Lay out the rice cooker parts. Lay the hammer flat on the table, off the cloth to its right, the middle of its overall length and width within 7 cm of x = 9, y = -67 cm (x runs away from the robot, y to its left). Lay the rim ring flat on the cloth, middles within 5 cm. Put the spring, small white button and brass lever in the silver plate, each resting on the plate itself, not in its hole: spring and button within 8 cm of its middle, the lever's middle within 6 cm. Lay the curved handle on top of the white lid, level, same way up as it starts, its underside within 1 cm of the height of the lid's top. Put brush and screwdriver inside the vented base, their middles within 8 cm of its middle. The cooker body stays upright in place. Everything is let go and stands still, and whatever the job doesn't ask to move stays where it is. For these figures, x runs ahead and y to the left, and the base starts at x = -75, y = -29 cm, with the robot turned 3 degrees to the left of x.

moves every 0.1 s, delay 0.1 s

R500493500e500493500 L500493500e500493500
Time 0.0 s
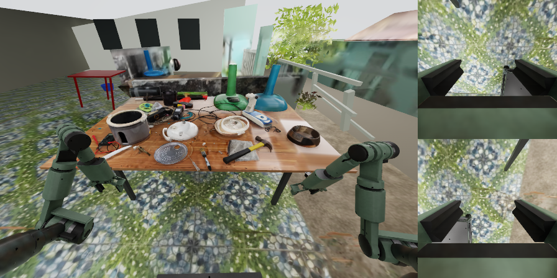C536 R609656345497597524600502505077e630637286 L387651345501600502600499501077e370628300 E500536

R502487498e501486499 L501486500e501486500
R502485498e500481495 L501484500e502482497
R503483497e500479494 L501481499e502480497
R503483497e501481497 L502482499e501481499
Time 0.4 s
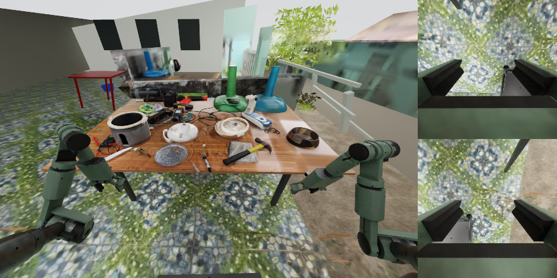C536 R605651348497597524600502505076e627633290 L384647349501600503600499501077e367624305 E500536

R502484498e501482499 L502482500e501482500
R502485499e500481494 L501483500e502481497
R502483498e501479494 L501482499e502480496
R503483497e501481497 L501482499e501481499
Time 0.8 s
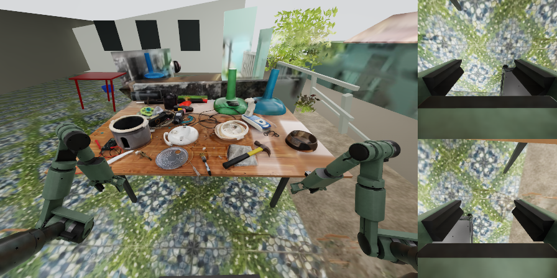C536 R610650350496597524600502505076e632632291 L389645349501600503600499501077e372623306 E500536

R503484498e500480493 L501483500e502481496
R502483498e500478493 L501482500e502479496
R502483497e501480496 L501482499e501481498
R502483497e501482498 L501482499e501482500
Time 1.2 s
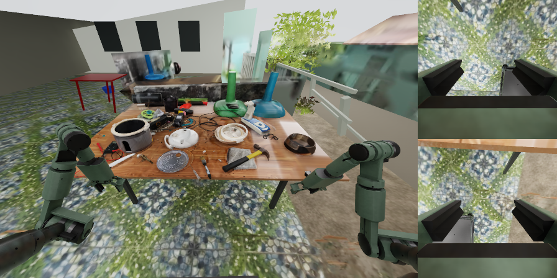C536 R610651349496597524600503505076e632632291 L389646349501600503600499501077e372623305 E500536

R502485498e500481495 L501483501e502481497
R503483498e501479494 L501482500e502480497
R503483497e501481497 L501482499e501482499
R502485498e500481494 L501483499e502481496
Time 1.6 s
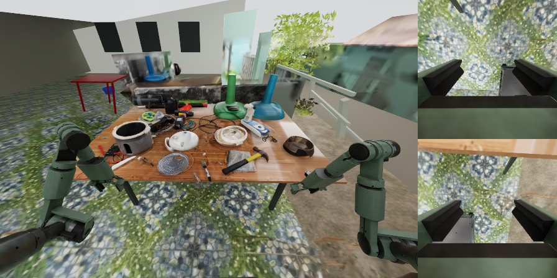C536 R611650347496597524600503505076e633632289 L391646347501600503600499501077e373623303 E500536

R502484498e500479493 L501482499e502480496
R503483497e501481497 L501482500e501481499
R502483497e501482499 L501482499e501482500
R502484498e500481495 L501483500e502481497
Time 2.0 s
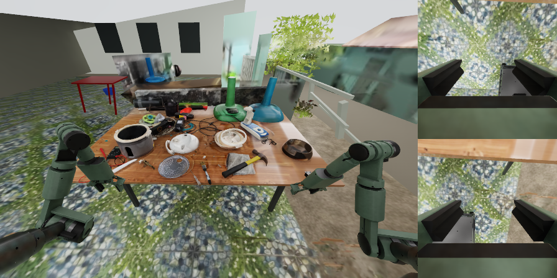C536 R606654349496597524600503506076e628635291 L385649349501600503600499501077e368626305 E500536

R502483498e500479494 L502481500e502479497
R503483498e501481497 L501482499e501481499
R503483498e501482499 L501482499e501482500
R503485498e501481495 L501483500e502481497
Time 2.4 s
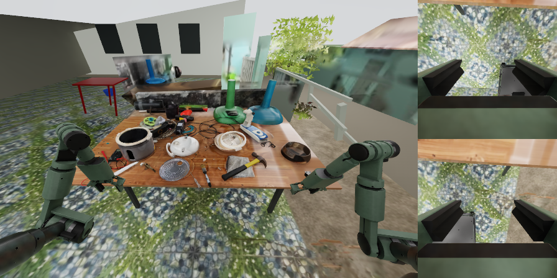C536 R609653349496597524600502506076e631635291 L388648348501600503600499501077e371626305 E500536

R502484497e501480494 L501482500e502480497
R502483497e501481497 L501482499e501481499
R502484498e500480494 L501483500e502481497
R502486498e500482494 L501485500e502483497
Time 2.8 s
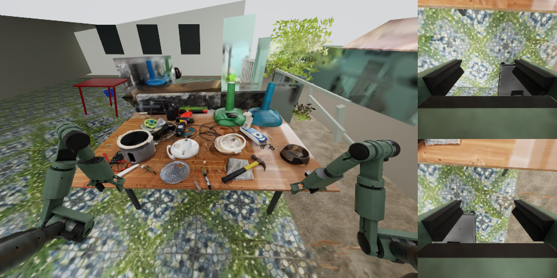C536 R608653351496597524600502506076e631636294 L387648348501600503600499502077e371626304 E500536

R502494497e500491496 L501492499e501491498
R503499498e500496495 L501498499e501496497
R503500498e501496494 Le502497497
R503501498e501497494 Le502497497
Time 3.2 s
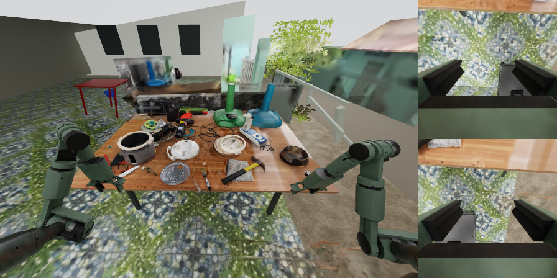C536 R607654347497597524600502505076e629636290 L386649348501600503600499501077e369627304 E500538

R502501498e500497494 Le502497497
R502501498e500497494
R502500498e500497494
Re500497494
Re499497495
Re499497495
E500597
E500597
E500552
E500511
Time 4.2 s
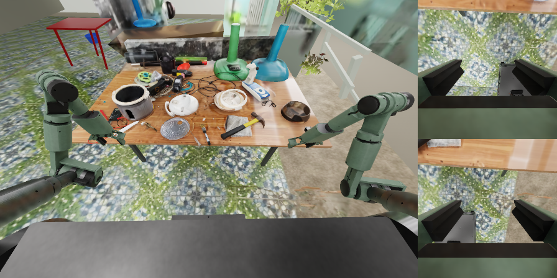C553 R608649349496597524600502507076e631631292 L387644345501600503600499502077e371622302 E500553

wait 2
B505499500
B510498500
B515498500
B518497500
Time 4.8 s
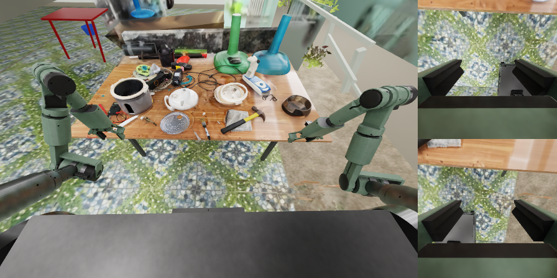C555 R608649349496597524600502507076e631630292 L387644346501600503600499502077e371622302 E500555

B519496500
B519495500
B519495500
B520495500
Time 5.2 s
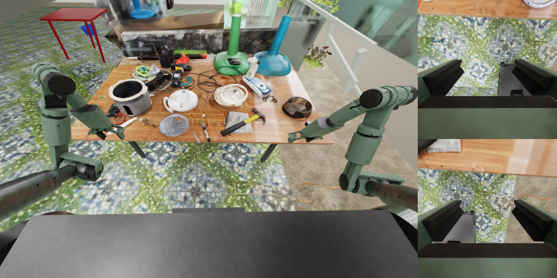C555 R607644352497597524600502505076e629625295 L386639352501600503600499501077e369616308 E500555

B520496500
B520496500
B520496500
B520495500
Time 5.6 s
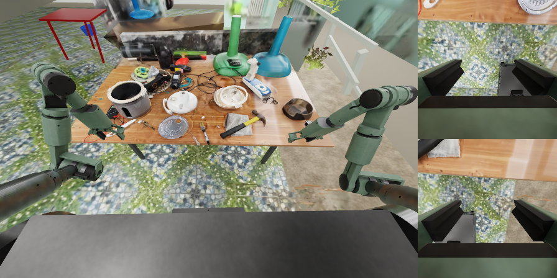C555 R611646348497597524600502506076e633628291 L390641347501600503600499501077e373619304 E500555

B520495500
B520495500
B520495500
B519495500
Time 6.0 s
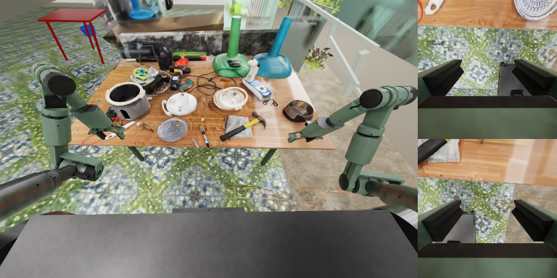C556 R612648351496597524600502507076e635630294 L391643347501600503600499502077e375621304 E500555

B519495500
B519496500
B519496500
B520496500
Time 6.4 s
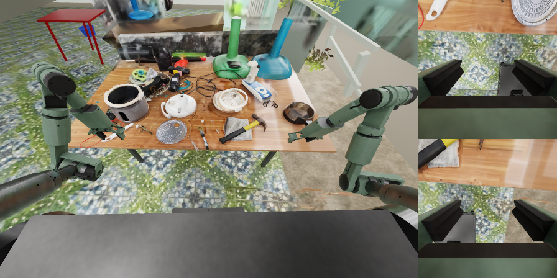C555 R606648353496597524600502506076e628630296 L385643350501600503600499502077e368621307 E500555

B520495500
B520495500
B520495500
B520495500
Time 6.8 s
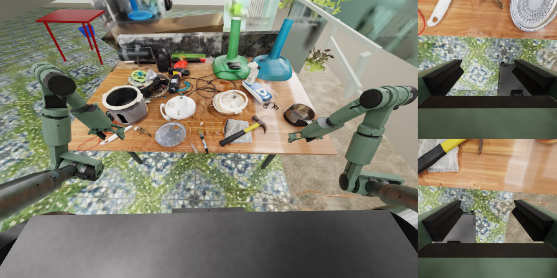C555 R610648350496597524600502507076e633630293 L389643346501600503600499503077e373621302 E500555

B519496500
B519496500
B519496500
B520495500
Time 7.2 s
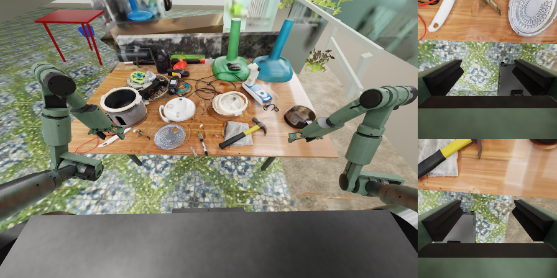C556 R607647349497597524600502505076e629629292 L386642349501600503600499501077e369620306 E500555

B520495500
B520495500
B520495500
B520495500
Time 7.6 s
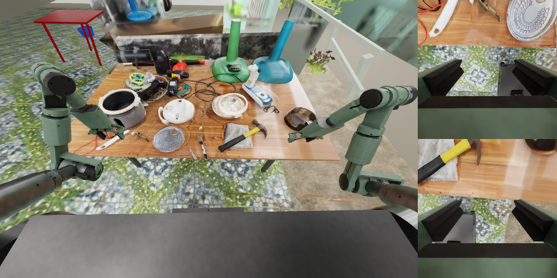C555 R609648347497597524600502505076e630629290 L388643348501600503600499501077e370620304 E500555

B520495500
B520495500
B519496500
B519496500
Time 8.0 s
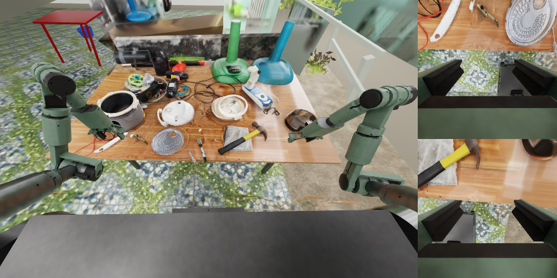C555 R610646350497597524600502506076e632628293 L389641349501600503600499501077e372619305 E500555

B519496500
B520495500
B520495500
B520495500
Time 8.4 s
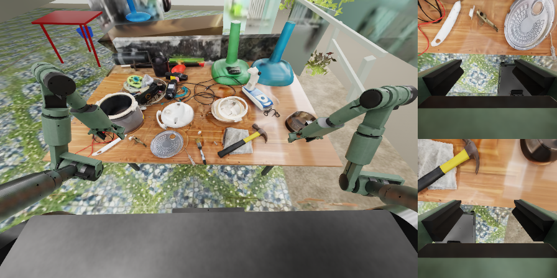C556 R607647349497597524600502505076e629629291 L386642348501600503600499501077e369620305 E500555

B520495500
B520496500
B519496500
B519496500
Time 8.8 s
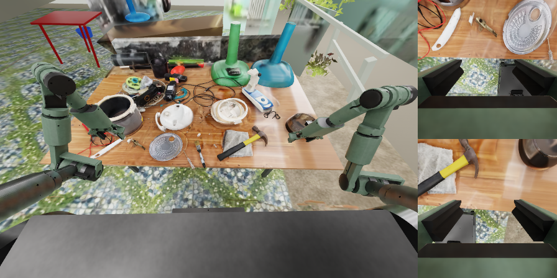C556 R609648349496597524600502506076e631630292 L387643347501600503600499502077e371621303 E500555

B519495500
B520495500
B520495500
B520495500
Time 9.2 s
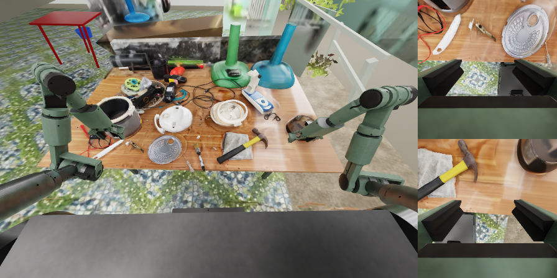C555 R608647348497597524600502505076e629628290 L387642349501600503600499500077e369619305 E500555

B520495500
B520495500
B520496500
B520496500
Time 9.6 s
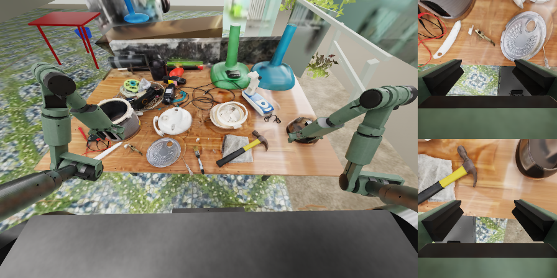C555 R609646350496597524600502506076e631628293 L387641347501600503600499502077e371619304 E500555

B519496500
B519495500
B519495500
B520495500
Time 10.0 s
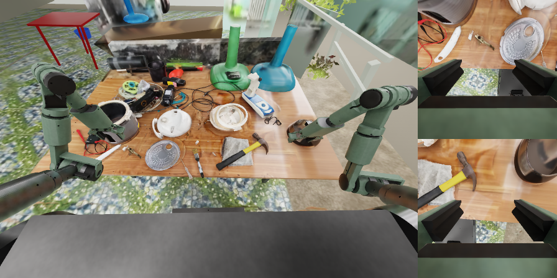C555 R613647345497597524600502505076e635629288 L392642346501600503600499500077e375620303 E500555

B520495500
B520495500
B520496500
B520496500
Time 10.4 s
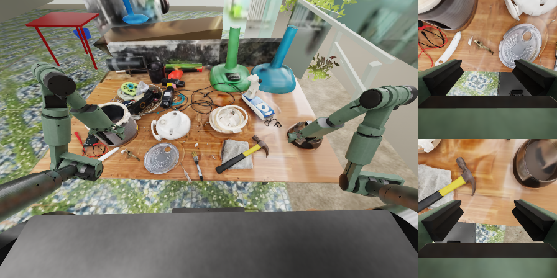C555 R609648349497597524600502506076e632629292 L388643348501600503600499501077e371620304 E500555

B520496500
B520495500
B519495500
B519495500
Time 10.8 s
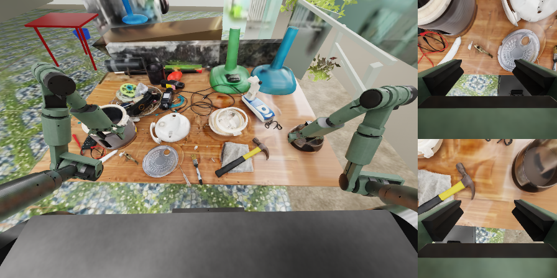C555 R614649352497597524600502506076e636631295 L393644351501600503600499501077e376622307 E500555

B519495500
B519495500
B520496500
B520496500
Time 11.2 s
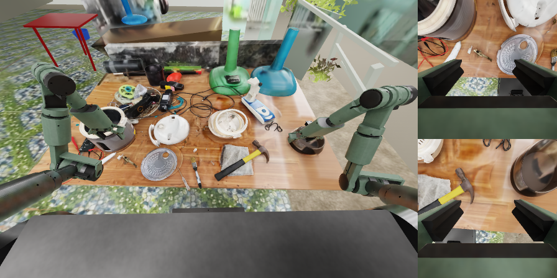C556 R606647353497597524600502506076e628629296 L385642352501600503600499502077e368620308 E500555

B520496500
B520495500
B520495500
B520495500
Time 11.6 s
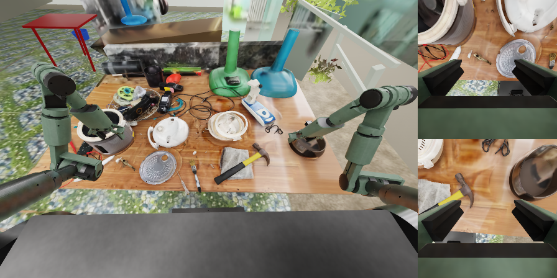C556 R610647347497597524600502505076e631629290 L389642348501600503600499500077e371620305 E500555

B520495500
B520495500
B519496500
B519496500
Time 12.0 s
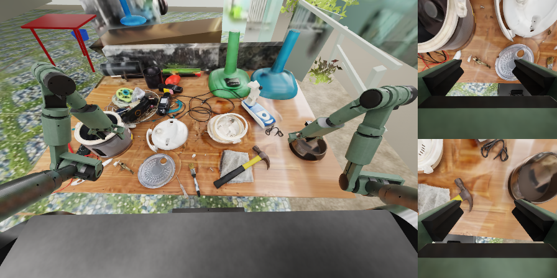C556 R605651346497597524600502505076e627633289 L384646346501600503600499501077e367624303 E500555

B519496500
B519495500
B520495500
B520495500
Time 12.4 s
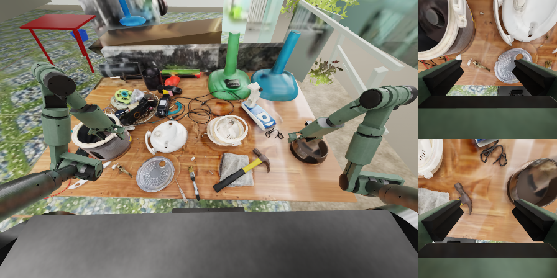C555 R607646349497597524600502505076e629628292 L386641349501600503600499501077e369619306 E500555

B520495500
B520495500
B520496500
B520496500
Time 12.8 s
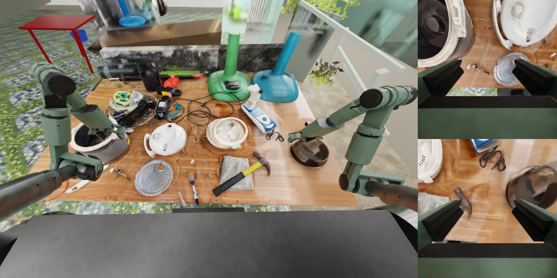C555 R610649348497597524600502505076e631630291 L389644349501600503600499501077e371622305 E500555

B519496500
B519495500
B519495500
B520495500
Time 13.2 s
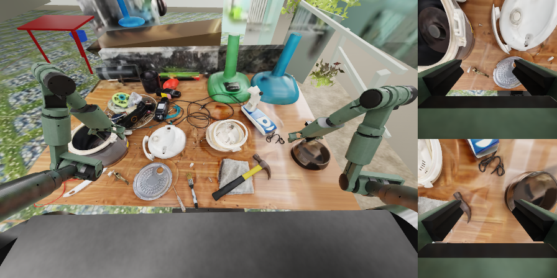C556 R611652342497597524600502504076e632634285 L390647346501600503600499499077e372625303 E500555

B520495500
B520496500
B520496500
B520496500
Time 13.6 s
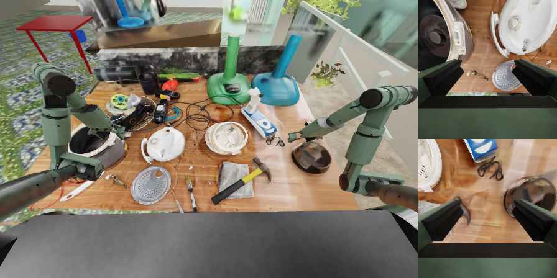C555 R608647348497597524600502505076e630629291 L387642349501600503600499501077e370620305 E500555

B519495500
B519495500
B519495500
B520495500
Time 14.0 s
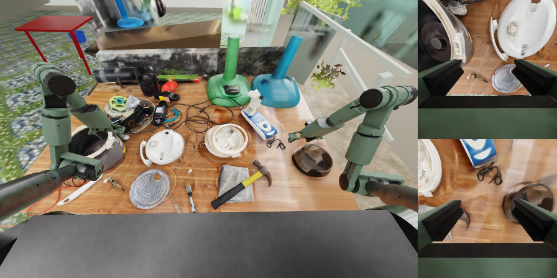C555 R609642349496597524600502507076e632624292 L388637345501600503600499503077e371615301 E500555

B520495500
B520495500
B515496500
B510497500
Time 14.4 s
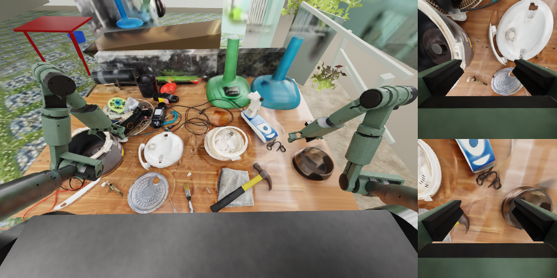C556 R608647346497597524600502505076e630629288 L387642346501600503600499501077e370620302 E500555

B505498500
hold
hold
hold
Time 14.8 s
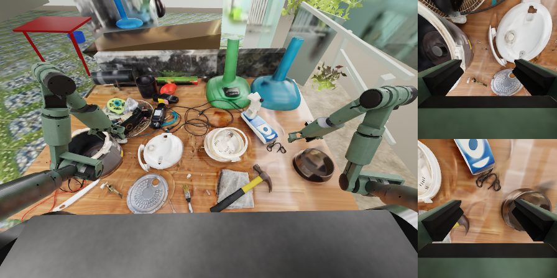C556 R610648347497597524600502506076e631630290 L388643346501600503600499502077e372621301 E500555

R489505493499506501479 L503506490500494502470
R479510485497512501479 L506513479500489503470
R467516477496518502485 L510522467500483505478
R458519471495523502500 L512528459500478506500e510523463
R453521467494524502500e459513482 L510532453499476507505e508523457
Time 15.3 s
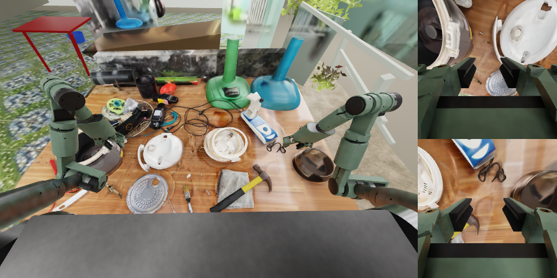C556 R600653340500598520598504482053e620634286 L391650335495600503597504524043e377628293 E500555

R451523466494525503500e458512476 L505534450499474508500
R452523466495525503500 L491534453500472508500
R451522466495525503500 L477533456499471509500
R451523465494523503500 L464530463499474508500
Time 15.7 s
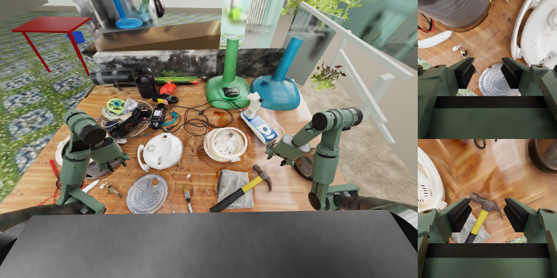C556 R580663325502599511583504445054e601639275 L390664316483598497578515561045e380637273 E500555

R452524465494521502500 L457527469500477507500
R459525471495522502500 L461528477500479506500
R465527475495522503500e482499467 L468529483499482505500
R480524485497512502500e505502483 L482524492499491503500
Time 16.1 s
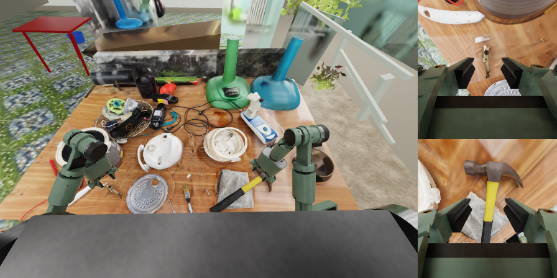C556 R561674312500600502559502419054e585640258 L375676303476597490551522583045e374639254 E500555

R494520494 L493519499
R499510498 L497509500
R500502499e505501501 L499502499
Re505500503
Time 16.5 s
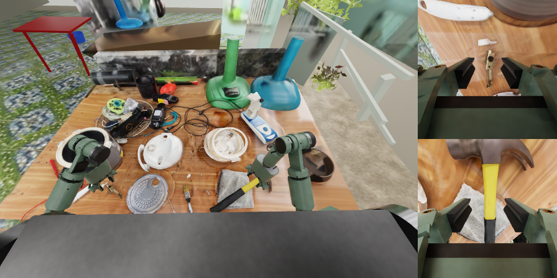C556 R558680308499600500553501415054e586641253 L372683303475596488546523586045e373639249 E500555

hold
hold
hold
R503508500 L498505500500501500500
R505517499 L496511500500503499500
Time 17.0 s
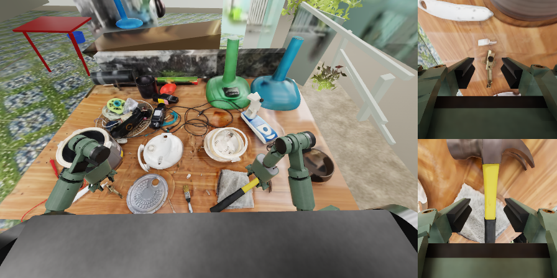C556 R558681309499600501553501416054e588641253 L372683303475596488546523586045e372639248 E500555

R505518498500501499500e520503496 L495515499499503499500
R504517499e522503500 L495517498499503500500
R503516500 L497514499
R501514500 L499511499
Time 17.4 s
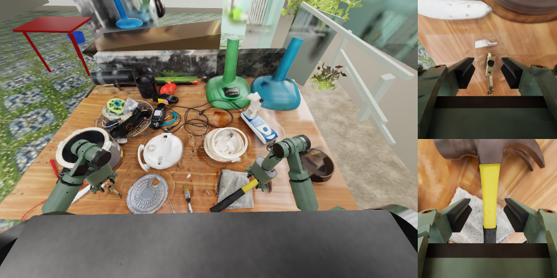C556 R559688309500600501553501415054e594642251 L370690302475596488550523584045e370638245 E500555

R500513500 L500510500
R500512500e514501502 L500509500
R500506500500500500460e513501504 L500504500500500500460
R502501500500500500460 L500501500500500500460
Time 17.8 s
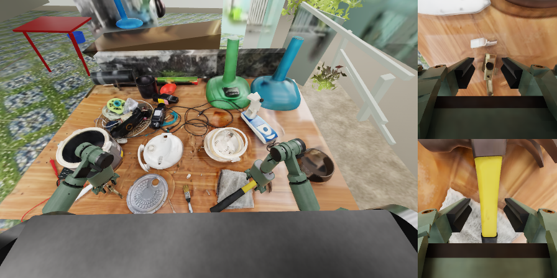C556 R559694308500600500552500415049e597642250 L369694302475596488550523583040e370638243 E500555

R501500500500500500460 L500500500500500500466
R500499500500500500470 L500499500500500500478
R500499500500500500470 L500499500500500500478
R500500500500500500470 L500500500500500500478
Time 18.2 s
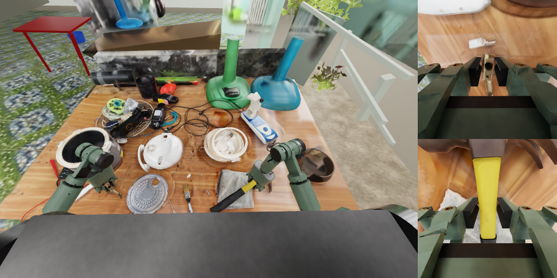C556 R560694308500600500553500415031e598643250 L369694302475596488550523583023e370638243 E500555

R500495500 L500493500
R500489500 L500485500
R500484500 L500477500
R499481500e504500516 L500472500
R500482501e505499517 L500474501e507502513
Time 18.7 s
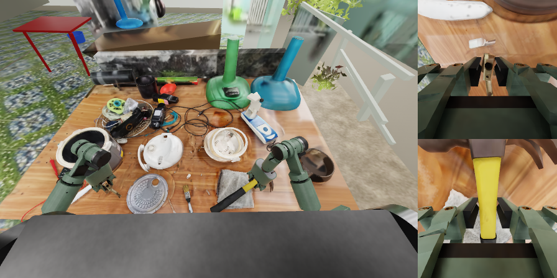C556 R560690308500600500552500415031e598642252 L370687302475596489550523583023e370638245 E500555

R500484501 L500477501e508502513
R500490501 L499487501
R500497501 L500497501
hold
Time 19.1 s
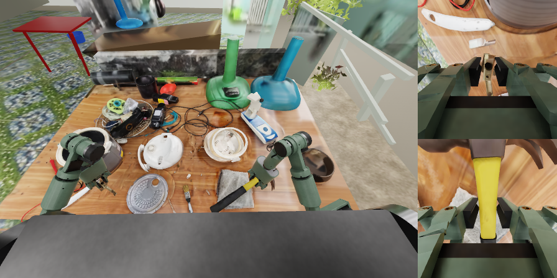C556 R560685308500600500553500415031e599642257 L368679303474596489550523584023e371638250 E500555

hold
R507499503500495500490 L511499497
R514499507500491500490 L521499494
R524499511500487500490 L533500491
R529499513500482500490 L543500489
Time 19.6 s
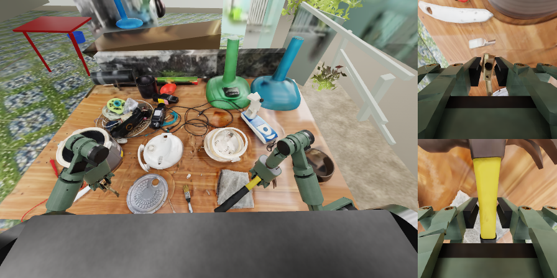C556 R564685310500600500561500421031e603642259 L375679301474596489550523583023e376639249 E500555

R532500515500481500490 L551500488
R534500516500481500490 L555499487
R534502515500481500490 L556500486
R533505515500480500490 L557502485
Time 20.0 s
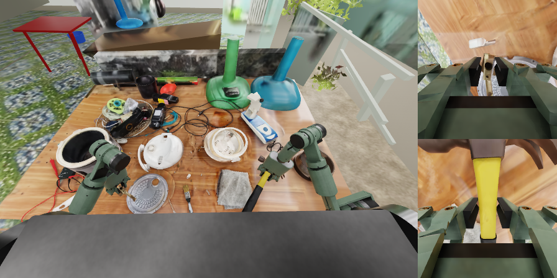C556 R579685317500600500584500446031e620640265 L400680295474596489550523584023e392642248 E500555

R525511511500485500490 L545512488
R517516507500491499490 L534522492e507499492
R509515503500496499490 L517523496e492499496
R503512501 L503520498
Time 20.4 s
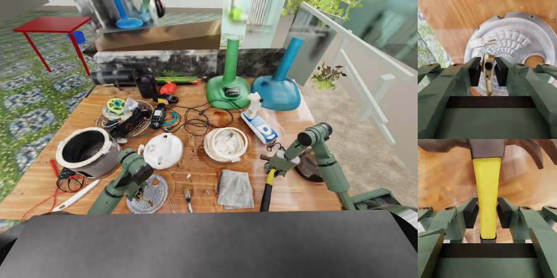C556 R586690321500600500592500460031e629638266 L415686292475596489550523583022e401642245 E500555

R501510500 L500515499
R500509500 L500511500
R500505500500500500514 L499506500499500500517e486499507
R500501500500500500512 L500502500499500500517e484499511
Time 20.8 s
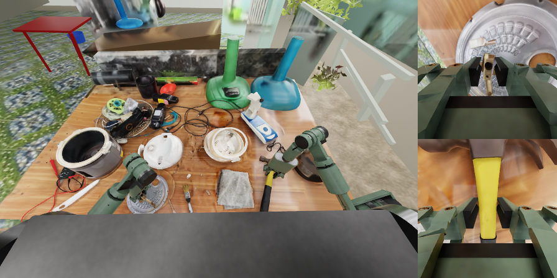C556 R587695321500600500592500460031e630638264 L416692291475596488550523583023e397642244 E500555

R500500500500500500511 L499500501500501500516
L499499501501500500505
hold
hold
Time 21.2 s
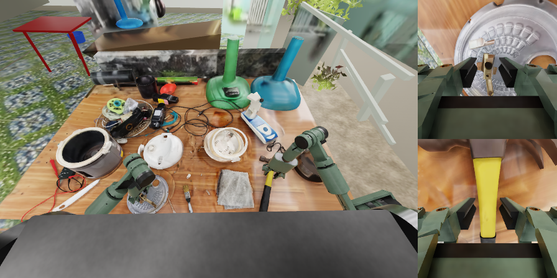C556 R587695321500600500592500460041e630638264 L416692292475596488551523583038e394642246 E500555

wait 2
R500488500 L501486500500501499500
R500477500 L501473500
R500466500500497500500 L520471501501505497486
R500457501500494500500 L540473503501510494486e522499521
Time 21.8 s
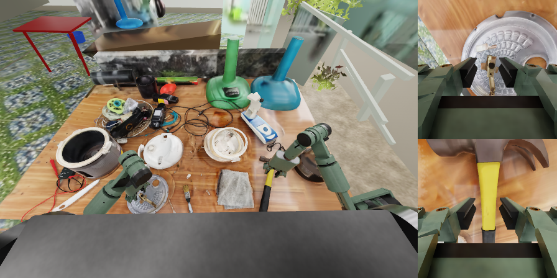C556 R586688321500600500592500461041e629638268 L416685292475596489552523582036e396642249 E500555

R494454511500492501500 L553484504501509494491e526498522
R489454521501490501500 L560494505502508495500
R482468534501490500500 L562497504501508495500
R476482543500491500500 L561499503501508494500
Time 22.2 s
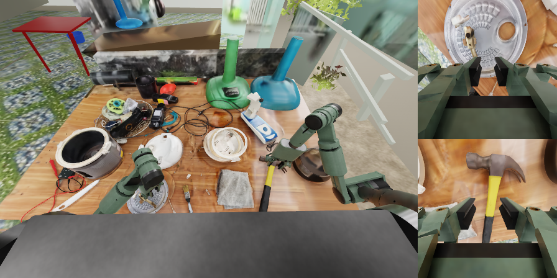C556 R583670326500600500596500473041e625634284 L438680293482598493564517575022e408641256 E500555

R473491547500492500500 L562499504501508494500e523493522
R473496547501492500500 L561499503501508495500e521491527
R473498547501492500500 L561498505502509495500
R473498547500492501500 L562498504501508495500
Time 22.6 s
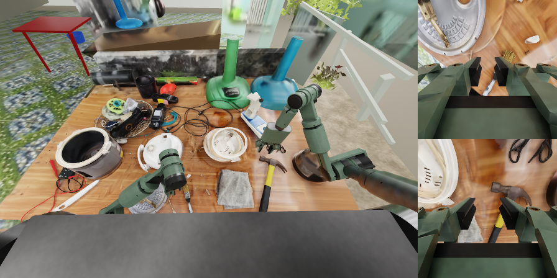C556 R571667348500600500599500487041e615626304 L468680296490599497575509566022e420637267 E500555

R473500547500493501500 L561499504501508495500e517483543
R474501546501494500500 L561500505502508495500
R479506538501494500500 L552505505502508495500
R483511530500494500500 L544510504501507495500e511483531
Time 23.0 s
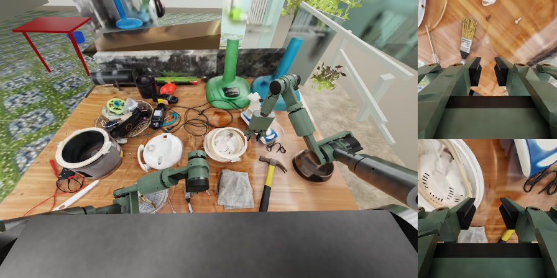C556 R561667365499600501600501497041e608620314 L491681297497600499582503558022e428631279 E500555

R490513516 L525514502501504498500e502488525
R496512505 L508516502
R500508501 L501509502
Le498498505
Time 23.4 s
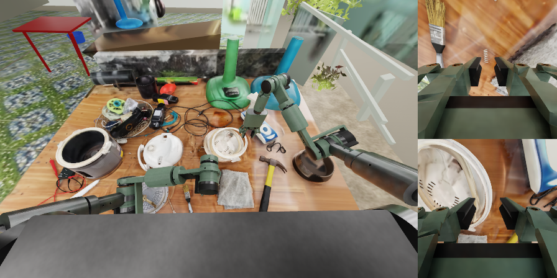C556 R557672371499600501600501501041e604617317 L502686298500600500585500553022e430627287 E500555

Le498498505
hold
hold
hold
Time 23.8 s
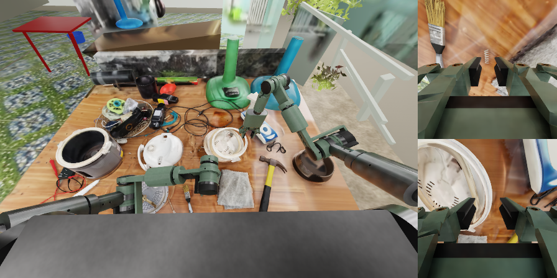C556 R557672371499600501600501501041e604618317 L501686297500600500585500553022e429627287 E500555

R502506501 L499504501499499500500
R505514502 L498510501499498500500
R504515501 L497513502500497500500
R503514500 L497515502500497500500e488496515
R501513500 L498513501e489493520
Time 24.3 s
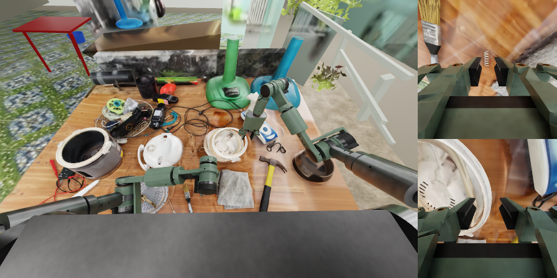C556 R558678372499600501600501501041e605619315 L501691298500600499583500556022e428628288 E500555

R500513500 L498510503
R500512500 L499508501
R500510500 L499507500
R500505500500501500460 L500504500500499500477e496495510
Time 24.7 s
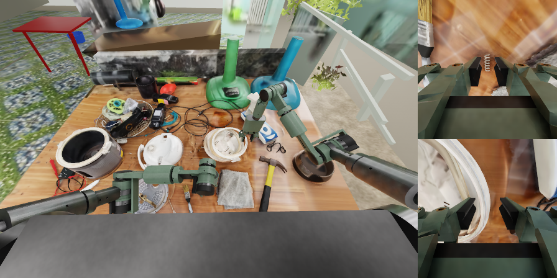C556 R559683372499600501600501501041e605620314 L500695298500600500582500557022e425626292 E500555

R500501500500501500460 L500501500500499500477e497494511
R500500500500500500471 L500499501500500500488
R500500500500499500488 L500499500500500500493
R500499500500500500488 L500500500500500500493
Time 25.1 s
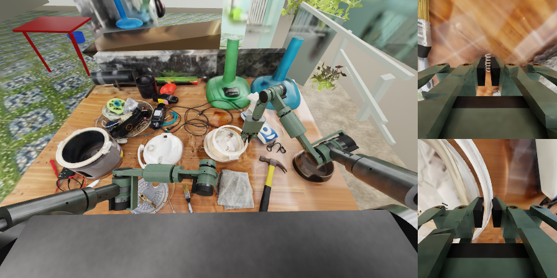C556 R559684372499600501600501500012e605621313 L500696298500600499582500557008e424625294 E500555

R500499500500500500488 L500500500500500500493
R500489500 L500489500
R500477500 L500479500
R500471500 L500474500
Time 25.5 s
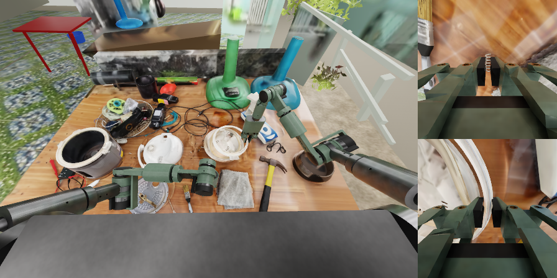C556 R559682371500600500600500501012e605620314 L500694298500600500582500557008e425624295 E500555

R500468501 L500472500e503487518
R500482500 L501484500e501489516
R500495500 L500495503
hold
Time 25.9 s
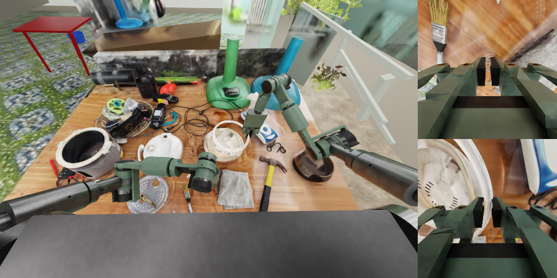C556 R558672372499600501600501501012e605618317 L501685298501600499582499557008e426621299 E500555

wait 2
R500500490 L490500500
R499500479 L481500500500498500493
R499500464 L469500500500496500493
R499500454 L459500500500496500493e461506505
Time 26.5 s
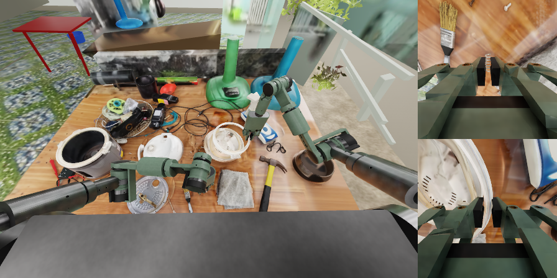C556 R559672366499600501600501501012e606621313 L495685298501600499581500559008e420623300 E500555

R500501446 L451501500500495500493e453506503
R500501442 L445501501500494500493
R499501440 L444501500500494500493
R499501440 L444500500500494501493
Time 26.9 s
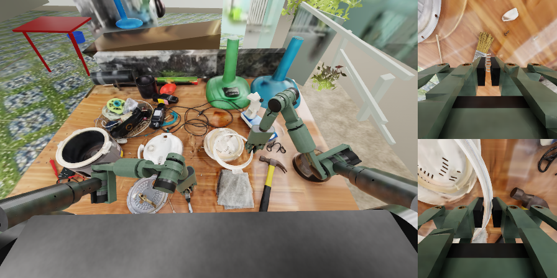C556 R559672343499600501600501500013e609629301 L474685297502600500576499565008e400626298 E500555

R499500441 L444500500500494501493
R499500441 L445501500500494500493e448506474
R499509446 L444502500500494500493e448505469
R499517451 L445502498500494501493
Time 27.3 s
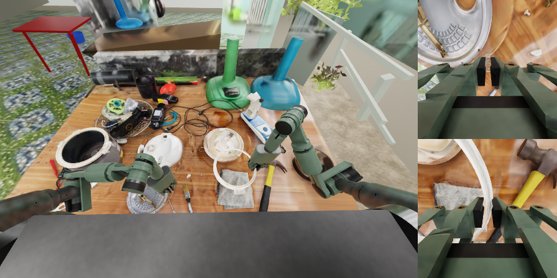C556 R559673318499600501600501500013e610636286 L451685297501600500570499571008e379628291 E500555

R500528470 L455509500500495501493
R500537489 L465516500500496500493
R501531497 L479517500e479501475
R501523498 L492517499e494506478
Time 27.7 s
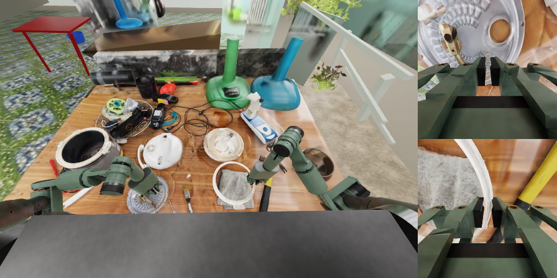C556 R558685307499600500600501501013e615640272 L433689298500600501565499576008e361626282 E500555

R501516499 L498514498
R501511500 L499510499
R500506500501500500520 L500505500500500500515
R500502499501500499520 L500501500500500500515
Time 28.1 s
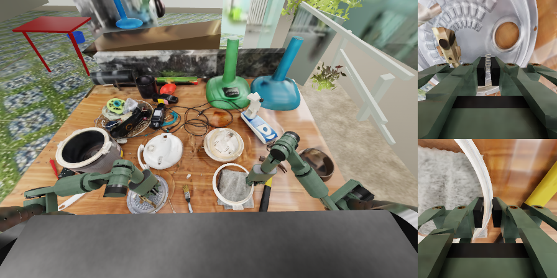C556 R558691307499600501600501501013e617641269 L431695297500600500564499576008e359628276 E500555

R500500500500500499518 L500500500500500500513e503503494
Le503503494
hold
hold
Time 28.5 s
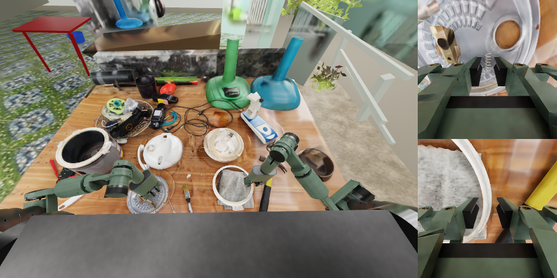C556 R559692307500600501600500501031e617641269 L431695297501600500565499576021e359628275 E500555

hold
R500487500 L500490500500501500500
R500475500 L500481500
R489465499501497502512 L499472503500504500500
R478459497501494503512 L497466505500506500500e511501508
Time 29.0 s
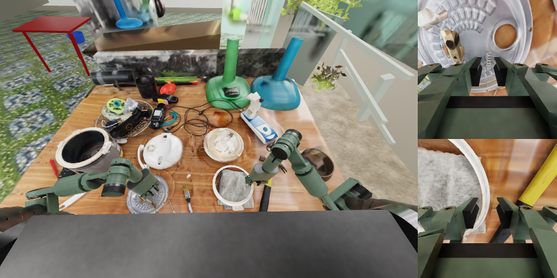C556 R559685306500600501600500502033e614640272 L431690297500600500566500575021e360628277 E500555

R460472496501494503509 L490467516500508500509e504497511
R447486494501494503500 L483469525500509500509
R442493492502494503500 L477480534501508500507
R442497492502495503500 L475490538501507500500
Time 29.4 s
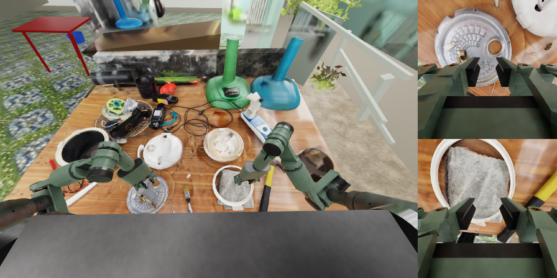C556 R541675303496600502599504510042e599639278 L426677305501600500575500566028e360625283 E500555

R442498492501495503500 L473495539500506500500e481485508
R441498492501494502500 L473498538500506500500e483488504
R442499492501494502500 L473500538500505500500
R442499492501495503500e466488508 L473499538500506500500
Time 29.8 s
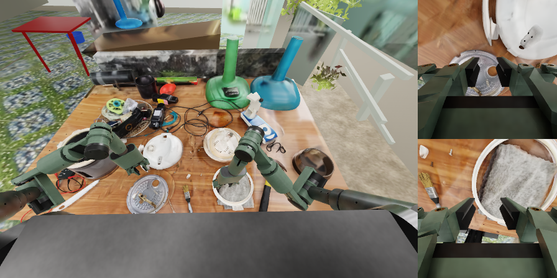C555 R515674302492600503598507519042e581636281 L413674323500600500582500557029e350617289 E500555

R442498491501495503500e467486511 L472499539500506500500
R442498492502494503500 L472500539500505500500
R442500492502494502500 L474504536501505501500e493490506
R443503492501495502500 L476507534501506501500e496493504
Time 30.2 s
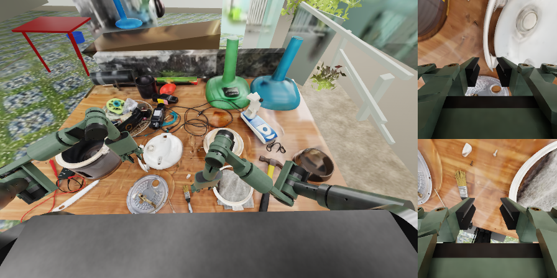C555 R490674298487599504596511526042e567630284 L401675339500600500587500549029e343610293 E500555

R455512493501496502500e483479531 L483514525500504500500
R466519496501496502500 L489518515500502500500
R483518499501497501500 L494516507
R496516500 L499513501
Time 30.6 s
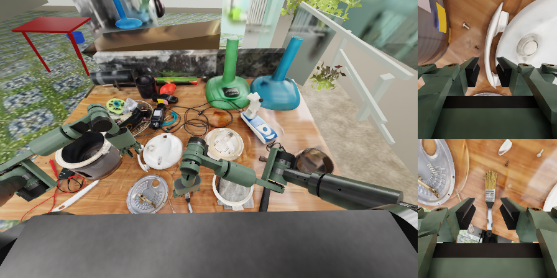C555 R472680295484599505594514532042e558623292 L395681349500600500589500545029e342608294 E500555

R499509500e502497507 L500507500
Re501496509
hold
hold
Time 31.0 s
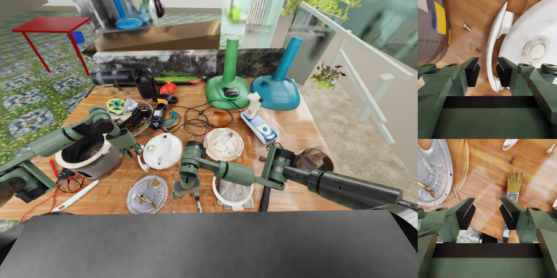C555 R472683294484599505593514533042e559623293 L393683349499600500589501545029e342609293 E500555

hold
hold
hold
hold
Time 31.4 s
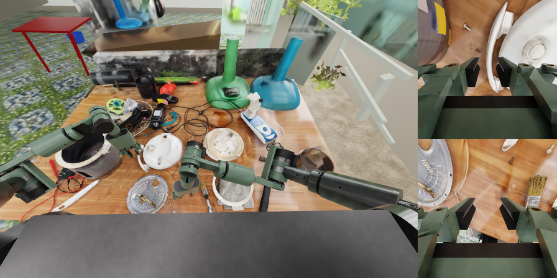C555 R472683294484599505593513533042e559623294 L393683349499600500589501545029e342609293 E500555

hold
R513500494499500498490
R526501487498499496490
R540502480498499494493
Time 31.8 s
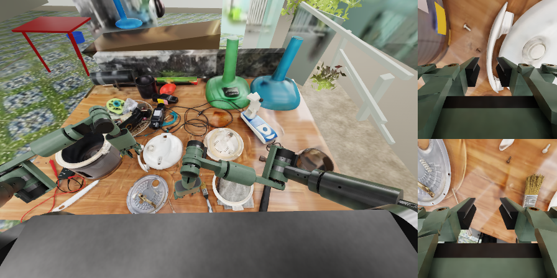C555 R475683293485599504594512533035e561623294 L393683349499600500589501545029e342609293 E500555

R549502475498499493500
R549503475498498493500e524510500
R546503477498499494500e522508501
R533502483499499495500
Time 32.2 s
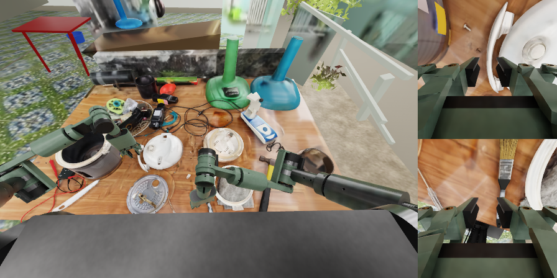C555 R495684283495600501594504534031e569628293 L393683349499600500589501545029e342609293 E500555

R522501490499499497500
R510500495
R503500499
hold
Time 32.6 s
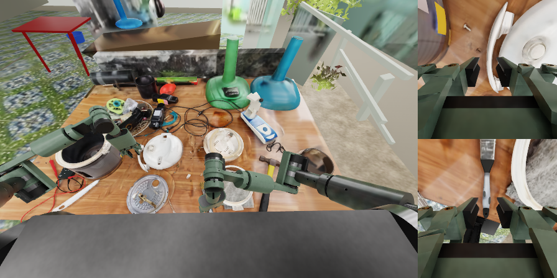C555 R503685280499600500593501535031e574630292 L393683349499600500589501545029e342609293 E500555

hold
R499504499500501500500 L502504500
R499508499500502499500 L503510500500499499500
R499512499500503499500 L503513500
R498514499501503500500 L504513500
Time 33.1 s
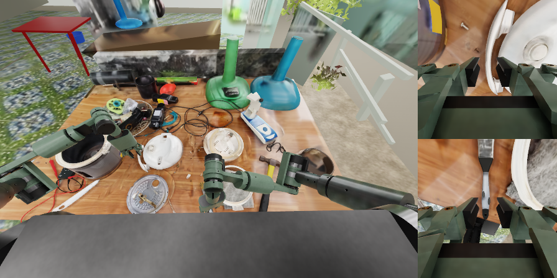C555 R503687280500600500594500533031e574630292 L394686349500600501589500545029e342610293 E500555

R499513499 L503514500
R500511499500502500500 L501514500
R500509499 L498511499
R500508499 L496508498
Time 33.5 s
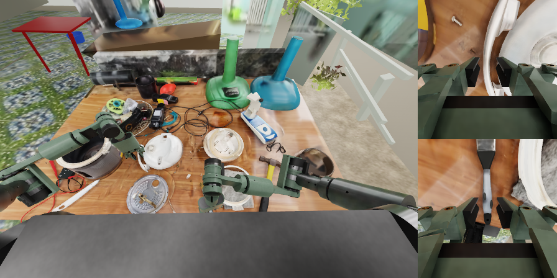C555 R502692279500600501595500530031e575632290 L395692350500600501589500546029e344611291 E500555

R500507500 L495506497
R500506500 L495505498
R500503500500500500468 L497502499499500500471
R500500500500500500468 L499500499499500500471
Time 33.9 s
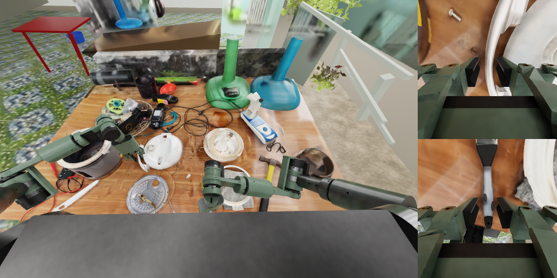C555 R502695279500600501595500530025e576632289 L394695348500600500589500545023e343612290 E500555

R500500500500500500480 L500500500500500500482
R500500500500500500482 L500500500500500500485
R500499500500500500482 L500499500500500500485
R500499500500500500482 L500499500500500500485
R500492500 L501492500
R500485500 L500484500
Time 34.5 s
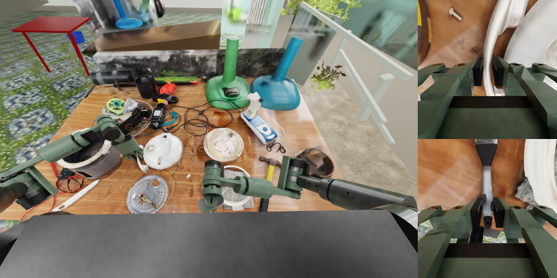C555 R502695279500600501595500530018e575632289 L394694348500600500589500545015e343612290 E500555

R500476500 L500474500
R500469500 L500467500
R500472500e490495502 L500470501
R499476500 L500474501e501497505
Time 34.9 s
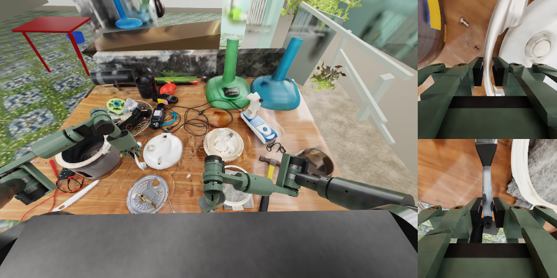C555 R503684279500600500596500529018e573630290 L394682348500600500589500545015e342609292 E500555

R499487500 L500486500e502501501
R499496500 L501497500
hold
hold
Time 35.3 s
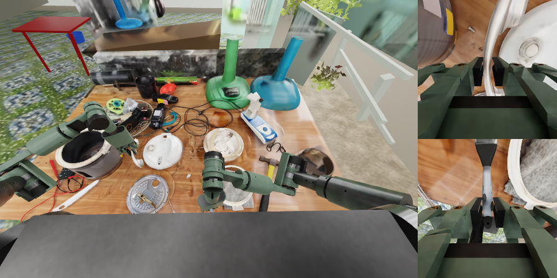C555 R503681279500600501595500530018e571630291 L392678349499600500589500545015e342609294 E500555

hold
R503499511500502500490 L505500503
R507500522500504500490 L511500505
R511500538500507500490 L517499508
R514499549500509500490 L521499511
R516499556500510500490 L527499513
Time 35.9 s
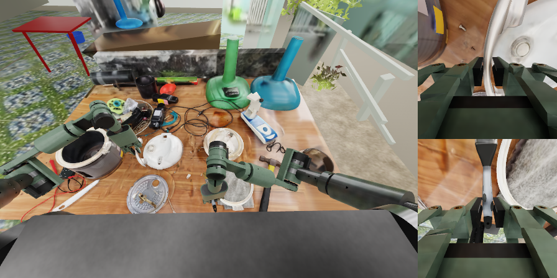C556 R507681288500600500598500522018e576630293 L400679349500600500589500545015e347611295 E500555

R516499559500510500490 L531499515
R517499561500511500490 L535498516
R517499561500511500490 L536498517
R517499560500511500490 L532500515
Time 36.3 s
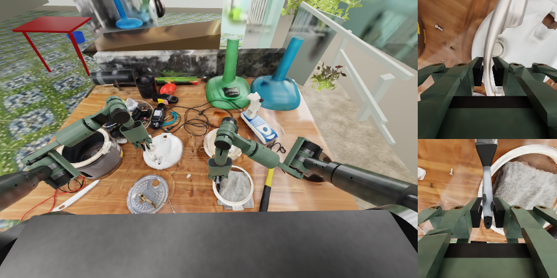C556 R513681313500600500600500507018e583626303 L413679355500600500589500545015e358612303 E500555

R517499560501511501490 L528501514e529503512
R518499561501511500490 L523503511e525503509
R518499562500511500490 L520504508
R515507554500510500490 L511506505
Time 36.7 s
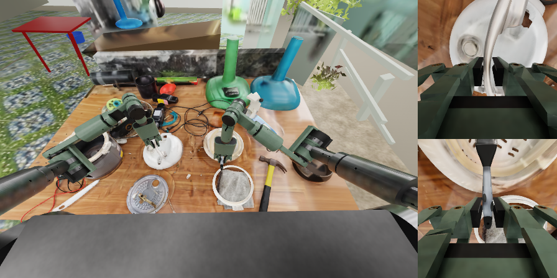C555 R519681342500600500600500490018e587619315 L422680363500600500589500546015e368612311 E500555

R513514546500509500490 L504507502
R508519527500505500490e497500499 L502507500
R502521510e495506492 L501507500
R500518501 L500504500
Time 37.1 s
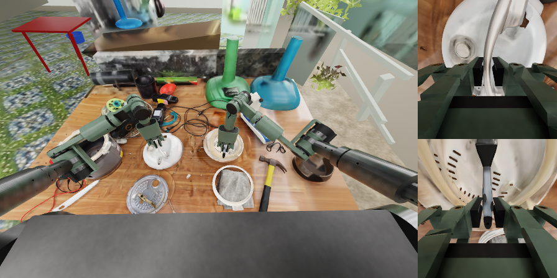C555 R523686359500600501598500480018e588616319 L424682364500600500589500546015e370612312 E500555

R500512500
R500506500500500500514 L500500500500499500515
R500501500500500500511 L500500500500499500515
R500500500500500500510 L500500500500500500513
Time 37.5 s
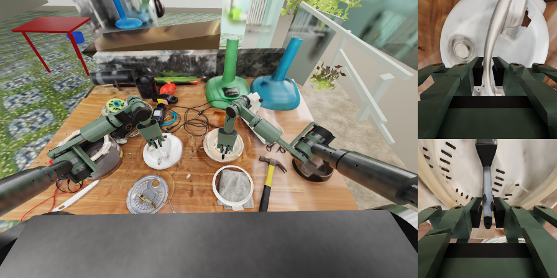C555 R523691359500600500598501480022e587617318 L424683364500600500589500546020e370612311 E500555

hold
hold
hold
R500492500 L500488500500502500500
R500485500 L501476500500504500500
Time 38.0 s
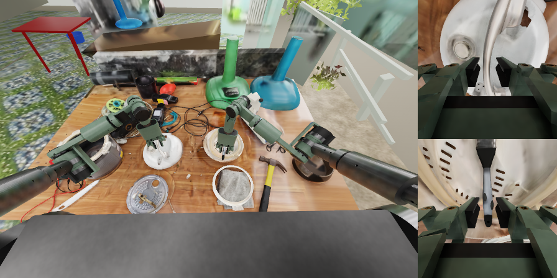C555 R523691359500600501598500480027e587617318 L424683364500600500589500545028e370612312 E500555

R501478501 L514475488501513500500
R502473501 L528479475501521500500
R511471500 L536489468500520500500
R519470500 L540498464500517500500
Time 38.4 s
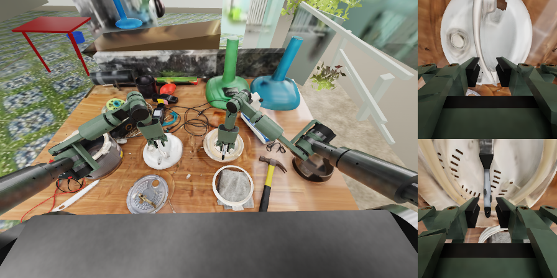C555 R524680358500600500598500481027e589616320 L434673356500600501597500523028e374611314 E500555

R527474500e516502500 L541500462500517500500
R532478500e520504497 L542501461500519500500
R535483499 L542502463500519500500e532510495
R536484500 L541502463500519500500e534510494
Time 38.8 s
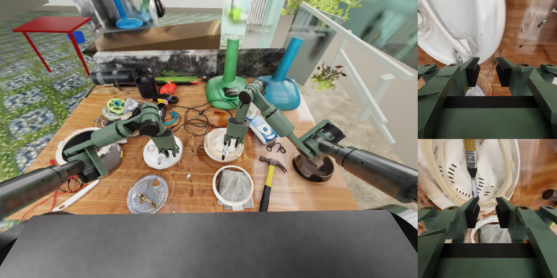C556 R538671357499600501598501480027e598617318 L454675338500600501600500495028e386616311 E500555

R535485500 L541505463500519500500
R533486500 L540509464500519500500
R527488500 L530518473500514500500
R523490500 L521526481500509500500
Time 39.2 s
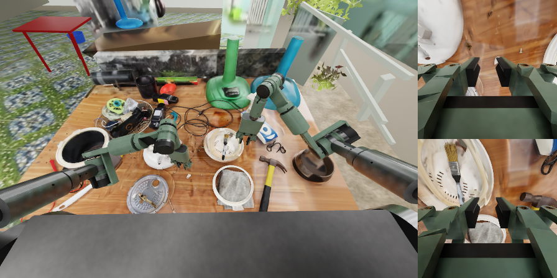C556 R550665357499600501598501480027e607616318 L469678324500600501595500470028e397619309 E500555

R518493500 L510523491500504500500
R514494500 L502517497
R507496500e502502497 L500508499
Re498502497
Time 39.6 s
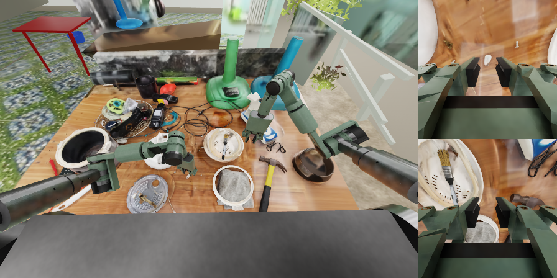C555 R556661360500600501598501480027e611615322 L472686323500600501594500465028e399620308 E500555

hold
hold
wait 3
L500508501500499500500
L501515502499498500500
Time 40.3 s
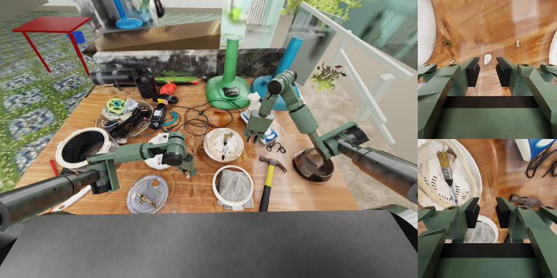C555 R557661360500600501598501480027e611615321 L472687323500600501594500466028e399620308 E500555

L501516501
L501516501500498500500
L500514500
L500511500
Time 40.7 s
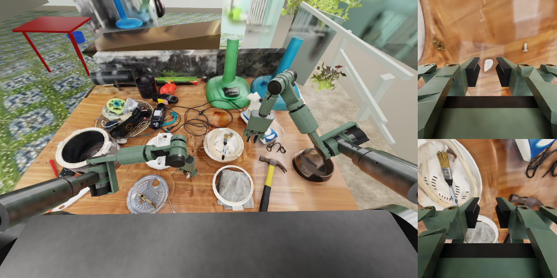C555 R557661360500600501598501480027e611615321 L472694324500600500595500468028e398621306 E500555

L500505500500500500472
L500500500500500500472
L499500500500500500483
L500500500500500500490
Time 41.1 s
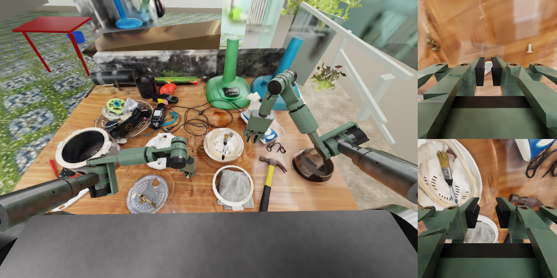C555 R557661360500600501598501480027e611615321 L472696324500600501595500468011e398622306 E500555

L500499500500500500490
L500499500500500500490
L500490500
L500480500
L500473501
L500471500
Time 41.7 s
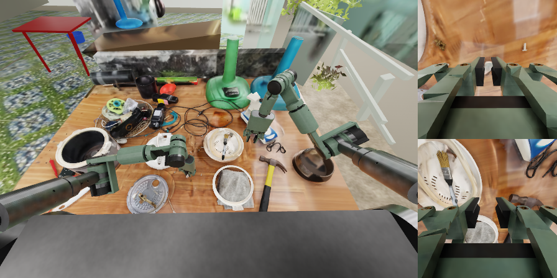C555 R557661360500600501598501480027e611615321 L472691324500600500595500468011e398621307 E500555

L501483500
L500496500
hold
hold
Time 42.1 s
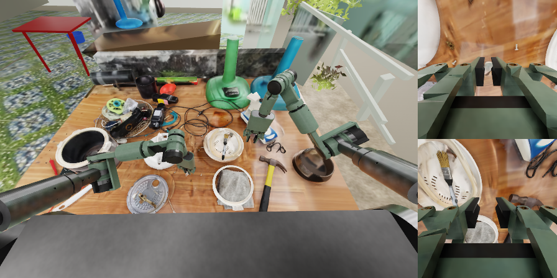C555 R557661360500600501598501480027e611615321 L472685324500600501595500468011e398620308 E500555

L490499498
L481499496
L468500492
L458500489
L450500488
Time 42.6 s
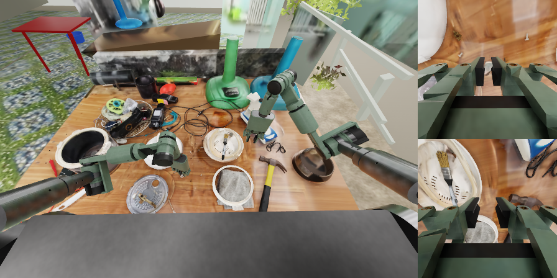C555 R557661360500600501598501480027e611615321 L463684321501600500594499467011e390621306 E500555

L445500487
L444501486e450503473
L443501487e449501469
L444501486
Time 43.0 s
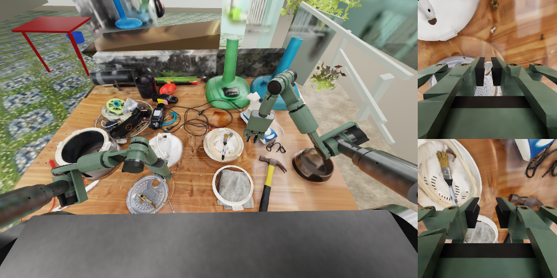C555 R557661360500600501598501480027e611615321 L441684315501600500595499467011e369622296 E500555

L444501486
L452508488
L461515490e466494467
L477517494e483501473
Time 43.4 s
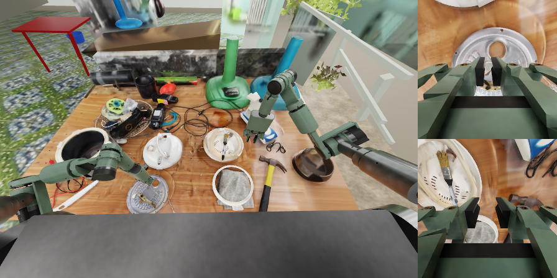C555 R557661360500600501598501480027e611615321 L419687309500600500595500467011e349619284 E500555

L491518496
L497514498
L499510500
L500505500499500500514
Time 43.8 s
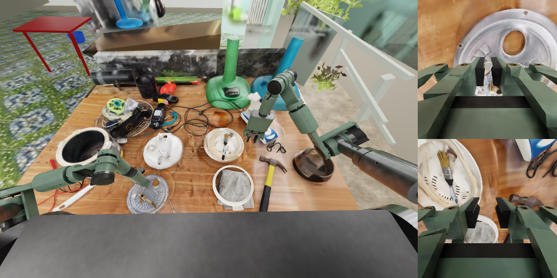C556 R558662357500600501598501480027e612616318 L415694306500600500595500468011e346620275 E500555

L500501500499500500514e504505494
L500500500500500500512e504505494
hold
hold
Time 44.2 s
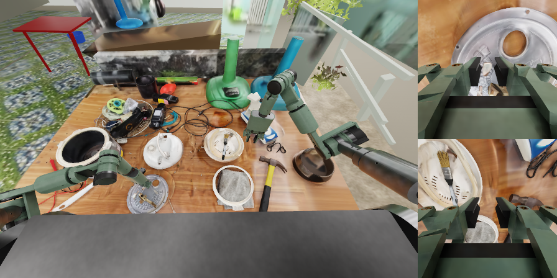C556 R558662357500600501598501480027e612616318 L416695306500600500595500468023e347621273 E500555

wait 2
L501487499500496500500
L501475499500493500500
L516472489501485500508
L529474477501478500508e544529487
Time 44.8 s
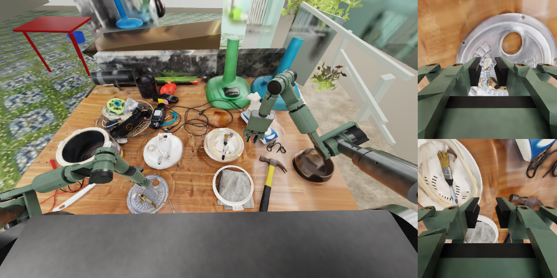C556 R558662357500600501598501480027e612616318 L416689305499600500597501478024e350623273 E500555

L539486469500479500506e554533477
L545498463499481500500
L548502462500481499500
L547502462500481499500
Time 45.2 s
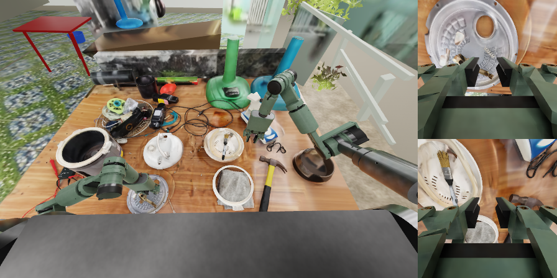C556 R558662357500600501598501480027e612616318 L433684292500600501599500510029e371635265 E500555

L546502462500481499500e555516457
L545502463500480500500e553510455
L540502466499482500500
L535502471500486500500
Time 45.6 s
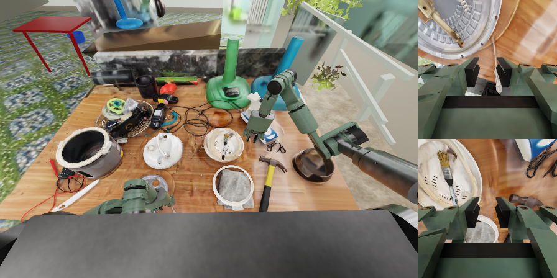C556 R558662357500600501598501480027e612616318 L456685275501600500591499542029e394641249 E500555

L525501479500490500500
L514501486500494500500
L508499493500497500500e504499500
L502499498e500500505
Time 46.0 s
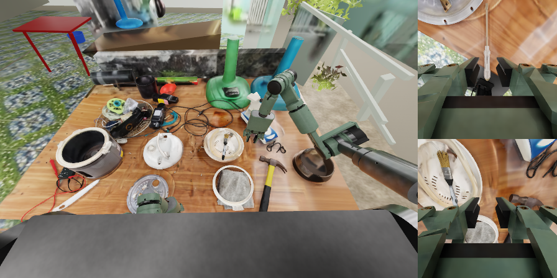C556 R558662357500600501598501480027e612616318 L462686269500600500585500552029e402641242 E500555

hold
hold
hold
L499508500
L497517500500499499500
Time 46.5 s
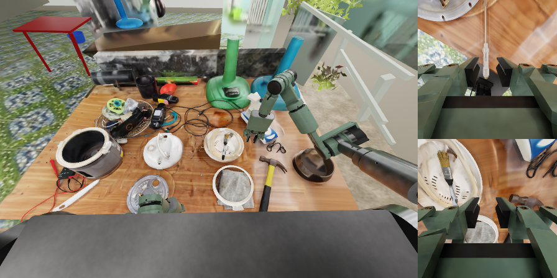C556 R558662357500600501598501480027e612616318 L463687269500600500585500552029e402641243 E500555

L497518499
L498516499
L499514500e489499507
L499513500e490499509
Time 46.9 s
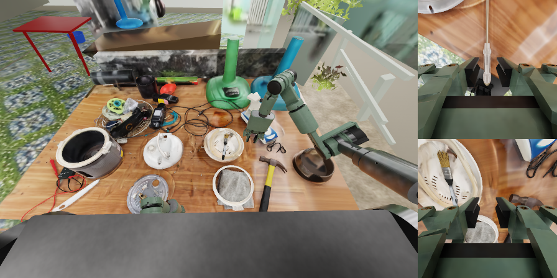C556 R558662357500600501598501480027e612616318 L462694269501600500585499553029e397641242 E500555

L499507501500500500470
L500501500500500500470
L500500500500500500482
L500500500500500500488
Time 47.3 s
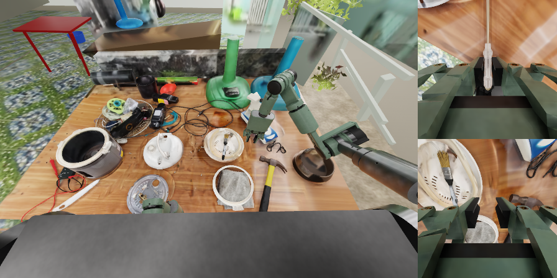C556 R558662357500600501598501480027e612616318 L462696269501600500585500553013e395641244 E500555

L500499500500500500488
L500499500500500500488
L500492500
L500485500
L501477500
L500471500
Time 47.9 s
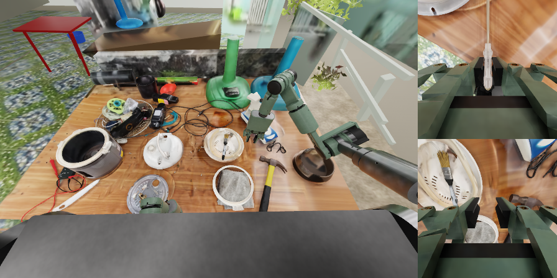C556 R558662357500600501598501480027e612616318 L461691269500600500585500553013e397641245 E500555

L500473500
L501477500
L500487500e506499509
L501496500e500500507
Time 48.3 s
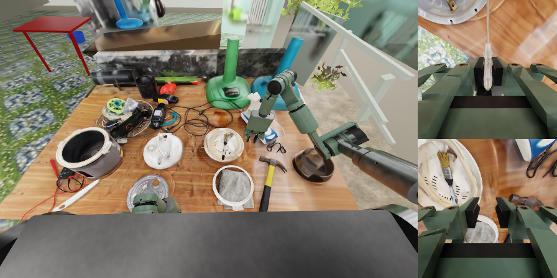C556 R558662357500600501598501480027e612616318 L461682269500600500585500553013e402641246 E500555

hold
hold
hold
L505500509500502500490
L510500518501504500490
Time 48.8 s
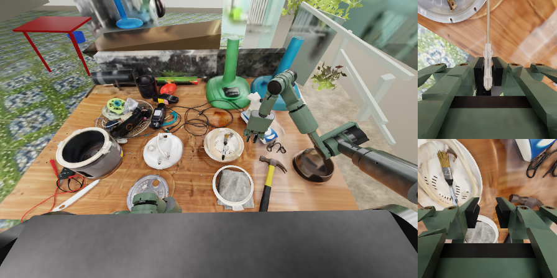C556 R558662357500600501598501480027e612616318 L462682269500600500585500552013e403641249 E500555

L517499530502506499490
L523499540502508499490
L527498547502510499490e514491552
L528498550502511499490e512487558
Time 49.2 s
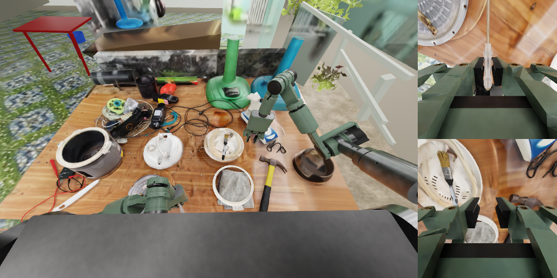C556 R558662357500600501598501480027e612616318 L469682283501600502590498543013e407640261 E500555

L529498553503511499490
L530498553503510499490
L529498551502510499490
L529498551502511499490e509474552
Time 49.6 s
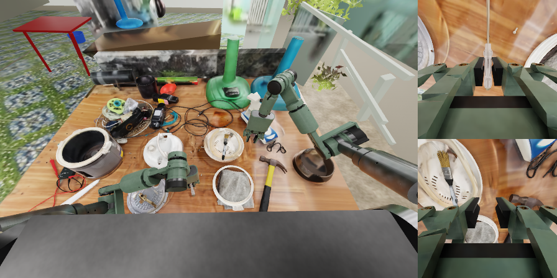C556 R558662357500600501598501480027e612616318 L481682305502600505596496527013e413633283 E500555

L530498552503511499490e509470553
L528498554503511499490
L529497552502510499490
L529498551502510499490
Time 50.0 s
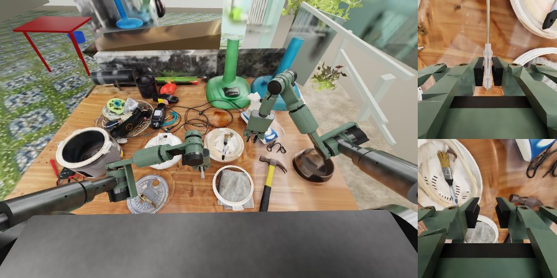C556 R558662357500600501598501480027e612616318 L493682327505600508599495510013e419622302 E500555

L529498552503510499490e517465534
L530497551503510498490e519462532
L529497552503511499490
L529498551502510499490
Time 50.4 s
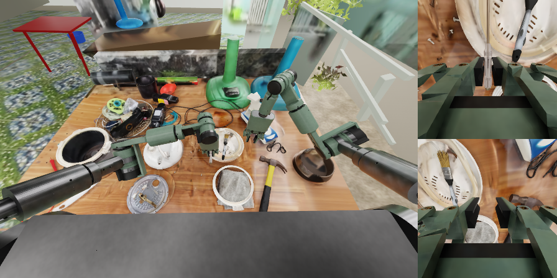C556 R558662357500600501598501480027e612616318 L505683350508599510600493494013e427608314 E500555

L526502544502509499490
L523506537502508499490
L514511523501504499490e522479502
L506515509e512488500
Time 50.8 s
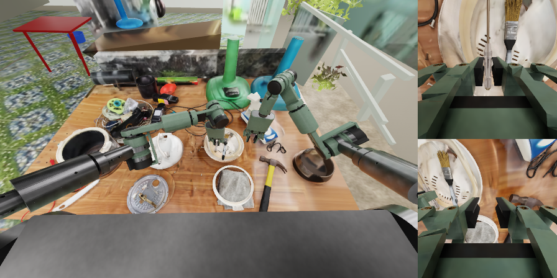C556 R558662357500600501598501480027e612616318 L514685368510599511598492480013e439596318 E500555

L502513503
L501510500
L501505499500500500514
L500501500500500500512
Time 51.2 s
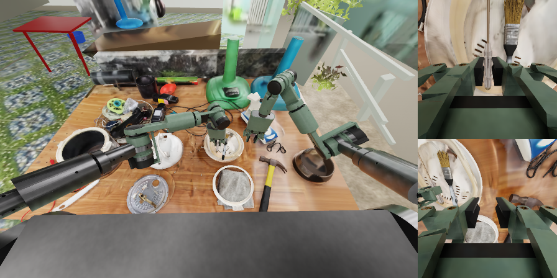C556 R558662357500600501598501480027e612616318 L516690369511599511598492480013e443594317 E500555

L500500500500500500510e499494504
Le499494504
hold
hold
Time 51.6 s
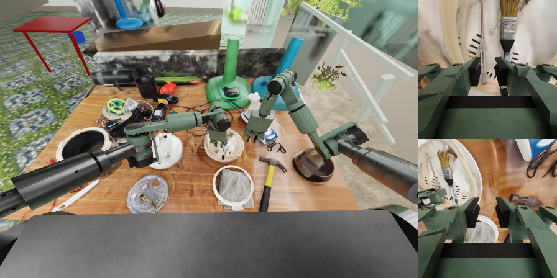C556 R558662357500600501598501480027e612616318 L517690368511599511597491479023e443593318 E500555

hold
hold
hold
hold
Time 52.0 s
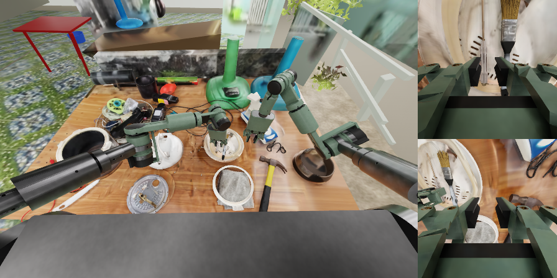C556 R558662357500600501598501480027e612616318 L517690368511599511597491479023e443593318 E500555

hold
hold
L499487500
L499474500
L489464494498501503500
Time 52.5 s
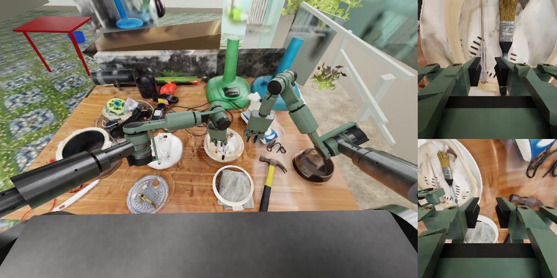C556 R558662357500600501598501480027e612616318 L517687368511599511597491479023e441592320 E500555

L479458486496500505500
L468464479496500505500
L459472474496500505500e459495520
L459477473496500504500e461496517
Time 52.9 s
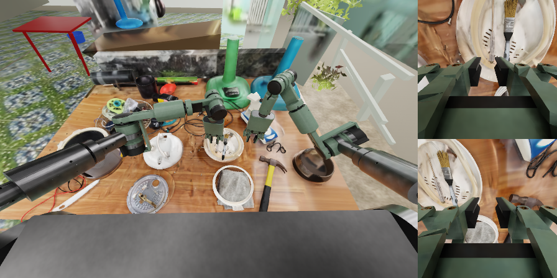C556 R558662357500600501598501480027e612616318 L507671360505600506598496480023e431589326 E500555

L461481476497500504500
L471485481498500503500
L480490486498500502500
L490495493
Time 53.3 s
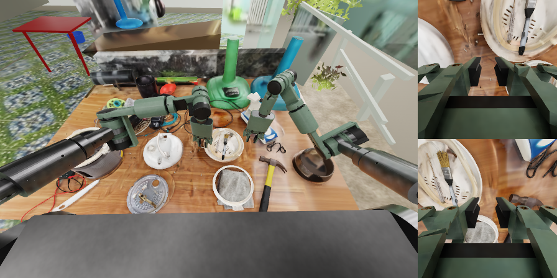C555 R557661360500600501598501480027e611615321 L491663353500600502598500480023e418587333 E500555

L498499499
hold
hold
hold
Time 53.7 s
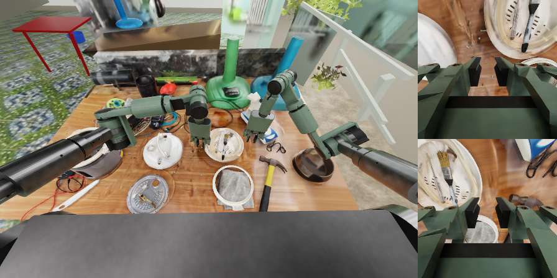C555 R557661360500600501598501480027e611615321 L489662352499600501598501481023e416588333 E500555

hold
hold
hold
hold
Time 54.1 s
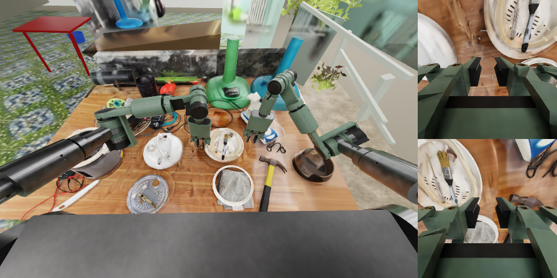C555 R557661360500600501598501480027e611615321 L489662352499600501598501481023e416588333 E500555

hold
hold
hold
hold
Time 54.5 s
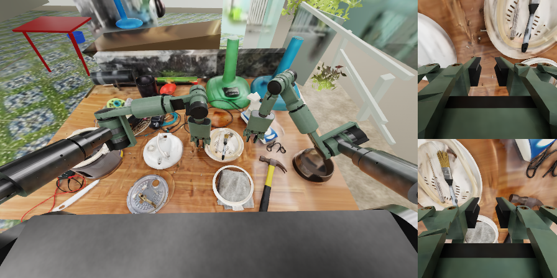C555 R557661360500600501598501480027e611615321 L489662352499600501598501481023e416588333 E500555

hold
hold
hold
hold
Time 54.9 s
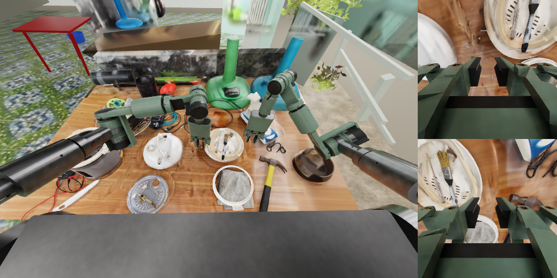C555 R557661360500600501598501480027e611615321 L489662352499600501598501481023e416588333 E500555

done
